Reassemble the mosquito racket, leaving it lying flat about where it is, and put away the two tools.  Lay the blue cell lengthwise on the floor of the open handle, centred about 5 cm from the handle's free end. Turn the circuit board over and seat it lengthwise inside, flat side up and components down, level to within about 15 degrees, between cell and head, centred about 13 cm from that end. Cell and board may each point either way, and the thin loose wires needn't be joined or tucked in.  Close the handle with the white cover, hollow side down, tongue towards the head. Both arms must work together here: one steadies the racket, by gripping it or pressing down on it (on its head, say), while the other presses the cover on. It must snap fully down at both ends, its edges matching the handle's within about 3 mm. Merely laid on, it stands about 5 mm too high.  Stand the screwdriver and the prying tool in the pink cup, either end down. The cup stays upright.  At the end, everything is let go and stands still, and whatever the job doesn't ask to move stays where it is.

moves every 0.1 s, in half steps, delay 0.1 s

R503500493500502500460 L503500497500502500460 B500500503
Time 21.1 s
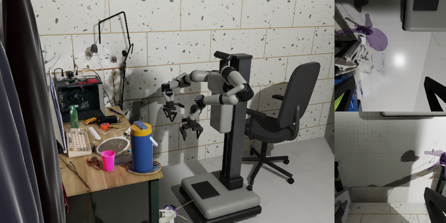C520 R504704757501600498534498406089e540647834 L537705673501600501594499535089e605617639

R501494485499504502460 L508500495501506498460
R507494477499508502464e491482496 L511498487500510500469
R509490471499508502485e487476495 L516496485501510498489
R513484454500514504500 L525494473501516498500e531454514
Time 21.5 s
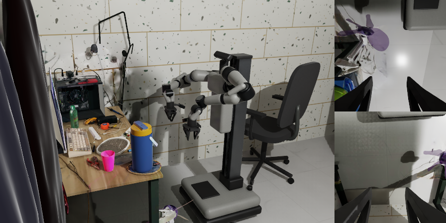C520 R507705754503600498530498405040e539647833 L537705672500600501595500531044e608615640

R515482437500522504500 L529492464501522498500e539444517
R536480405497528503500e480546458 L532484444497528501500
R542476390497534503500e463524445 L534478434497534503500
R539466380498536506500 L553484428496538499500
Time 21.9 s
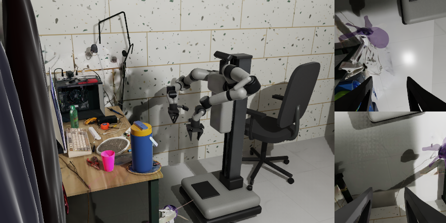C520 R513704741503600500512499401039e536650827 L542703665499600502599501513044e616606643

R532460377499538508500 L561488423497542497500
R535462374498538506500e429468394 L560484420499544497500
R530466375499540508500e428458379 L558484419498542499500
R527462371496538509500 L555480418497542501500
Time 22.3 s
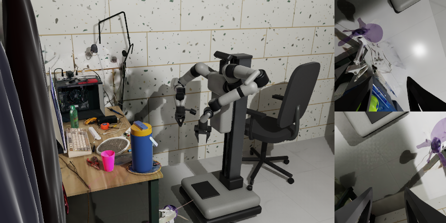C520 R523700719503600501483502401039e525649810 L553700652501600502598499481044e627599648

R538462367495536507500 L553480422497544501500
R543464369496538505500e466454337 L552482426497542501500
R550468374499536504500e483448331 L550484429500540500500
R547466381497532503500 L544488440500536500500
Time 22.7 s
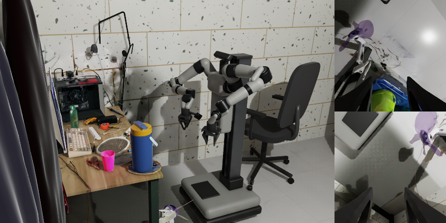C520 R530696695500600501455501411039e516642782 L563697637500600501587500451044e632595650

R548472392497528503500 L537490448498532499500
R539480421498520499500 L532494467501524498500
R531486446501514498500 L523494472500518500500
R518488468500510500500e512470457 L515498482500510500500
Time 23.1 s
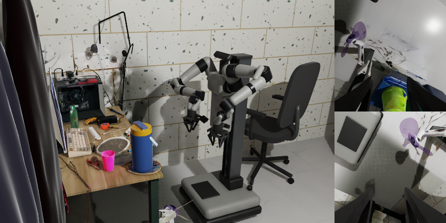C520 R538692676499600499440499420039e518637758 L570694627499600500575500434044e632595651

R510494480500506500500e506468472 L513500488501506498500
R506494483499504502500 L509500493501506498500
R504494484 L509500493
R506494490 L506500496
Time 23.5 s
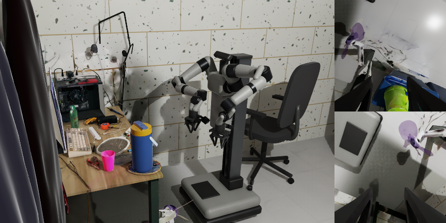C520 R539691673499600500436499423039e520633752 L572694625499600499572500431044e632595651

R504496495 L505500498
hold
L504502501
L504502501
L504502501
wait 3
B504498498
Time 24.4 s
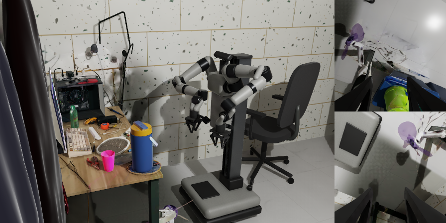C520 R540691672499600500436499423039e520632751 L572694624500600500572500431044e632595651

B509497495
B514495494
B517494493
B518493492
B518493492
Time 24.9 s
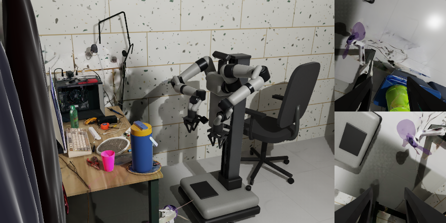C520 R536691672499600500435499424039e517632751 L568694624500600500571500430044e628595650

B518493493
B518493493
B519493493
B519493492
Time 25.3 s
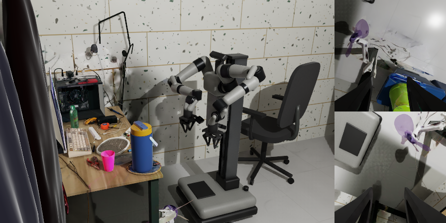C520 R530691673499600500434499425039e512632752 L561694625500600500570500429044e622595650

B519493492
B518493492
B518493493
B518493493
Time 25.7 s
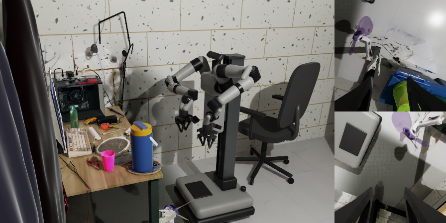C520 R524691674499600500433499426039e507632754 L554694625500600500569500428044e615595649

B518493493
B518493493
B518493492
B518493492
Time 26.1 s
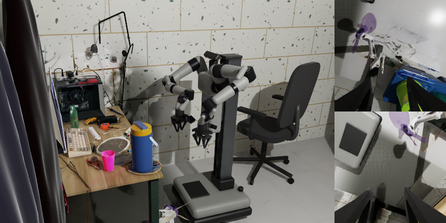C520 R518691675499600500432499427039e502632755 L547694626500600500568500427044e608595649

B519493492
B519493493
B519493493
B519493493
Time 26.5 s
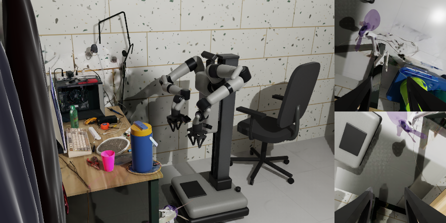C520 R511691676499600500430499428039e497632757 L540694627500600500567500425044e602595649

B518493493
B518493492
B518493492
B518493492
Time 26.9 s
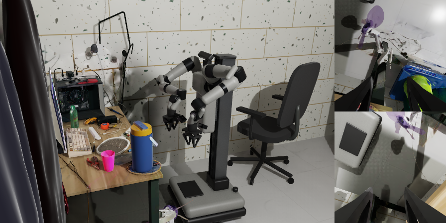C520 R505691678499600500429499429039e492632758 L533694628500600500565500424044e595595648

B518493493
B518493493
B518493493
B519493493
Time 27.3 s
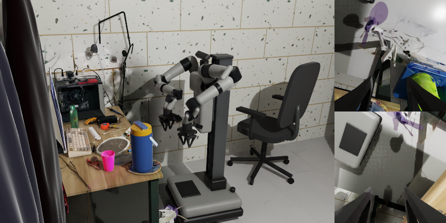C520 R499691679499600500428499431039e488632760 L526694629500600500564500423044e588595648

B519493493
B519493492
B519493492
B518493492
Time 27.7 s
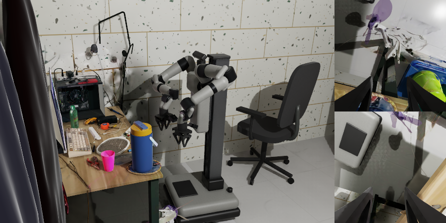C520 R493691681499600500427499432039e483632761 L519694630500600500563500422044e582595648

B518493493
B518493493
B518493493
B518493493
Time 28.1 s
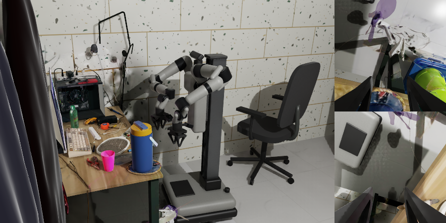C520 R487691682499600500426499433039e478632763 L512694631500600500562500421044e575595649

B518493493
B519493492
B519493492
B519493492
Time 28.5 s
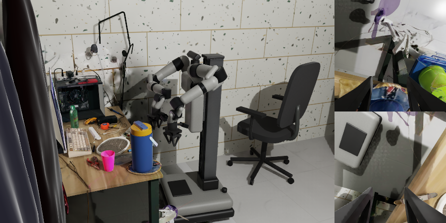C520 R481691684499600500425499434039e473632765 L505694632500600500560500420044e568595649

B519493493
B518493493
B518493493
B518493493
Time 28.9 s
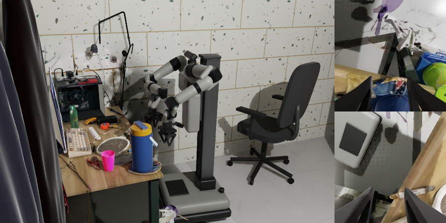C520 R475691686499600500424499435039e468632767 L498694634500600500559500419044e562595649

B518493492
B518493492
B519493492
B519493493
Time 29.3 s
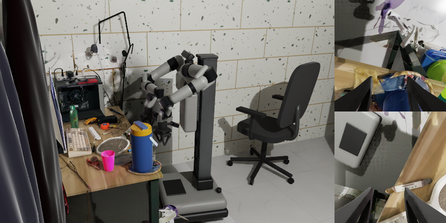C520 R469691688499600500423499437039e464632769 L491694635500600500558500418044e555595650

B519493493
B519493493
B518493492
B518493493
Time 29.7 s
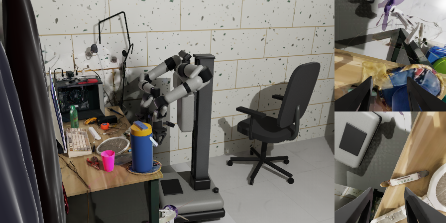C520 R462691690499600500422499438039e459632771 L484694637500600500556500417044e548595651

B518493493
B518493493
B519493493
B519493492
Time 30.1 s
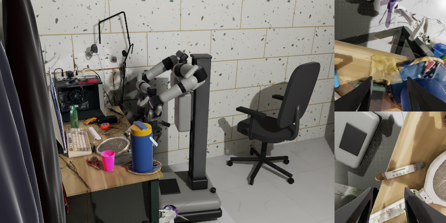C520 R457691692499600500421499439039e454632773 L478694639500600500555500417044e542595651

B519493492
B518493492
B518493492
B518493493
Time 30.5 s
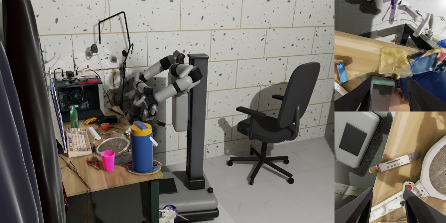C520 R451691694499600500420499440039e450632775 L471694641500600500554500416044e535595652

B518493493
B519493493
B519493493
B519493493
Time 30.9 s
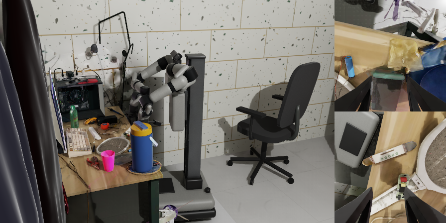C520 R445691697499600500419499442039e445632778 L464694643500600500552500415044e529595653

B519493492
B518493492
B518494492
B518494493
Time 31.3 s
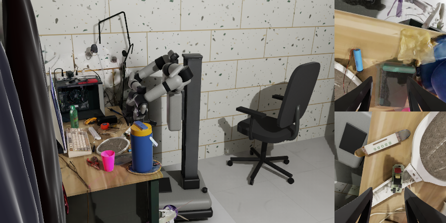C520 R439691699499600500418499443039e441632780 L457694645500600500551500414044e522595654

B518494493
B519493493
B519493493
B514495495
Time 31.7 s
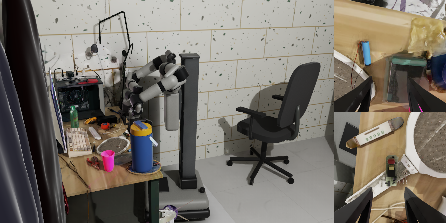C520 R433691701499600500417499444039e436632782 L451694647500600500550500413044e516595655

B509496497
B505498498
hold
hold
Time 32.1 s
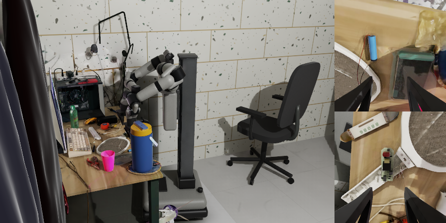C520 R430691703499600500416499445039e434632784 L447694648500600500549500413044e512595656

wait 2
R500516502
R502530502500502500500
R502554504
R506574504500502498500
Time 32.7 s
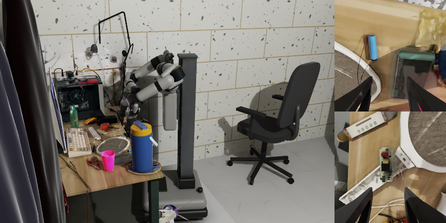C520 R430694703499600500416499446039e434634784 L447694648500600500549500413044e512595656

R504568500e504526498
R502556498e504516496
R502538498
R500530496
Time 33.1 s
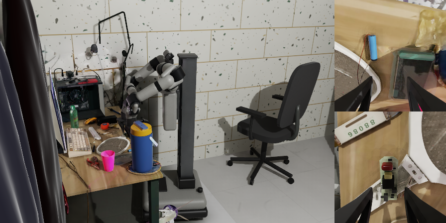C520 R430706704500600501415500447039e435639784 L447694648500600500549500413044e512595656

R504522498
R502510498
R498500496
R498500496
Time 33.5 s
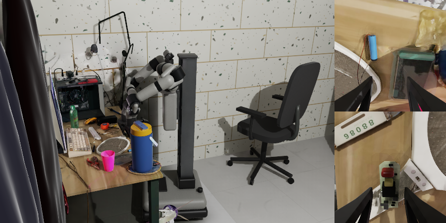C520 R430709704500600501415501447039e435641784 L447694648500600500549500413044e512595656

R498500496
hold
hold
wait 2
R500502500500500500460
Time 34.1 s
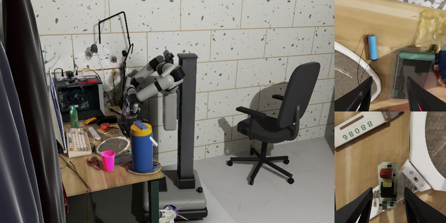C520 R430709704499600500415500447039e435641784 L447694648500600500549500413044e512595656

R500502500500500500460
R500500500500500500475
R500500500500500500486
R500500500500500500486
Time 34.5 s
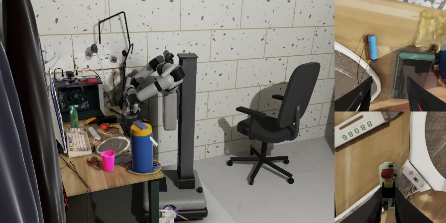C520 R430709704499600500415500447015e435641784 L447694648500600500549500413044e512595656

R500500500500500500486
R500484500
R500468500
R500440506496502498490
R501418510492502495490
R495426546471508488490
R494446580453512479490e514544671
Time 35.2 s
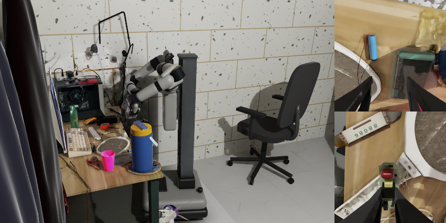C520 R431697704500600494416496446015e435639790 L447694648500600500549500413044e512595656

R490478614444518470490e555590716
R487494623442518468490
R497494622438516467490 L497506508
R505498621438516466490 L495512518
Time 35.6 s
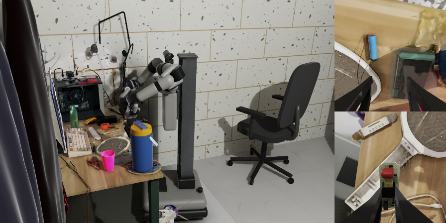C520 R428687721514587452411490456015e446651825 L447694648500600500549500413044e512595656

R510500619438516466490 L492520529
R510498617438514466490 L491526541502502500500
R502490614442514470490 L493524540
R502494608442514470490e568416559 L494518526
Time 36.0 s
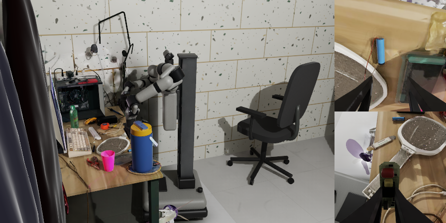C520 R427682743522551417406489468015e472650853 L445697653499600500549500413044e511595655

R507502595448512468490e538426533 L497510512
R496500588458512475490 L500504506
R498490562465506484490
R501492546473504486490
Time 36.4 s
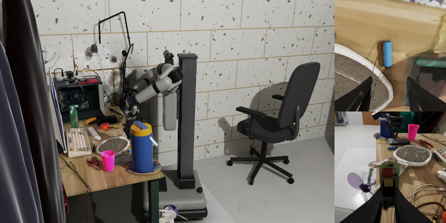C520 R427679760520515403402495479015e481639860 L444698655499600500548501412044e510596655

R502496528485504489490
R501496516492502493490
R501496510494500496490
R499496512492500495490
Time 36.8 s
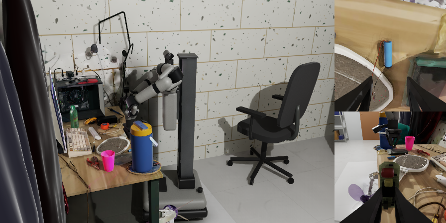C520 R427679765519503402402499481015e482639861 L444698655499600500548500412044e510596655

R501498508
hold
hold
hold
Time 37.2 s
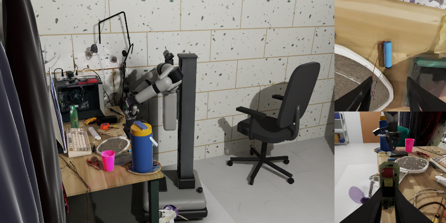C520 R427679767519501402402500481015e482639861 L444698655500600500548500412044e509596655

L500514502500500500488
L500528502500498500488
L504552506500498500493
L504566504
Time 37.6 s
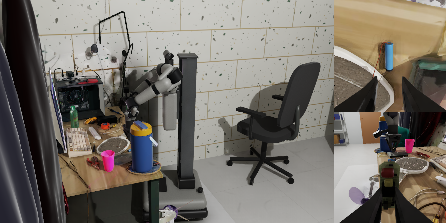C520 R427678767519500402402500481015e482639861 L444702656499600499549500413031e508597655

L502564504
L500554502
L500540498
L502534498
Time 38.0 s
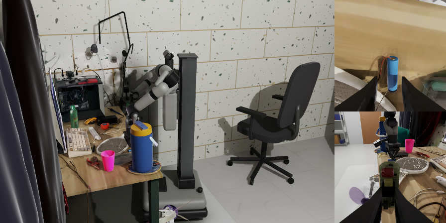C520 R427678767519500402402500481015e482639861 L444713658499600500549500413031e504602653

L500518498
L500508496
L500500496
L500500496
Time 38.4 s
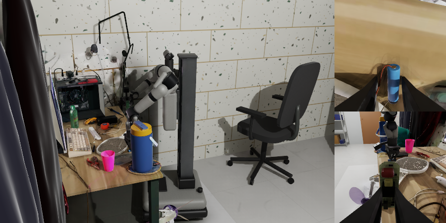C520 R427678767519500402402500481015e482639861 L444716658500600500549500413031e502603652

L500500496
L500500496
L500502494
hold
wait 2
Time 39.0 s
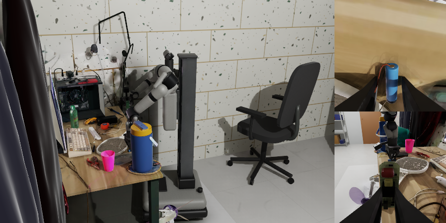C520 R427678767519500402402500481015e482639861 L444716657499600500549500413031e502603652

hold
L500500502500500500469
L500500500500500500469
L500500500500500500482
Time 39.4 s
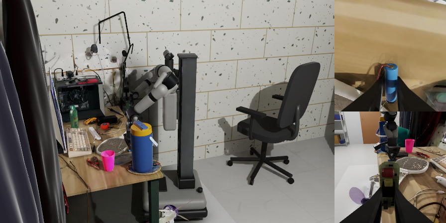C520 R427678767519500402402500481015e482639861 L444716657499600500549500413016e502603652

L500500500500500500487
L500500500500500500487
L500500502500500500487
L500484500
L500468500
L498436502
L497412508500498500490
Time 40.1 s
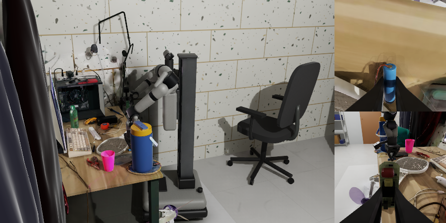C520 R427678767519500402402500481015e482639861 L445713657500600500549500413014e504602653

L485414547498484502490
L480428587498472502490
L480454623500466500490
L483474627500462500490
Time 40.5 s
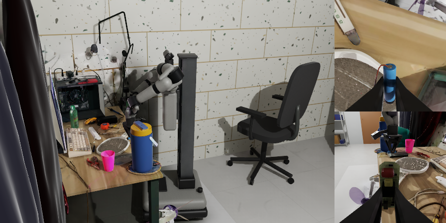C520 R427678767519500402402500481015e482639861 L443699669500600500561500421014e510597655

L483482629498462500490
L485482637500464500490
L482482639502464500490
L484484639502464498490
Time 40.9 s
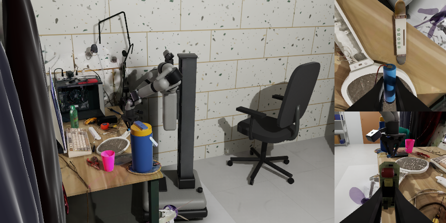C520 R427678767519500402402500481015e482639861 L438695694499600499581501442014e505599655

L484484641502466498490
L488484646502468498490e356532528
L492502622502476498490e363528543
L483512597500484504490
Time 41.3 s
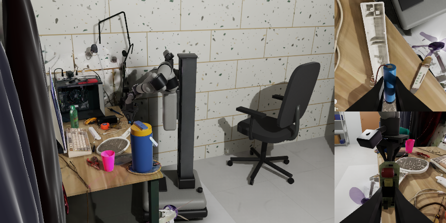C520 R427678767519500402402500481015e482639861 L436694721501600500594499466014e485607656

L485526549500490502490
L502538524
L502524504
L502510500e498492506
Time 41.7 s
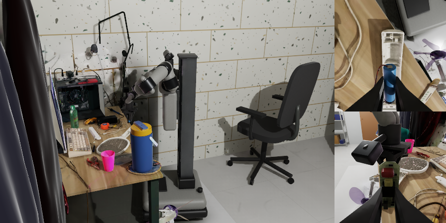C520 R427678767519500402402500481015e482639861 L434698730500600500596500472014e470612661

Le498488506
L498496502
L498498504
L498498504
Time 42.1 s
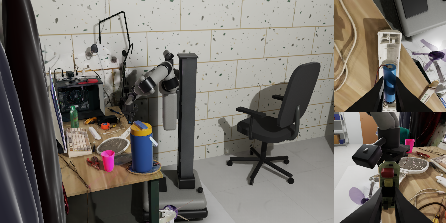C520 R427678767519500402402500481015e482639861 L434699729501600500596499473014e470612662

hold
hold
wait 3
L500514500
L500530500
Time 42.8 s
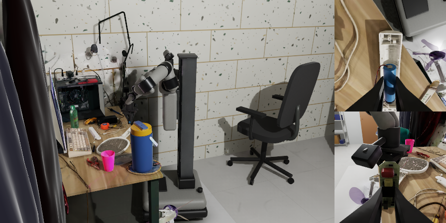C520 R427678767519500402402500481015e482639861 L434699730500600500596500472014e470612662

L504548500
L508562501500502498490
L506552500e485518509
L506538502e487508509
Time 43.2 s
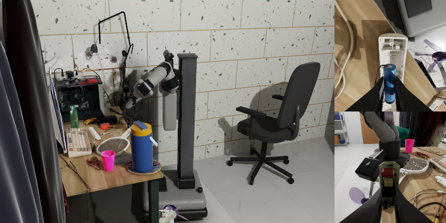C520 R427678767519500402402500481015e482639861 L434708729499600499596501471014e467616663

L504524502
L498520502
L502516500
L506510500
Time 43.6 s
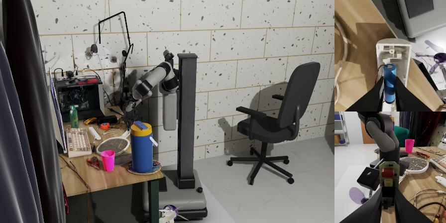C520 R427678767519500402402500481015e482639861 L433712730499600499596501471014e465618664

L504504500
L504504500
L504504500
L504502500
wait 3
L500500498500500500514
L500498498500500500505
L500486500
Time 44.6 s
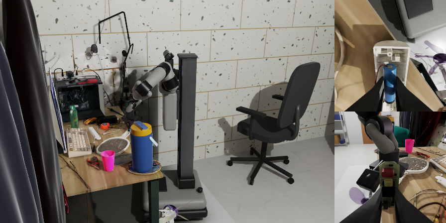C520 R427678767519500402402500481015e482639861 L434713730499600500596500471018e465618664

L500474500
L500446502506498500500
L500426504510496499500
L493430514530492498500e558450472
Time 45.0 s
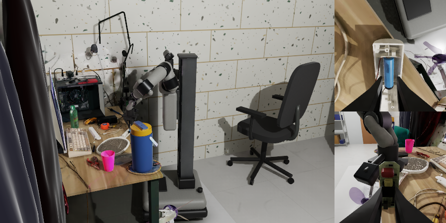C520 R427678767519500402402500481015e482639861 L434707730499600502596501471018e468615663

L495448520546488497500e573464465
L489462519554484498500
L489468521556484498500
L500476524559484494500
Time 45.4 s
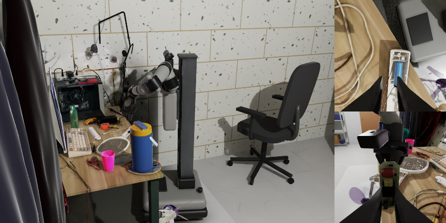C520 R427678767519500402402500481015e482639861 L432696736499594534597509479018e480609657

L499476522559482494500
L493474522556484496500e529498492
L491478517557482494500e516504495
L491474521556484496500
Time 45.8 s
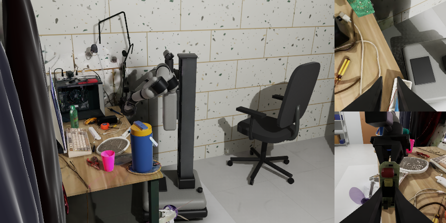C520 R427678767519500402402500481015e482639861 L433690742497572570599511493018e488611653

L486470525556484498500
L492476524557484494500
L492474524559484494500
L491476521554486496500
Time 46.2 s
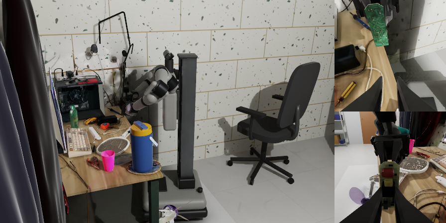C520 R427678767519500402402500481015e482639861 L431684748490539592599509507018e489617652

L492478524550488497500
L493482520538492497500
L495486516530494498500
L493490508518496499500
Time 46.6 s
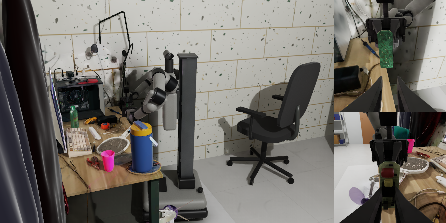C520 R427678767519500402402500481015e482639861 L430680752484509598599503516018e486627651

L496494504510496499500
L494494502508496501500
L494492502508498501500
L494496502
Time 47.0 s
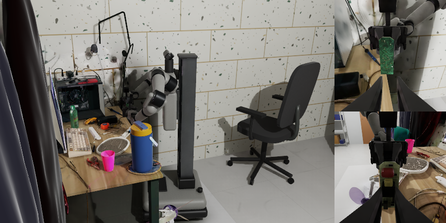C520 R427678767519500402402500481015e482639861 L430679753482502598598501518018e485630652

L494496498
L496496498
L498498498
hold
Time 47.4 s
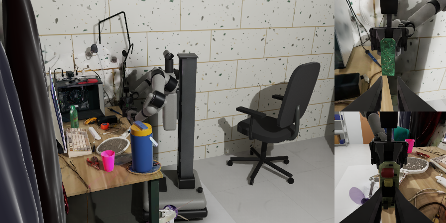C520 R427678767519500402402500481015e482639861 L430679753481501598598500519018e485631652

hold
hold
hold
hold
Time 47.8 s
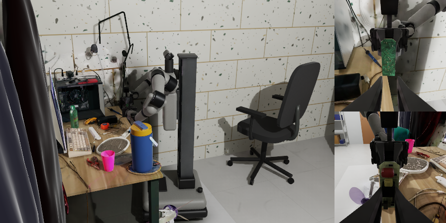C520 R427678767519500402402500481015e482639861 L429679753482501598598501518018e485631652

L495498518502498500520
L490498535504498500520
L487496551504498500512
L488500555
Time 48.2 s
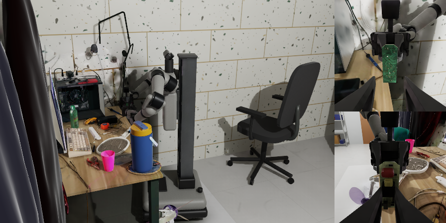C520 R427678767519500402402500481015e482639861 L428678757481498598598500519037e483633653

L491500549
L493500542
L497502522
L497502510
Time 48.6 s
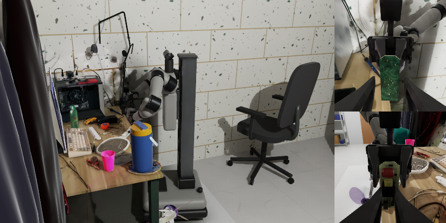C520 R427678767519500402402500481015e482639861 L427677765481497598598500519037e479638655

L498504502
L498504500
L498504500
L498506500
hold
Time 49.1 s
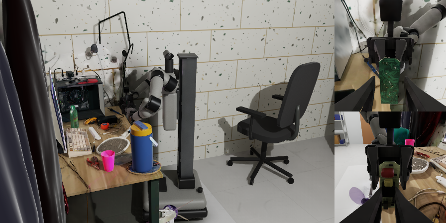C520 R427678767519500402402500481015e482639861 L426677766481497598598500519037e478639655

hold
hold
L500500500502500500474
L500500500502500500474
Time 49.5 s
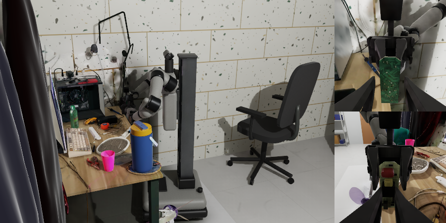C520 R427678767519500402402500481015e482639861 L426678766481498598598500519032e478639655

L500500500502500500485
L500500500500500500489
L500500500500500500489
L500500500500500500489
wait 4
R500500500500500502514
hold
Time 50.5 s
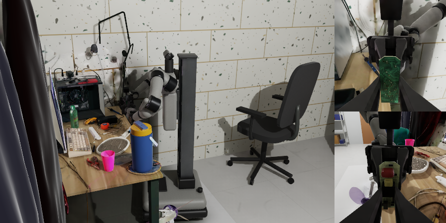C520 R427678767519500402402500481015e482639861 L426678766481498598598500519023e478639655

hold
R500502500500500500492
R500502500500500500490
R500500500500500500494
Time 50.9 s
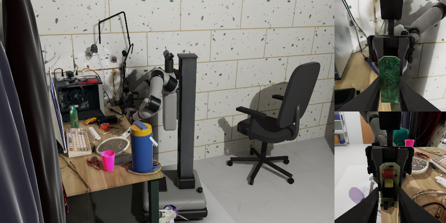C520 R427678767519500402402500481020e482639861 L426678766481498598598500519023e478639655

hold
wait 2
R497502516 L505500482
R494502532 L508500464
R491504551506494506500 L509510449480504503490
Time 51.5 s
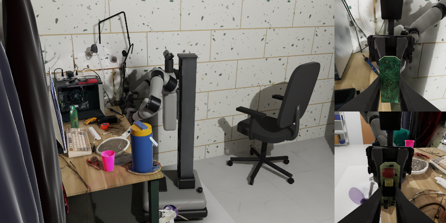C520 R427678768519500402402499481017e482638861 L427678764480498598598501520023e479637655

R488504563511488513500 L510516445464510502490
R489502543518476529500 L508514446448514505490
R493500518523466542500 L505516448442516504490
R498500498528456554500 L507516448437516506490
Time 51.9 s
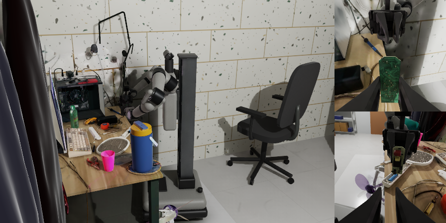C520 R426680778530512405406490469017e481637861 L428682754486523596599505513023e484625652

R498504496530452556500 L507516448437516506490
R494502498532450560500 L507516450438516504490
R492500497530450560500 L507516450440516504490
R494498496530450560500e459498483 L507514450440516504490
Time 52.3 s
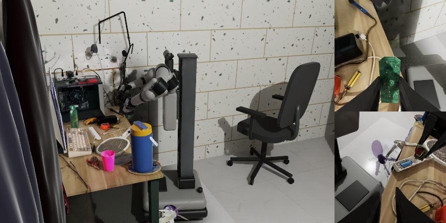C520 R427682778549546426431469435017e477643859 L429686744494562578599511499023e488611653

R494498494530450560500e457482483 L509516449440516504490
R496498496534448560500 L507514450440516504490
R494496496532448562500 L511514457440516502490e474462526
R496498494530448558500 L507512456440516504490e466462534
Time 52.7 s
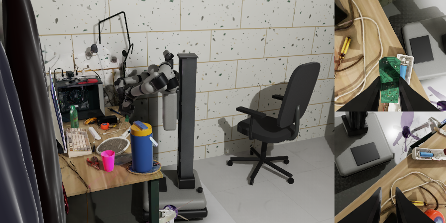C520 R426683778543580457473466410017e470642855 L430691732499589545599509486023e488604656

R496500496530450556500e471450490 L503510454439518506490
R492494497527458552500 L495516458448516505490
R492490495523464546500 L506528466454514501490
R496498496518470533500e486470493 L503536482474508500490
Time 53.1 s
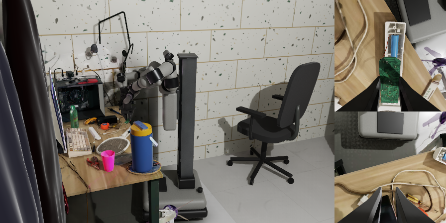C520 R425683777519597486513483402017e465636853 L432694724499600509596503473023e481599661

R500500500516474527500 L502538496490502499490
R494492498509484521500 L498524498e483502511
R498496496505492510500 L498512498e493492510
R496500500504496506500e496466498 L500500500
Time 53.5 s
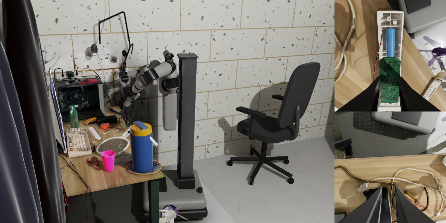C520 R426684777506600496529495404017e463633853 L432700722500600500596500471023e474600664

R496496500503496508500e498456498 L494496502
R492492501503496508500
R489494507505496508500
R496500504e500480498
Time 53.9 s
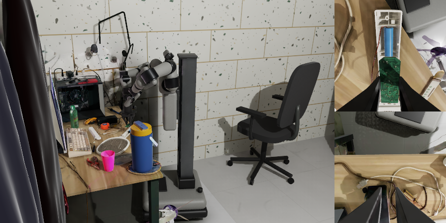C520 R426683776502600498533497405017e463628852 L432700722500600500596500471023e474600665

R496500502e500480498
R494496502
R494498504
R496500502
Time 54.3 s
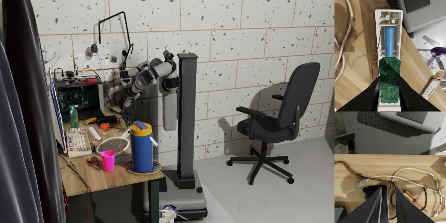C520 R426684776501600499534499406017e463626852 L432700722500600500596500471023e474599665

R496500502
hold
hold
hold
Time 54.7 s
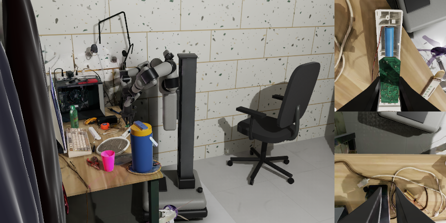C520 R426684776501600500534499406017e463626852 L432700722500600500596500471023e474599665

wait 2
L497506488
L492512473
L483522453
L484532437
L491538451
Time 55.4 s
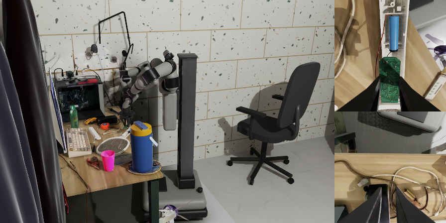C520 R426684776501600500534499406017e463626852 L429702717498600500595502470023e476600664

L502542474
L505538492
L506534500
L506522502
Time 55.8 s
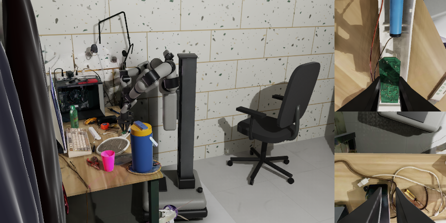C520 R426684776501600500534499406017e463626852 L427708711498600500596502472023e476602663

L508512503
L504504500
L504504498
L504504498
L504504500
L504504500
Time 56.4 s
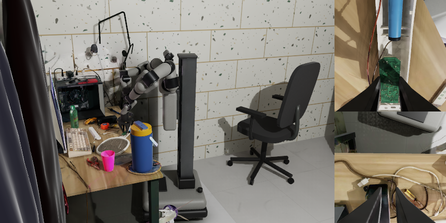C520 R426684776501600500534499406017e463626852 L427710712499600500596501471023e475603663

L504504500
L502502500
hold
hold
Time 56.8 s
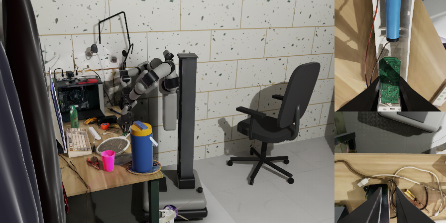C520 R426684776501600500534499406017e463626852 L428710712499600500596501471023e475603663

hold
L500498500500500500524
L500498500500500500524
L500484500500500500518
L500470500
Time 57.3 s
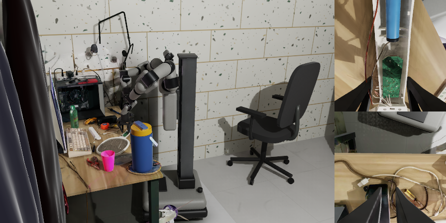C520 R426684776501600500534499406017e463626852 L428710712499600500596501471045e475603663

L494442500500498500500
L488422501500494500500
L439426516502478502500
L400444525500464500500
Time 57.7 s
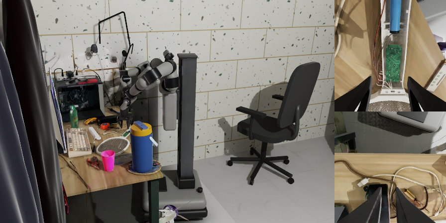C520 R426684776501600500534499406017e463626852 L426700712499600500597501475046e477599664

L380472532500458498500
L387494538500456496500
L385500542500454496500
L382496546502456496500
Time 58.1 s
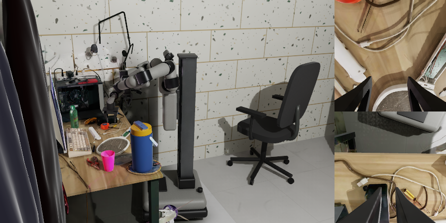C520 R425684776501600500534499406017e462626851 L401693716497600499600503506046e463603671

L382494548504456496500
L384496546502456496500
L405508543502464496500
L423518541502470496500
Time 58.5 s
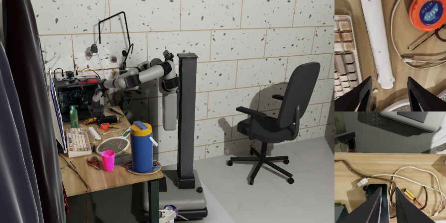C520 R425684776501600500534499406017e462626851 L376691722497600499593503537046e447612686

L464532528502484496500
L493538516
L503526508
L502510502
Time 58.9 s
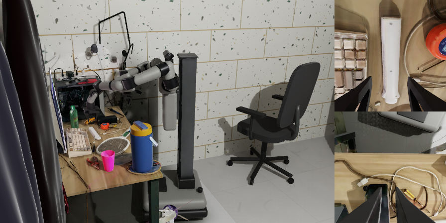C520 R425684776501600500534499406017e462626852 L369696727499600500589501546046e441617697

hold
L498498498
hold
L498498500
L498498500
L498512498
L500526494
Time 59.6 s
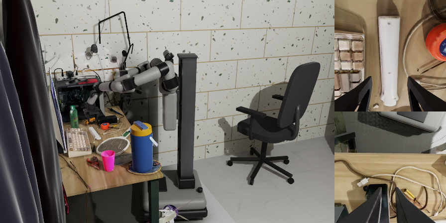C520 R425684776501600500534499406017e462626852 L369698727500600500589500546046e441619696

L503552488
L507574486
L507572488
L504560498
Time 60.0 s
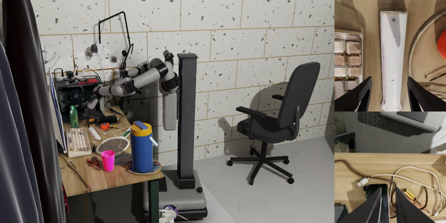C520 R425684776501600500534499406017e462626852 L369707724499600499588501547046e441624696

L500542506
L500534506
L502522504
L502510502
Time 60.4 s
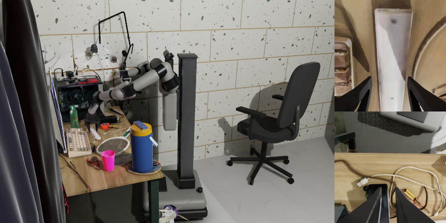C520 R425684776501600500534499406017e462626852 L369715724499600499588501547046e440629697

hold
hold
hold
L498500502500500500460
L498500502500500500460
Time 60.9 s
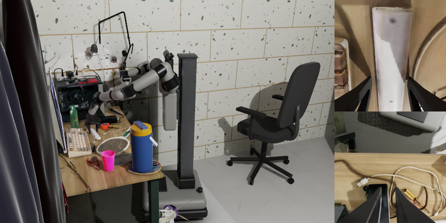C520 R425684776501600500534499406017e462626852 L370716724500600499588501547040e440629697

L498500500500500500465
L500500500500500500466
L500500500500500500466
L500484500
L500466500
L504434498
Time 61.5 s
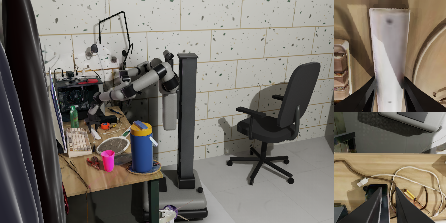C520 R425684776501600500534499406017e462626852 L369715725499600500589501546035e441628696

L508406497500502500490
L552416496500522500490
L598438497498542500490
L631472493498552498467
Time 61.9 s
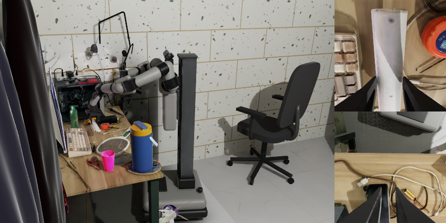C520 R425684776501600500534499406017e462626852 L375699727498600501593501535023e444618690

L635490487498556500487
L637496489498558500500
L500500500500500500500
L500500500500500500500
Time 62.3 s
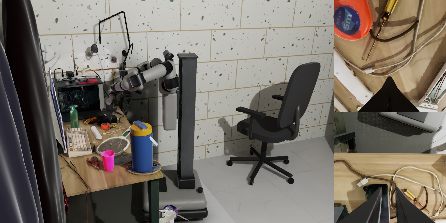C520 R425684776501600500534499406017e462626852 L400698728501600501600499501000e456608676

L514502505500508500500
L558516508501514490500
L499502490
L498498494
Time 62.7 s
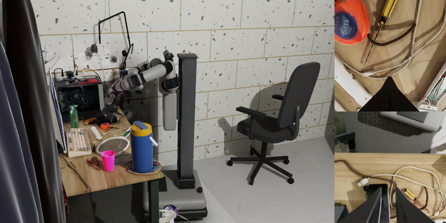C520 R425684776501600500534499406017e462626852 L401698729501600501600499498000e455608676

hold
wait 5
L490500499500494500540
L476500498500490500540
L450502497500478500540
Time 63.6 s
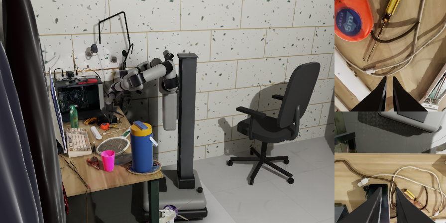C520 R425684776501600500534499406017e462626852 L399697728500600501600500501018e455609677

L440508502500470500524
L422512503500462498511
L412512504498458498500
L419510507500462498500
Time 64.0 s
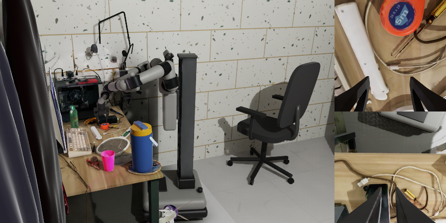C520 R425684776501600500534499406017e462626852 L383697726499600500597501524052e449613683

L437510512500472498500
L463512510500482498500
L480508507498488500500
L493508508
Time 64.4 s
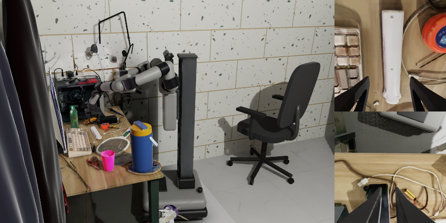C520 R425684776501600500534499406017e462626852 L372697726499600500591501542052e443617692

L498506506
L500506500
L500506498
L500506500
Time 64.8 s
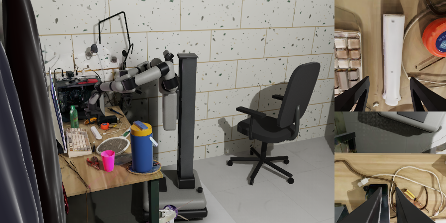C520 R425684776501600500534499406017e462626852 L371697726499600499590501543052e442618694

L502506502
L502504502
hold
hold
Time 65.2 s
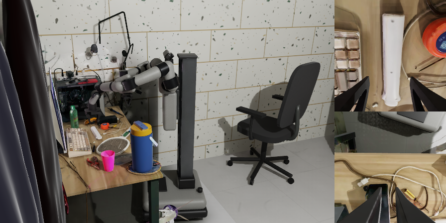C520 R425684776501600500534499406017e462626852 L371698727499600499590501543052e442618694

hold
L502514498502502500495
L504528498502502500495
L506552496
L508566495
L506564498
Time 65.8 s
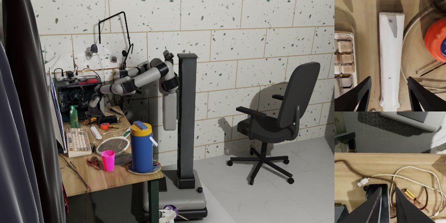C520 R425684776501600500534499406017e462626852 L372704726500600499590501544047e442622694

L504554498
L498538502
L498530506
L496518504
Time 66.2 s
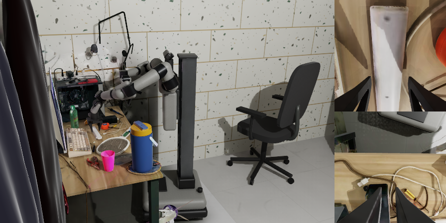C520 R425684776501600500534499406017e462626852 L373714725500600499590500544047e441628693

L496506502
L496500502
L496498502
L496498504
L496498502
hold
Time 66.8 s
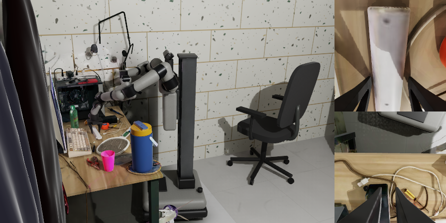C520 R425684776501600500534499406017e462626852 L373716725500600499590500544047e441629694

hold
hold
hold
L500500500500500498460
L500500500500500498460
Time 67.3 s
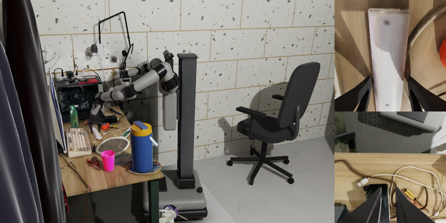C520 R425684776501600500534499406017e462626852 L373716725500600500590500543041e441629694

L500500500500500500465
L502502500500500500465
L502502500500500498465
L500484500
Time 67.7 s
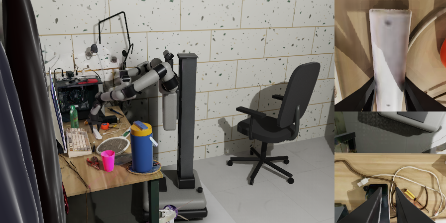C520 R425684776501600500534499406017e462626852 L373716725500600500590500543036e441629694

L502468500
L502436498
L504412498500502502490
L544416495500520502490
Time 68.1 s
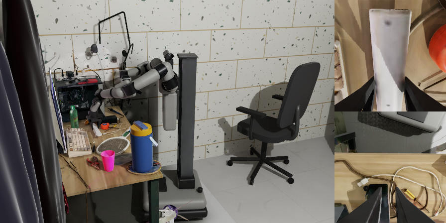C520 R425684776501600500534499406017e462626852 L373708727500600501591500542036e442624692

L587430494500538500490
L621466490498550498490
L627486487498556500490
L633496491500558500490
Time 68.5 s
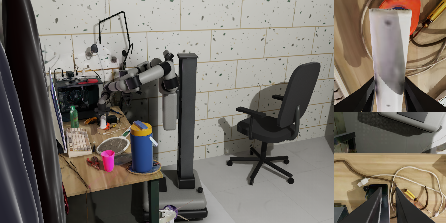C520 R425684776501600500534499406017e462626852 L391697728501600501599499514036e451612680

L623490492500556504490
L599498493500546504490
L582510496500538504490
L544524495500520504490
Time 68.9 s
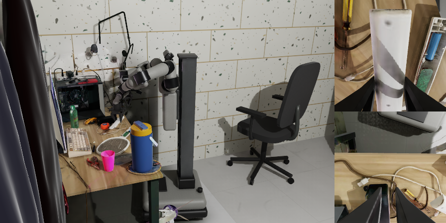C520 R425684776501600500534499406017e462626852 L415698728501600501597499477036e463603671

L514532497500506502490
L496520500e492522495
L500512502e496516496
hold
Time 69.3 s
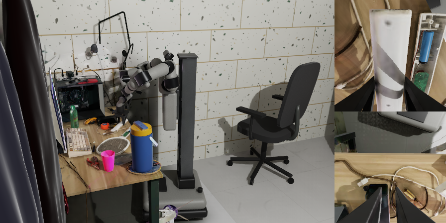C520 R425684776501600500534499406017e462626852 L418702727499600500596501471036e464604670

hold
hold
L514502495
L527502490
L543506481
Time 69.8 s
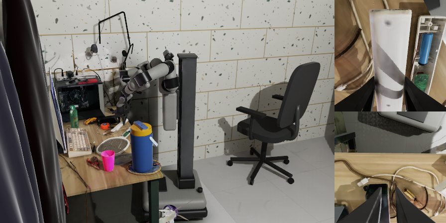C520 R425684776501600500534499406017e462626852 L420702728500600501595500470035e465605669

L554510472500496502490
L550512473
L540514475
L521516485
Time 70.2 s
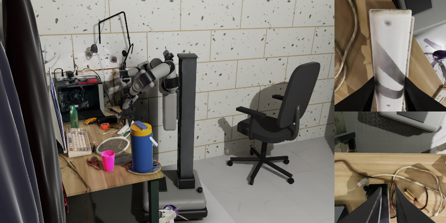C520 R425684776501600500534499406017e462626852 L431705724501600502596500471035e470604665

L507518492
L498518496
L500520498
L498514498
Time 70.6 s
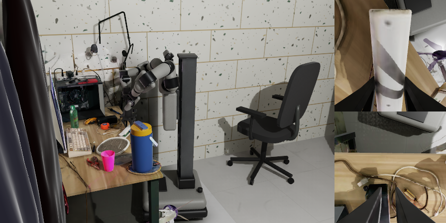C520 R425684776501600500534499406017e462626852 L433707723500600502596501471035e471604664

L498508498
L498504496
L498504496
L498504496
L498504496
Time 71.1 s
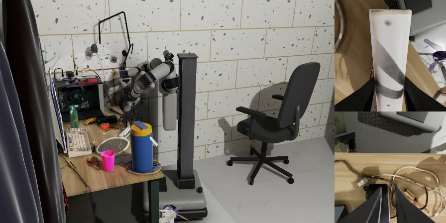C520 R425684776501600500534499406017e462626852 L432708723500600502596501471035e471605665

L500504498
hold
hold
hold
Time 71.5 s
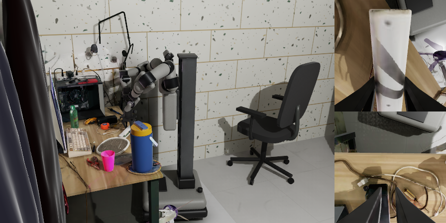C520 R425684776501600500534499406017e462626852 L432709723499600501596501472035e471606665

hold
R500500500500500500482 L500500500502500500514
R500500500500500500482 L500498500502500500511
R500500500500500500494 L500484500500500500510
Re502466496 L500470500
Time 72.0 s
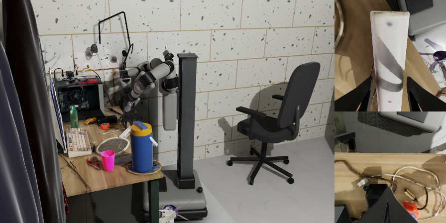C520 R425684776501600500534499406000e462625852 L432709722499600501596501472044e471605665

Re502458494 L497444492
R496498506 L497424486
R494498504 L478438440502508502500
R504506500 L469466400502514500500
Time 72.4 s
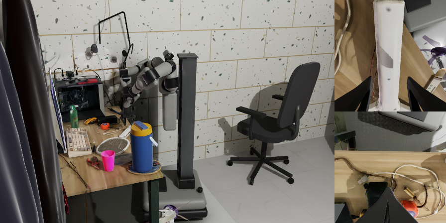C520 R425683776500600499534500406000e462621851 L431699720499600501595501470045e477599663

R505504492e499466490 L465492363498510500500
R501504486e495464486 L463502361496510500500
R496496468 L469506370498514498500
R497496450 L467506369500514498500
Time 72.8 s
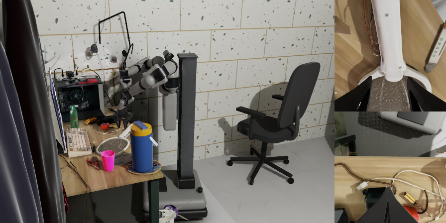C520 R426684775501600500533500406000e461618849 L424697696498600501592502460045e490596660

R509506426498496500500 L467506369500514498500
R514512411e445506450 L469508370498514498500
R516510387498494500500e433506429 L472520384498512498500
R510506376500492504500 L475530398500510498500
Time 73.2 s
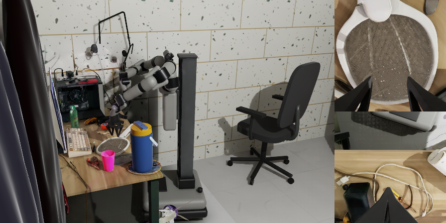C520 R427686761502600500534499406000e453622842 L417699669499600500588501452045e490598658

R511504368498492504500 L488552447502508498500
R517512371500492500500 L495564488
R519514373500492500500e443498388 L499554510
R517514373500492500500e452484382 L501540510
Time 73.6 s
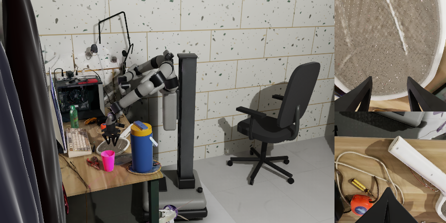C520 R429687737501600499536498407000e441627825 L414708658500600500586500448045e485603657

R513512395500492504500 L502522500
R512514411 L502514498
R509528453e490486447 L502508498
R503540486e498476470 L502504500
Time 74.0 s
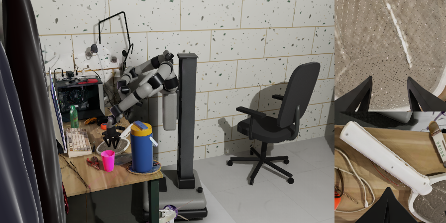C520 R431689717500600497540498408000e434627808 L414712659499600501585501448045e482605657

R500528504 L504504500
R494508500 L504504498
L504504498
R498504500 L504504498
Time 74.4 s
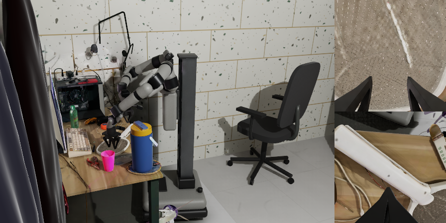C520 R432694717501600499540499408000e434625805 L414712659499600501585501448045e483606657

R498504502 L504504498
R498504502 L504504498
L504504498
L504504498
L504504500
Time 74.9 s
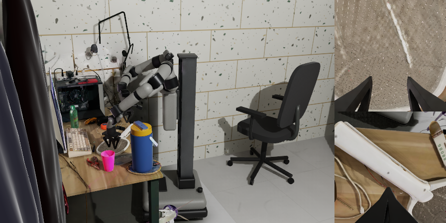C520 R431694716500600498540499408000e434625805 L414712659499600501585501448045e483606657

L504504498
L504504500
L504504500
L504504500
R498514500 L504506500
R496526500 L504510500
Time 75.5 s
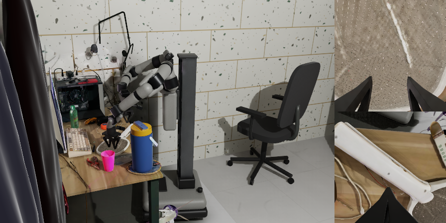C520 R431694716500600499540499408000e434625804 L414712659499600501585501448045e483606657

R498542500 L504510500
R502550498e499514488 L504508498
R504544500e499510488 L504510498
R502530498 L504510498
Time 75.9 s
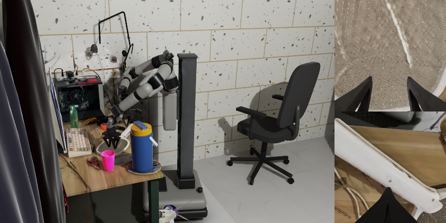C520 R430702717499600499540500408000e434627803 L414712659499600501585501448045e483606657

R502518496 L504510498
R502516496 L506508498
R502514498 L506510498
R502516500 L506510498
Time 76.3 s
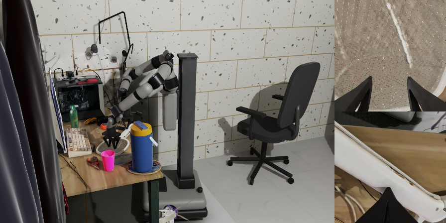C520 R430706716499600499540499408000e434628802 L414712659499600501585501448045e483606657

R504514502 L506508498
R504510502 L506508500
R504504502 L506510498
R504504502 L506508498
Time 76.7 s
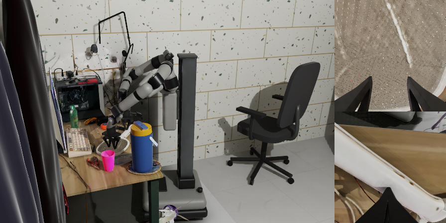C520 R430707716499600499540500408000e434629802 L414712659499600501585501448045e483606657

R506490502 L506508498
R506474500 L506510500
R504448500 L506510498
R506430500 L506508498
R496432498 L506508500
R498452500 L506508498
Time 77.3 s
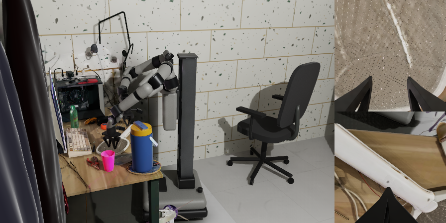C520 R431699716500600499540499409000e434625803 L414712659499600501585501448045e483606657

R500476504 L506508498
R502486502e502482498 L506508498
R504492500e500486498 L506508498
R500492498 L506508500
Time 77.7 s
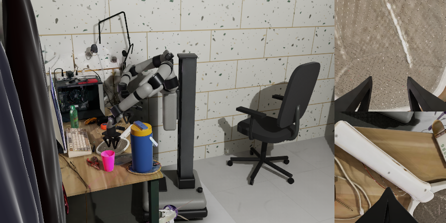C520 R431695716499600499540499408000e434622803 L414712659499600501585501448045e483606657

R504496500 L506508498
R504496500 L506508498
L506510498
L506510498
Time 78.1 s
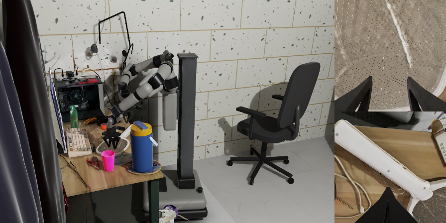C520 R431694716499600499540499408000e434621803 L414712659499600501585501448045e483606657

L506508498
L506508498
L506510500
L506510498
L506508498
R499498508 L506494500500500498473
R499498516 L504480498500500498473
R495494538 L504450500500500498484
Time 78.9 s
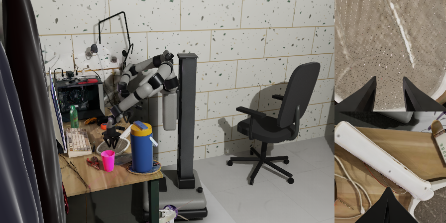C520 R431694717500600499540499408000e434621805 L414712659499600500585501448025e483605657

R494490552500502500500 L496420500
R490486584 L480394527504502502500
R487482605500504500500 L470388552508502503500
R483480629 L461420593512500499500
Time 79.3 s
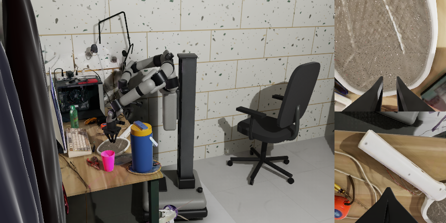C520 R430691729500600499539499408000e438617815 L415700659502600501587498450017e487601658

R482480639502506500500 L458456617514500497500
R482478641502506500500 L456484635514500495500
R482478639502506502500 L460490637517502493500
R483482621502506502500e573478573 L458490635517500493500
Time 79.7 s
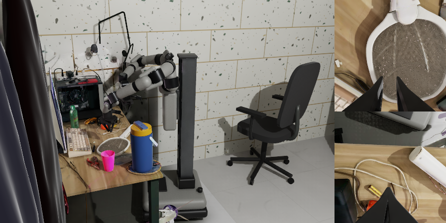C520 R427687755501600499537498407000e450608833 L407693681505599510588501452017e482599660

R484482605502506502500e564486559 L460492634517500493500
R487488573 L462494636517500491500
R494496550 L462492636517500491500
R494498528 L465492634515500493500
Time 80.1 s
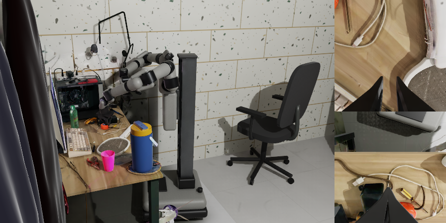C520 R425684774501600500533500406000e461604843 L400692706510597521589501454017e470603665

R495498518 L463492628515500493500e440538532
R495500512 L470502608513500493500e446542528
R496500506 L480518587510500495500
L495530546506502496500
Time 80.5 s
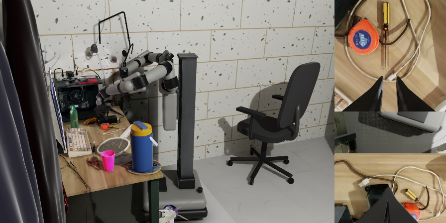C520 R425683777501600500533500406000e464603845 L393693729513595529589501455017e459610670

L495528520
L494510506
L494498504
L494488506
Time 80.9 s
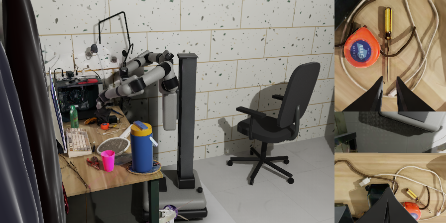C520 R425683777500600500533500406000e464603845 L393699732516594530590499455017e456614672

L494488506
L494488506
L494488506
L496492504
L498494502
L498496502
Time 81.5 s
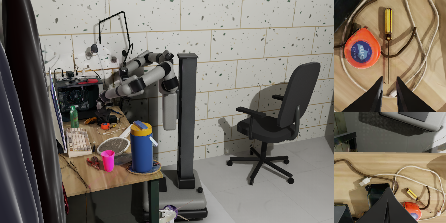C520 R425684777500600500533500406000e464604845 L393699732516594531589500455017e456614672

L498496502
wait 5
L500514500
L498528502
L500550502
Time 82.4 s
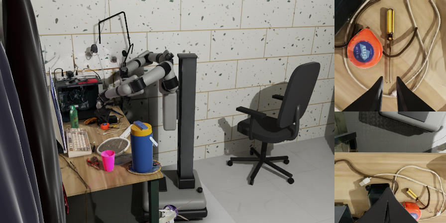C520 R425684777500600500533500406000e464604845 L392699733514594531589501455017e455615673

L504570502
L506568502
L508558503
L508544503
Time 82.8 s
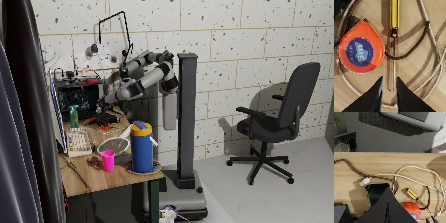C520 R425684777500600500533500406000e464604845 L391708733514594531589502455017e453620674

L506540500
L506526498
L506516498
L506508500
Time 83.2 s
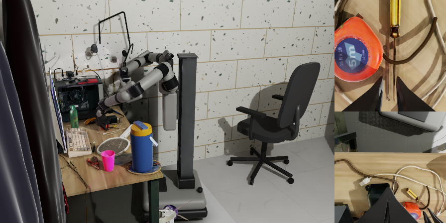C520 R425684777500600500533500406000e464604845 L391713733514594531589502455017e452623675

L506506500
L504506498
L506508498
L504506498
L504506500
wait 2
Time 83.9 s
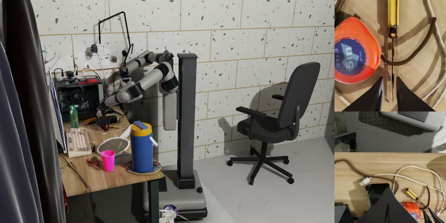C520 R425684777500600500533500406000e464604845 L391714733514594531589501455017e452624675

hold
hold
hold
L502504498
L506506496
L506504496
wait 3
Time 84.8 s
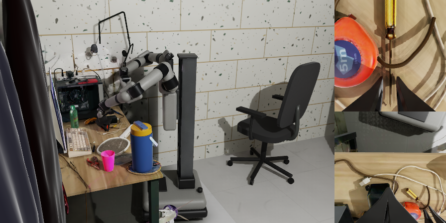C520 R425684777500600500533500406000e464604845 L392715733515594531589501455017e452624675

hold
hold
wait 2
L498498500500500500483
L498500500500500500483
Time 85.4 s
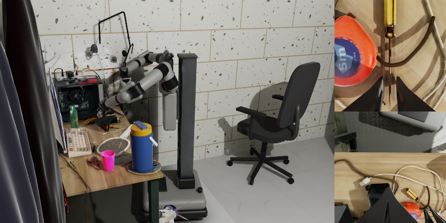C520 R425684777500600500533500406000e464604845 L392715733515594531589501455012e452624675

L500500500500500500494
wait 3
L495496490496498500498
L491494479494500502498
L486494467494500502498
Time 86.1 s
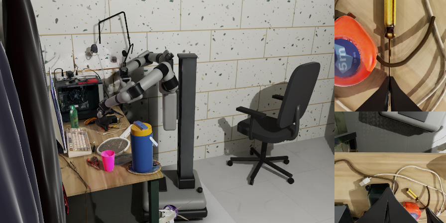C520 R425684777500600500533500406000e464604845 L392715732515594531589501455002e452624675

L481494455
L482496447494500502498
L480494447494500504498
L481490451490500505498
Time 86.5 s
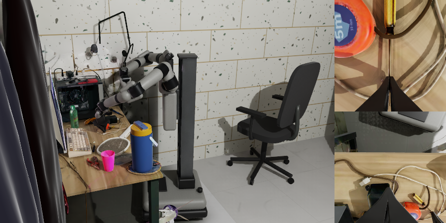C520 R425684777500600500533500406000e464604845 L389715725513595527589501455002e453622674

L474480446484500507498
L470468438475500510498
L468462432471500514498
L485434425467498514498
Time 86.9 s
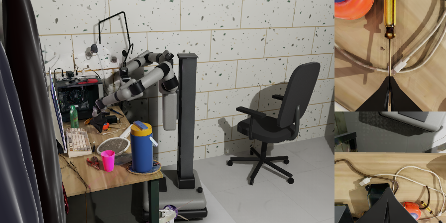C520 R425684777500600500533500406000e464604845 L384710715507598516589501454002e455618673

L501410422467498514498
L514406405469494514498
L524422381471488512498
L541444364474482506498
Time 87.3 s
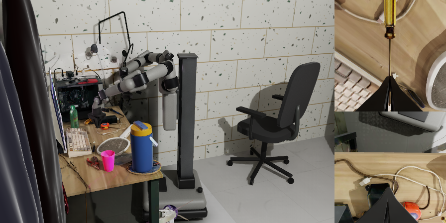C520 R425684777500600500533500406000e464604845 L384695698497600495590500456002e462605670

L545454367476482504498
L545454371476482504498e568470470
L541448370476482506498e568474472
L543450371478482505498
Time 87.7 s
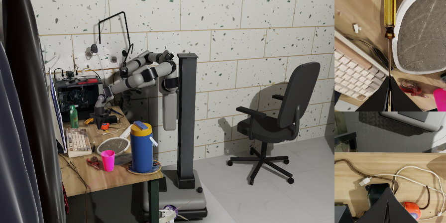C520 R425684777500600500533500406000e464604845 L393687673496597478594497467002e475597665

L543450369478482505498
L547454371476482504498
L545454371476482506498
L545452373478482505498
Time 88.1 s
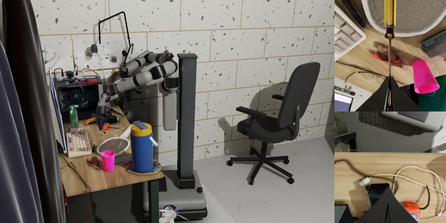C520 R425684777500600500533500406000e464604845 L401678648495592462597496478002e487593662

L545452371478482505498
L547450367476482504498
L549456373476482504498
L542460387480484505498
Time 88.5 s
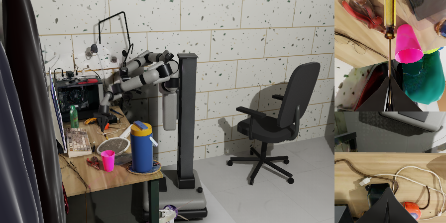C520 R425684777500600500533500406000e464604845 L409669623497585447599497490002e495591661

L537462398482486505498
L525472427488492503498
L517482451492494501498
L510490473
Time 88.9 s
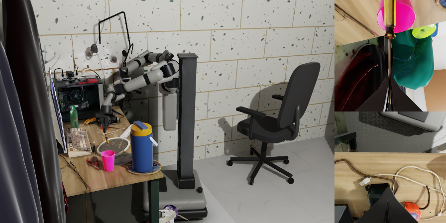C520 R425684777500600500533500406000e464604845 L416662605500579438600499499002e499591660

L505494480496498502498
L505496484
L505494482
L505496486
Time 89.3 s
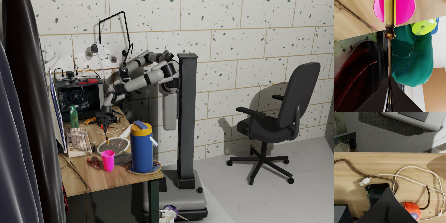C520 R425684777500600500533500406000e464604845 L417661602500577437600500500002e499591660

L505498492
hold
hold
L501502490492500499498
L501504480484500499498
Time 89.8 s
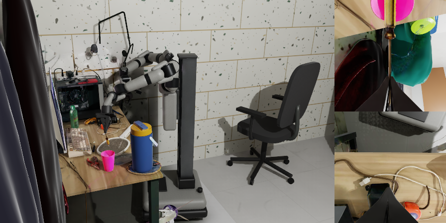C520 R425684777500600500533500406000e464604845 L418661600501577436600500501002e499591660

L504514472476500500498
L504524468472500500498
L503544486478500499498
L498556504486502497498
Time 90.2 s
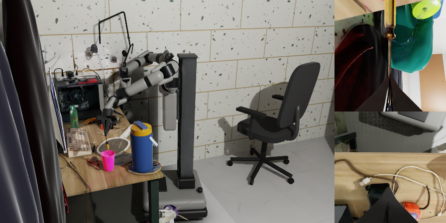C520 R425684777500600500533500406000e464604845 L420662593502565424600501503002e498593660

L495558514492502497498
L495556514492502499498
L497556514492502499498
L497558516494502500498
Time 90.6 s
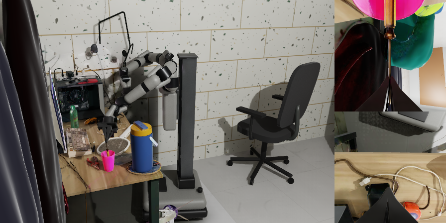C520 R425684777500600500533500406000e464604845 L420672594502559419600500502002e493596659

L497558516494502500498
L497556516492502497498
L499546514494502498498
L499534510
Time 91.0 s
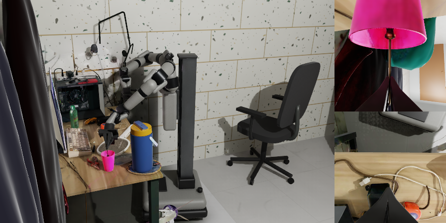C520 R425684777500600500533500406000e464604845 L419682596501555417600500502002e488600658

L498516504
L498506502
L498502502
hold
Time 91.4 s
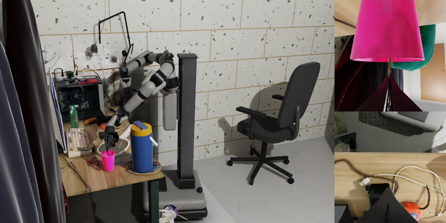C520 R425684777500600500533500406000e464604845 L419685597501555416600499501002e486602658

hold
hold
hold
L500502502500500500532
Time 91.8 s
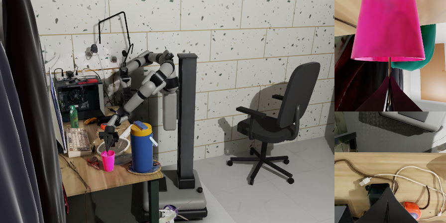C520 R425684777500600500533500406000e464604845 L419685597501555416600500501002e486602658

L500500502500500500532
L499492510500500500525
L501484518500500500506
L501466538
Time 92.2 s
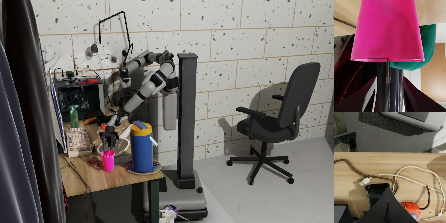C520 R425684777500600500533500406000e464604845 L419686598501555416600499501033e486602659

L499444552
L507450579516504497500
L517464599533508492500
L533490606545512487500
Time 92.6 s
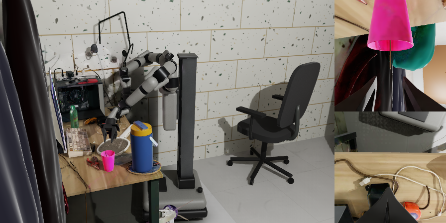C520 R425684777500600500533500406000e464604845 L419679612499560420600498497033e492596660

L539508603551514485500
L539516603553516486500
L535516605553518486500
L531514606553518487500
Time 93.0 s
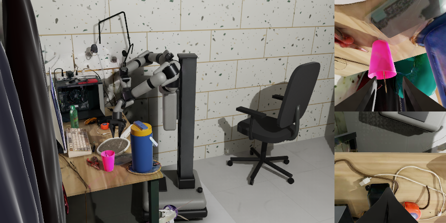C520 R425684777500600500533500406000e464604845 L427682634501584446598489484033e505592660

L531514604553516487500
L533516606555518486500
L531516608555518486500
L535520607555518486500
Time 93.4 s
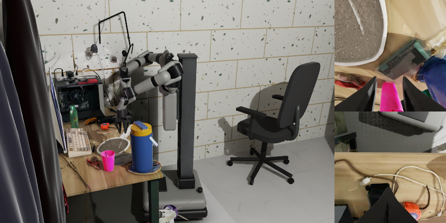C520 R425684777500600500533500406000e464604845 L433685656505598481594489467033e510592660

L537522607553518486500
L535520607553518486500
L533518602553516486500
L528528584545514487500
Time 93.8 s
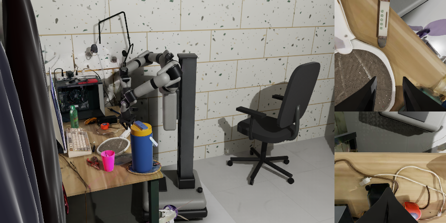C520 R425684777500600500533500406000e464604845 L441690678515597517587495452033e508593659

L521534570535512490500
L510536537518506493500
L501534516508502499500
L498518502
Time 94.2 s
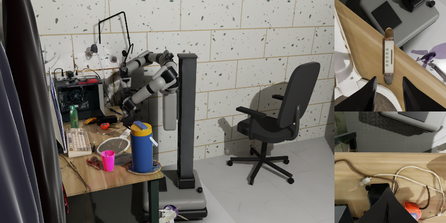C520 R425684777500600500533500406000e464604845 L445696689523591535584500446033e501597657

L500506500
hold
hold
L500514500
L500530502
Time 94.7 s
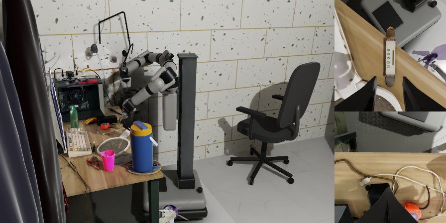C520 R425684777500600500533500406000e464604845 L444698689522591535584501446033e499598657

L502554502
L504570502
L508562503
L506548502
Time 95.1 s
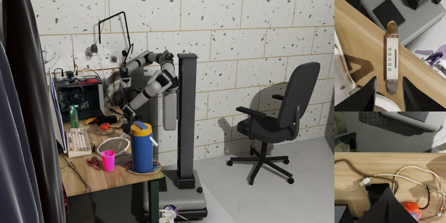C520 R425684777500600500533500406000e464604845 L444708690522591536584502445033e494601656

L500534500
L498530498
L500518500
L500506498
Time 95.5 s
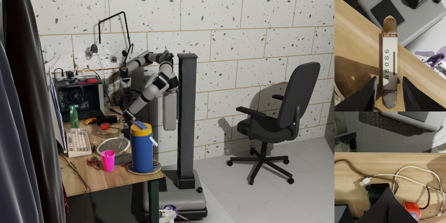C520 R425684777500600500533500406000e464604845 L445715690523590536584501445033e490605656

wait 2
L496500498
L496500498
hold
L498500498498500500467
L498500500498500500467
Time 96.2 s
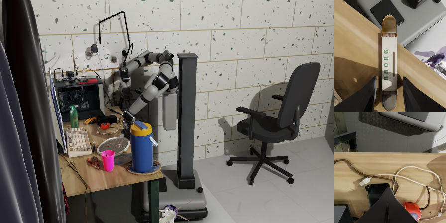C520 R425684777500600500533500406000e464604845 L445715690523590536584501445026e489605656

L500500500500500500480
L500500502500500500483
L500500500500500500483
L500500500500500500483
L502484500
L504466502
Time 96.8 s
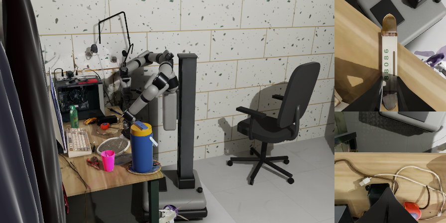C520 R425684777500600500533500406000e464604845 L445715690523591536584501445018e490604656

L504432498
L508408499498498500490
L491402455484492505490
L477406418471486510490
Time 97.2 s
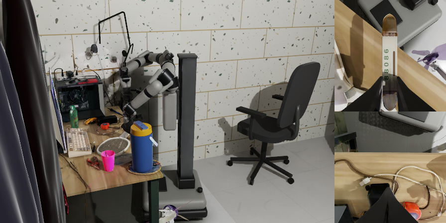C520 R425684777500600500533500406000e464604845 L445703688522592533584499446018e498599657

L464426385461478513490
L458440375457476515490
L457448371455478515490
L457448371455478513490
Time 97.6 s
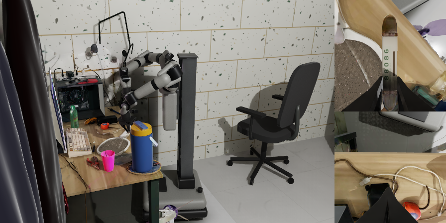C520 R425684777500600500533500406000e464604845 L439690667512599510591493459018e509593659

L457448367455476513490
L459450371455476513490
L459450371455478513490
L456448377455480513490
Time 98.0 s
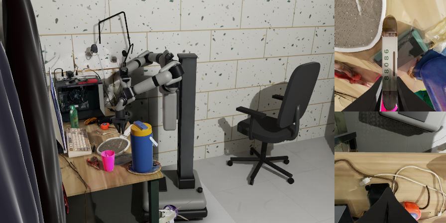C520 R425684777500600500533500406000e464604845 L431680640504598479597492478018e510592660

L456450381457480513490
L458454385457480511490
L464462405465482510490
L471474426473486508490
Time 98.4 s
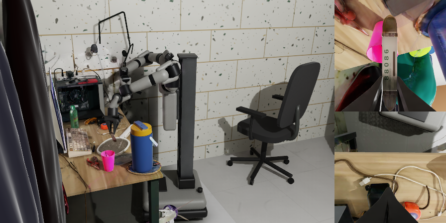C520 R425684777500600500533500406000e464604845 L423670615500587451600497494018e505591660

L483488455484492503490
L490492473490496501490e490508493
L491494487e496508494
L501500486496498502490
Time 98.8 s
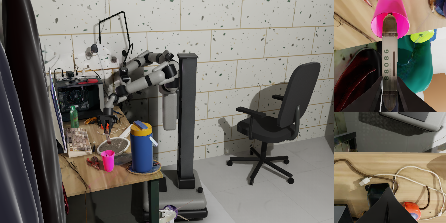C520 R425684777500600500534500406000e464604845 L418665606499581441600500500018e501592659

L511508489
L506506494
L504504498
L504504500
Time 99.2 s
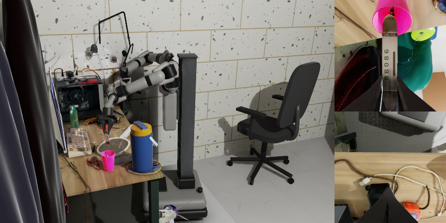C520 R425684777500600500533500406000e464604845 L418665605500580440600501501018e501593659

L502504500
L504504498
L502502498
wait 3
L502506494492500499490
L503508486484500499490
L501526484478500499490
L497538484472500500490
L494556500480502499490
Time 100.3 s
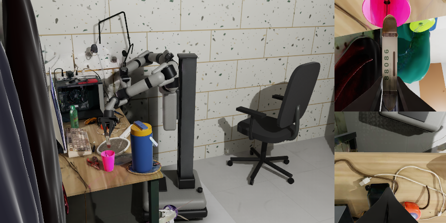C520 R425684777500600500533500406000e464604845 L420668600502571430600501503018e499594658

L493564512490504497490
L491560511494504500490
L493560512494502500490
L495562512494502500490
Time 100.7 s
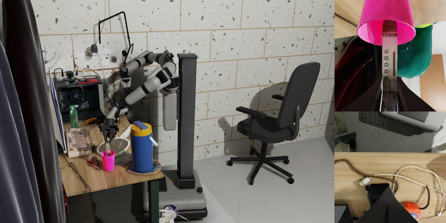C520 R425684777500600500533500406000e464604845 L420679600502565424600500502018e493598658

L495562512494502500490
L497550510
L498538506496500500490
L496516500
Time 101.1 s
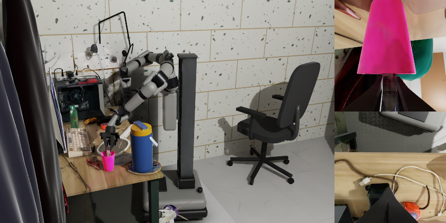C520 R425684777500600500533500406000e464604845 L420690603502563422600499501018e488603657

L494506502
L496500500
L496498500
L496498500
L496498498
L496498498
hold
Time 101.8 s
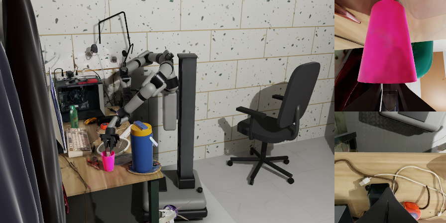C520 R425684777500600500533500406000e464604845 L419691603501562421600500502018e486604657

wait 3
L500498502500500500514
L500498502500500500510
L501488512500500500509
L503480520
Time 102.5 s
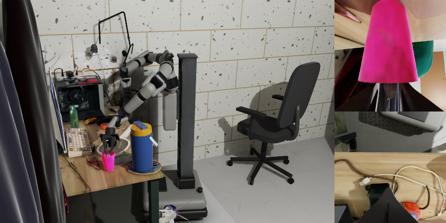C520 R425684777500600500533500406000e464604845 L419691603501561421600500501027e487604657

L499456540
L498438552
L504436564
L509442569
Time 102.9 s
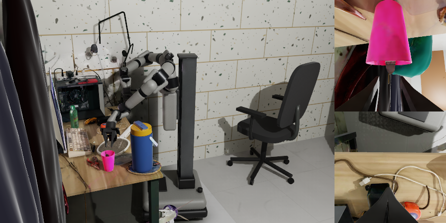C520 R425684777500600500533500406000e464604845 L419684611501561421600499501027e489600658

L512464557
L511478541
L509492519
L507498509
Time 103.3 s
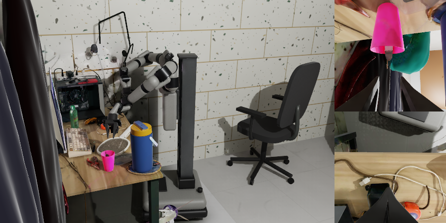C520 R425684777500600500533500406000e464604845 L420677621500561421600500501027e493596659

L504498500
L504498500
L506498500
L506498500
hold
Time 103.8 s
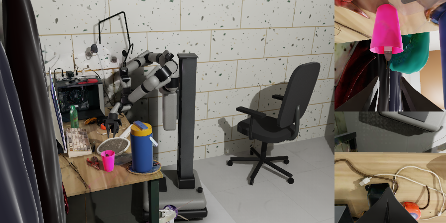C520 R425684777500600500533500406000e464604845 L421677622501561421600500501027e493595660

hold
hold
hold
hold
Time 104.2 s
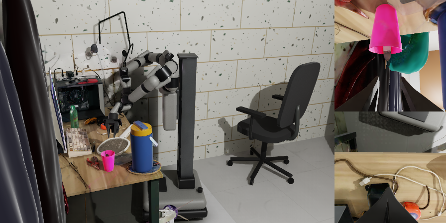C520 R425684777500600500533500406000e464604845 L421677622501561421600500501027e494595660

hold
hold
hold
hold
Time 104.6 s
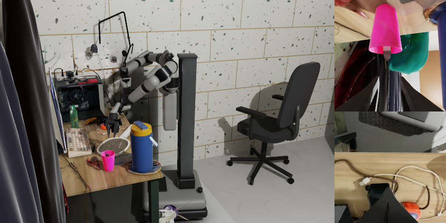C520 R425684777500600500533500406000e464604845 L421677622501561421600500501027e494595660

hold
hold
hold
hold
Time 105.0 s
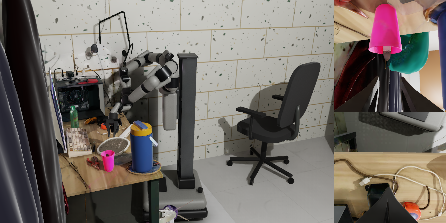C520 R425684777500600500533500406000e464604845 L421677622501561421600500501027e494595660

done
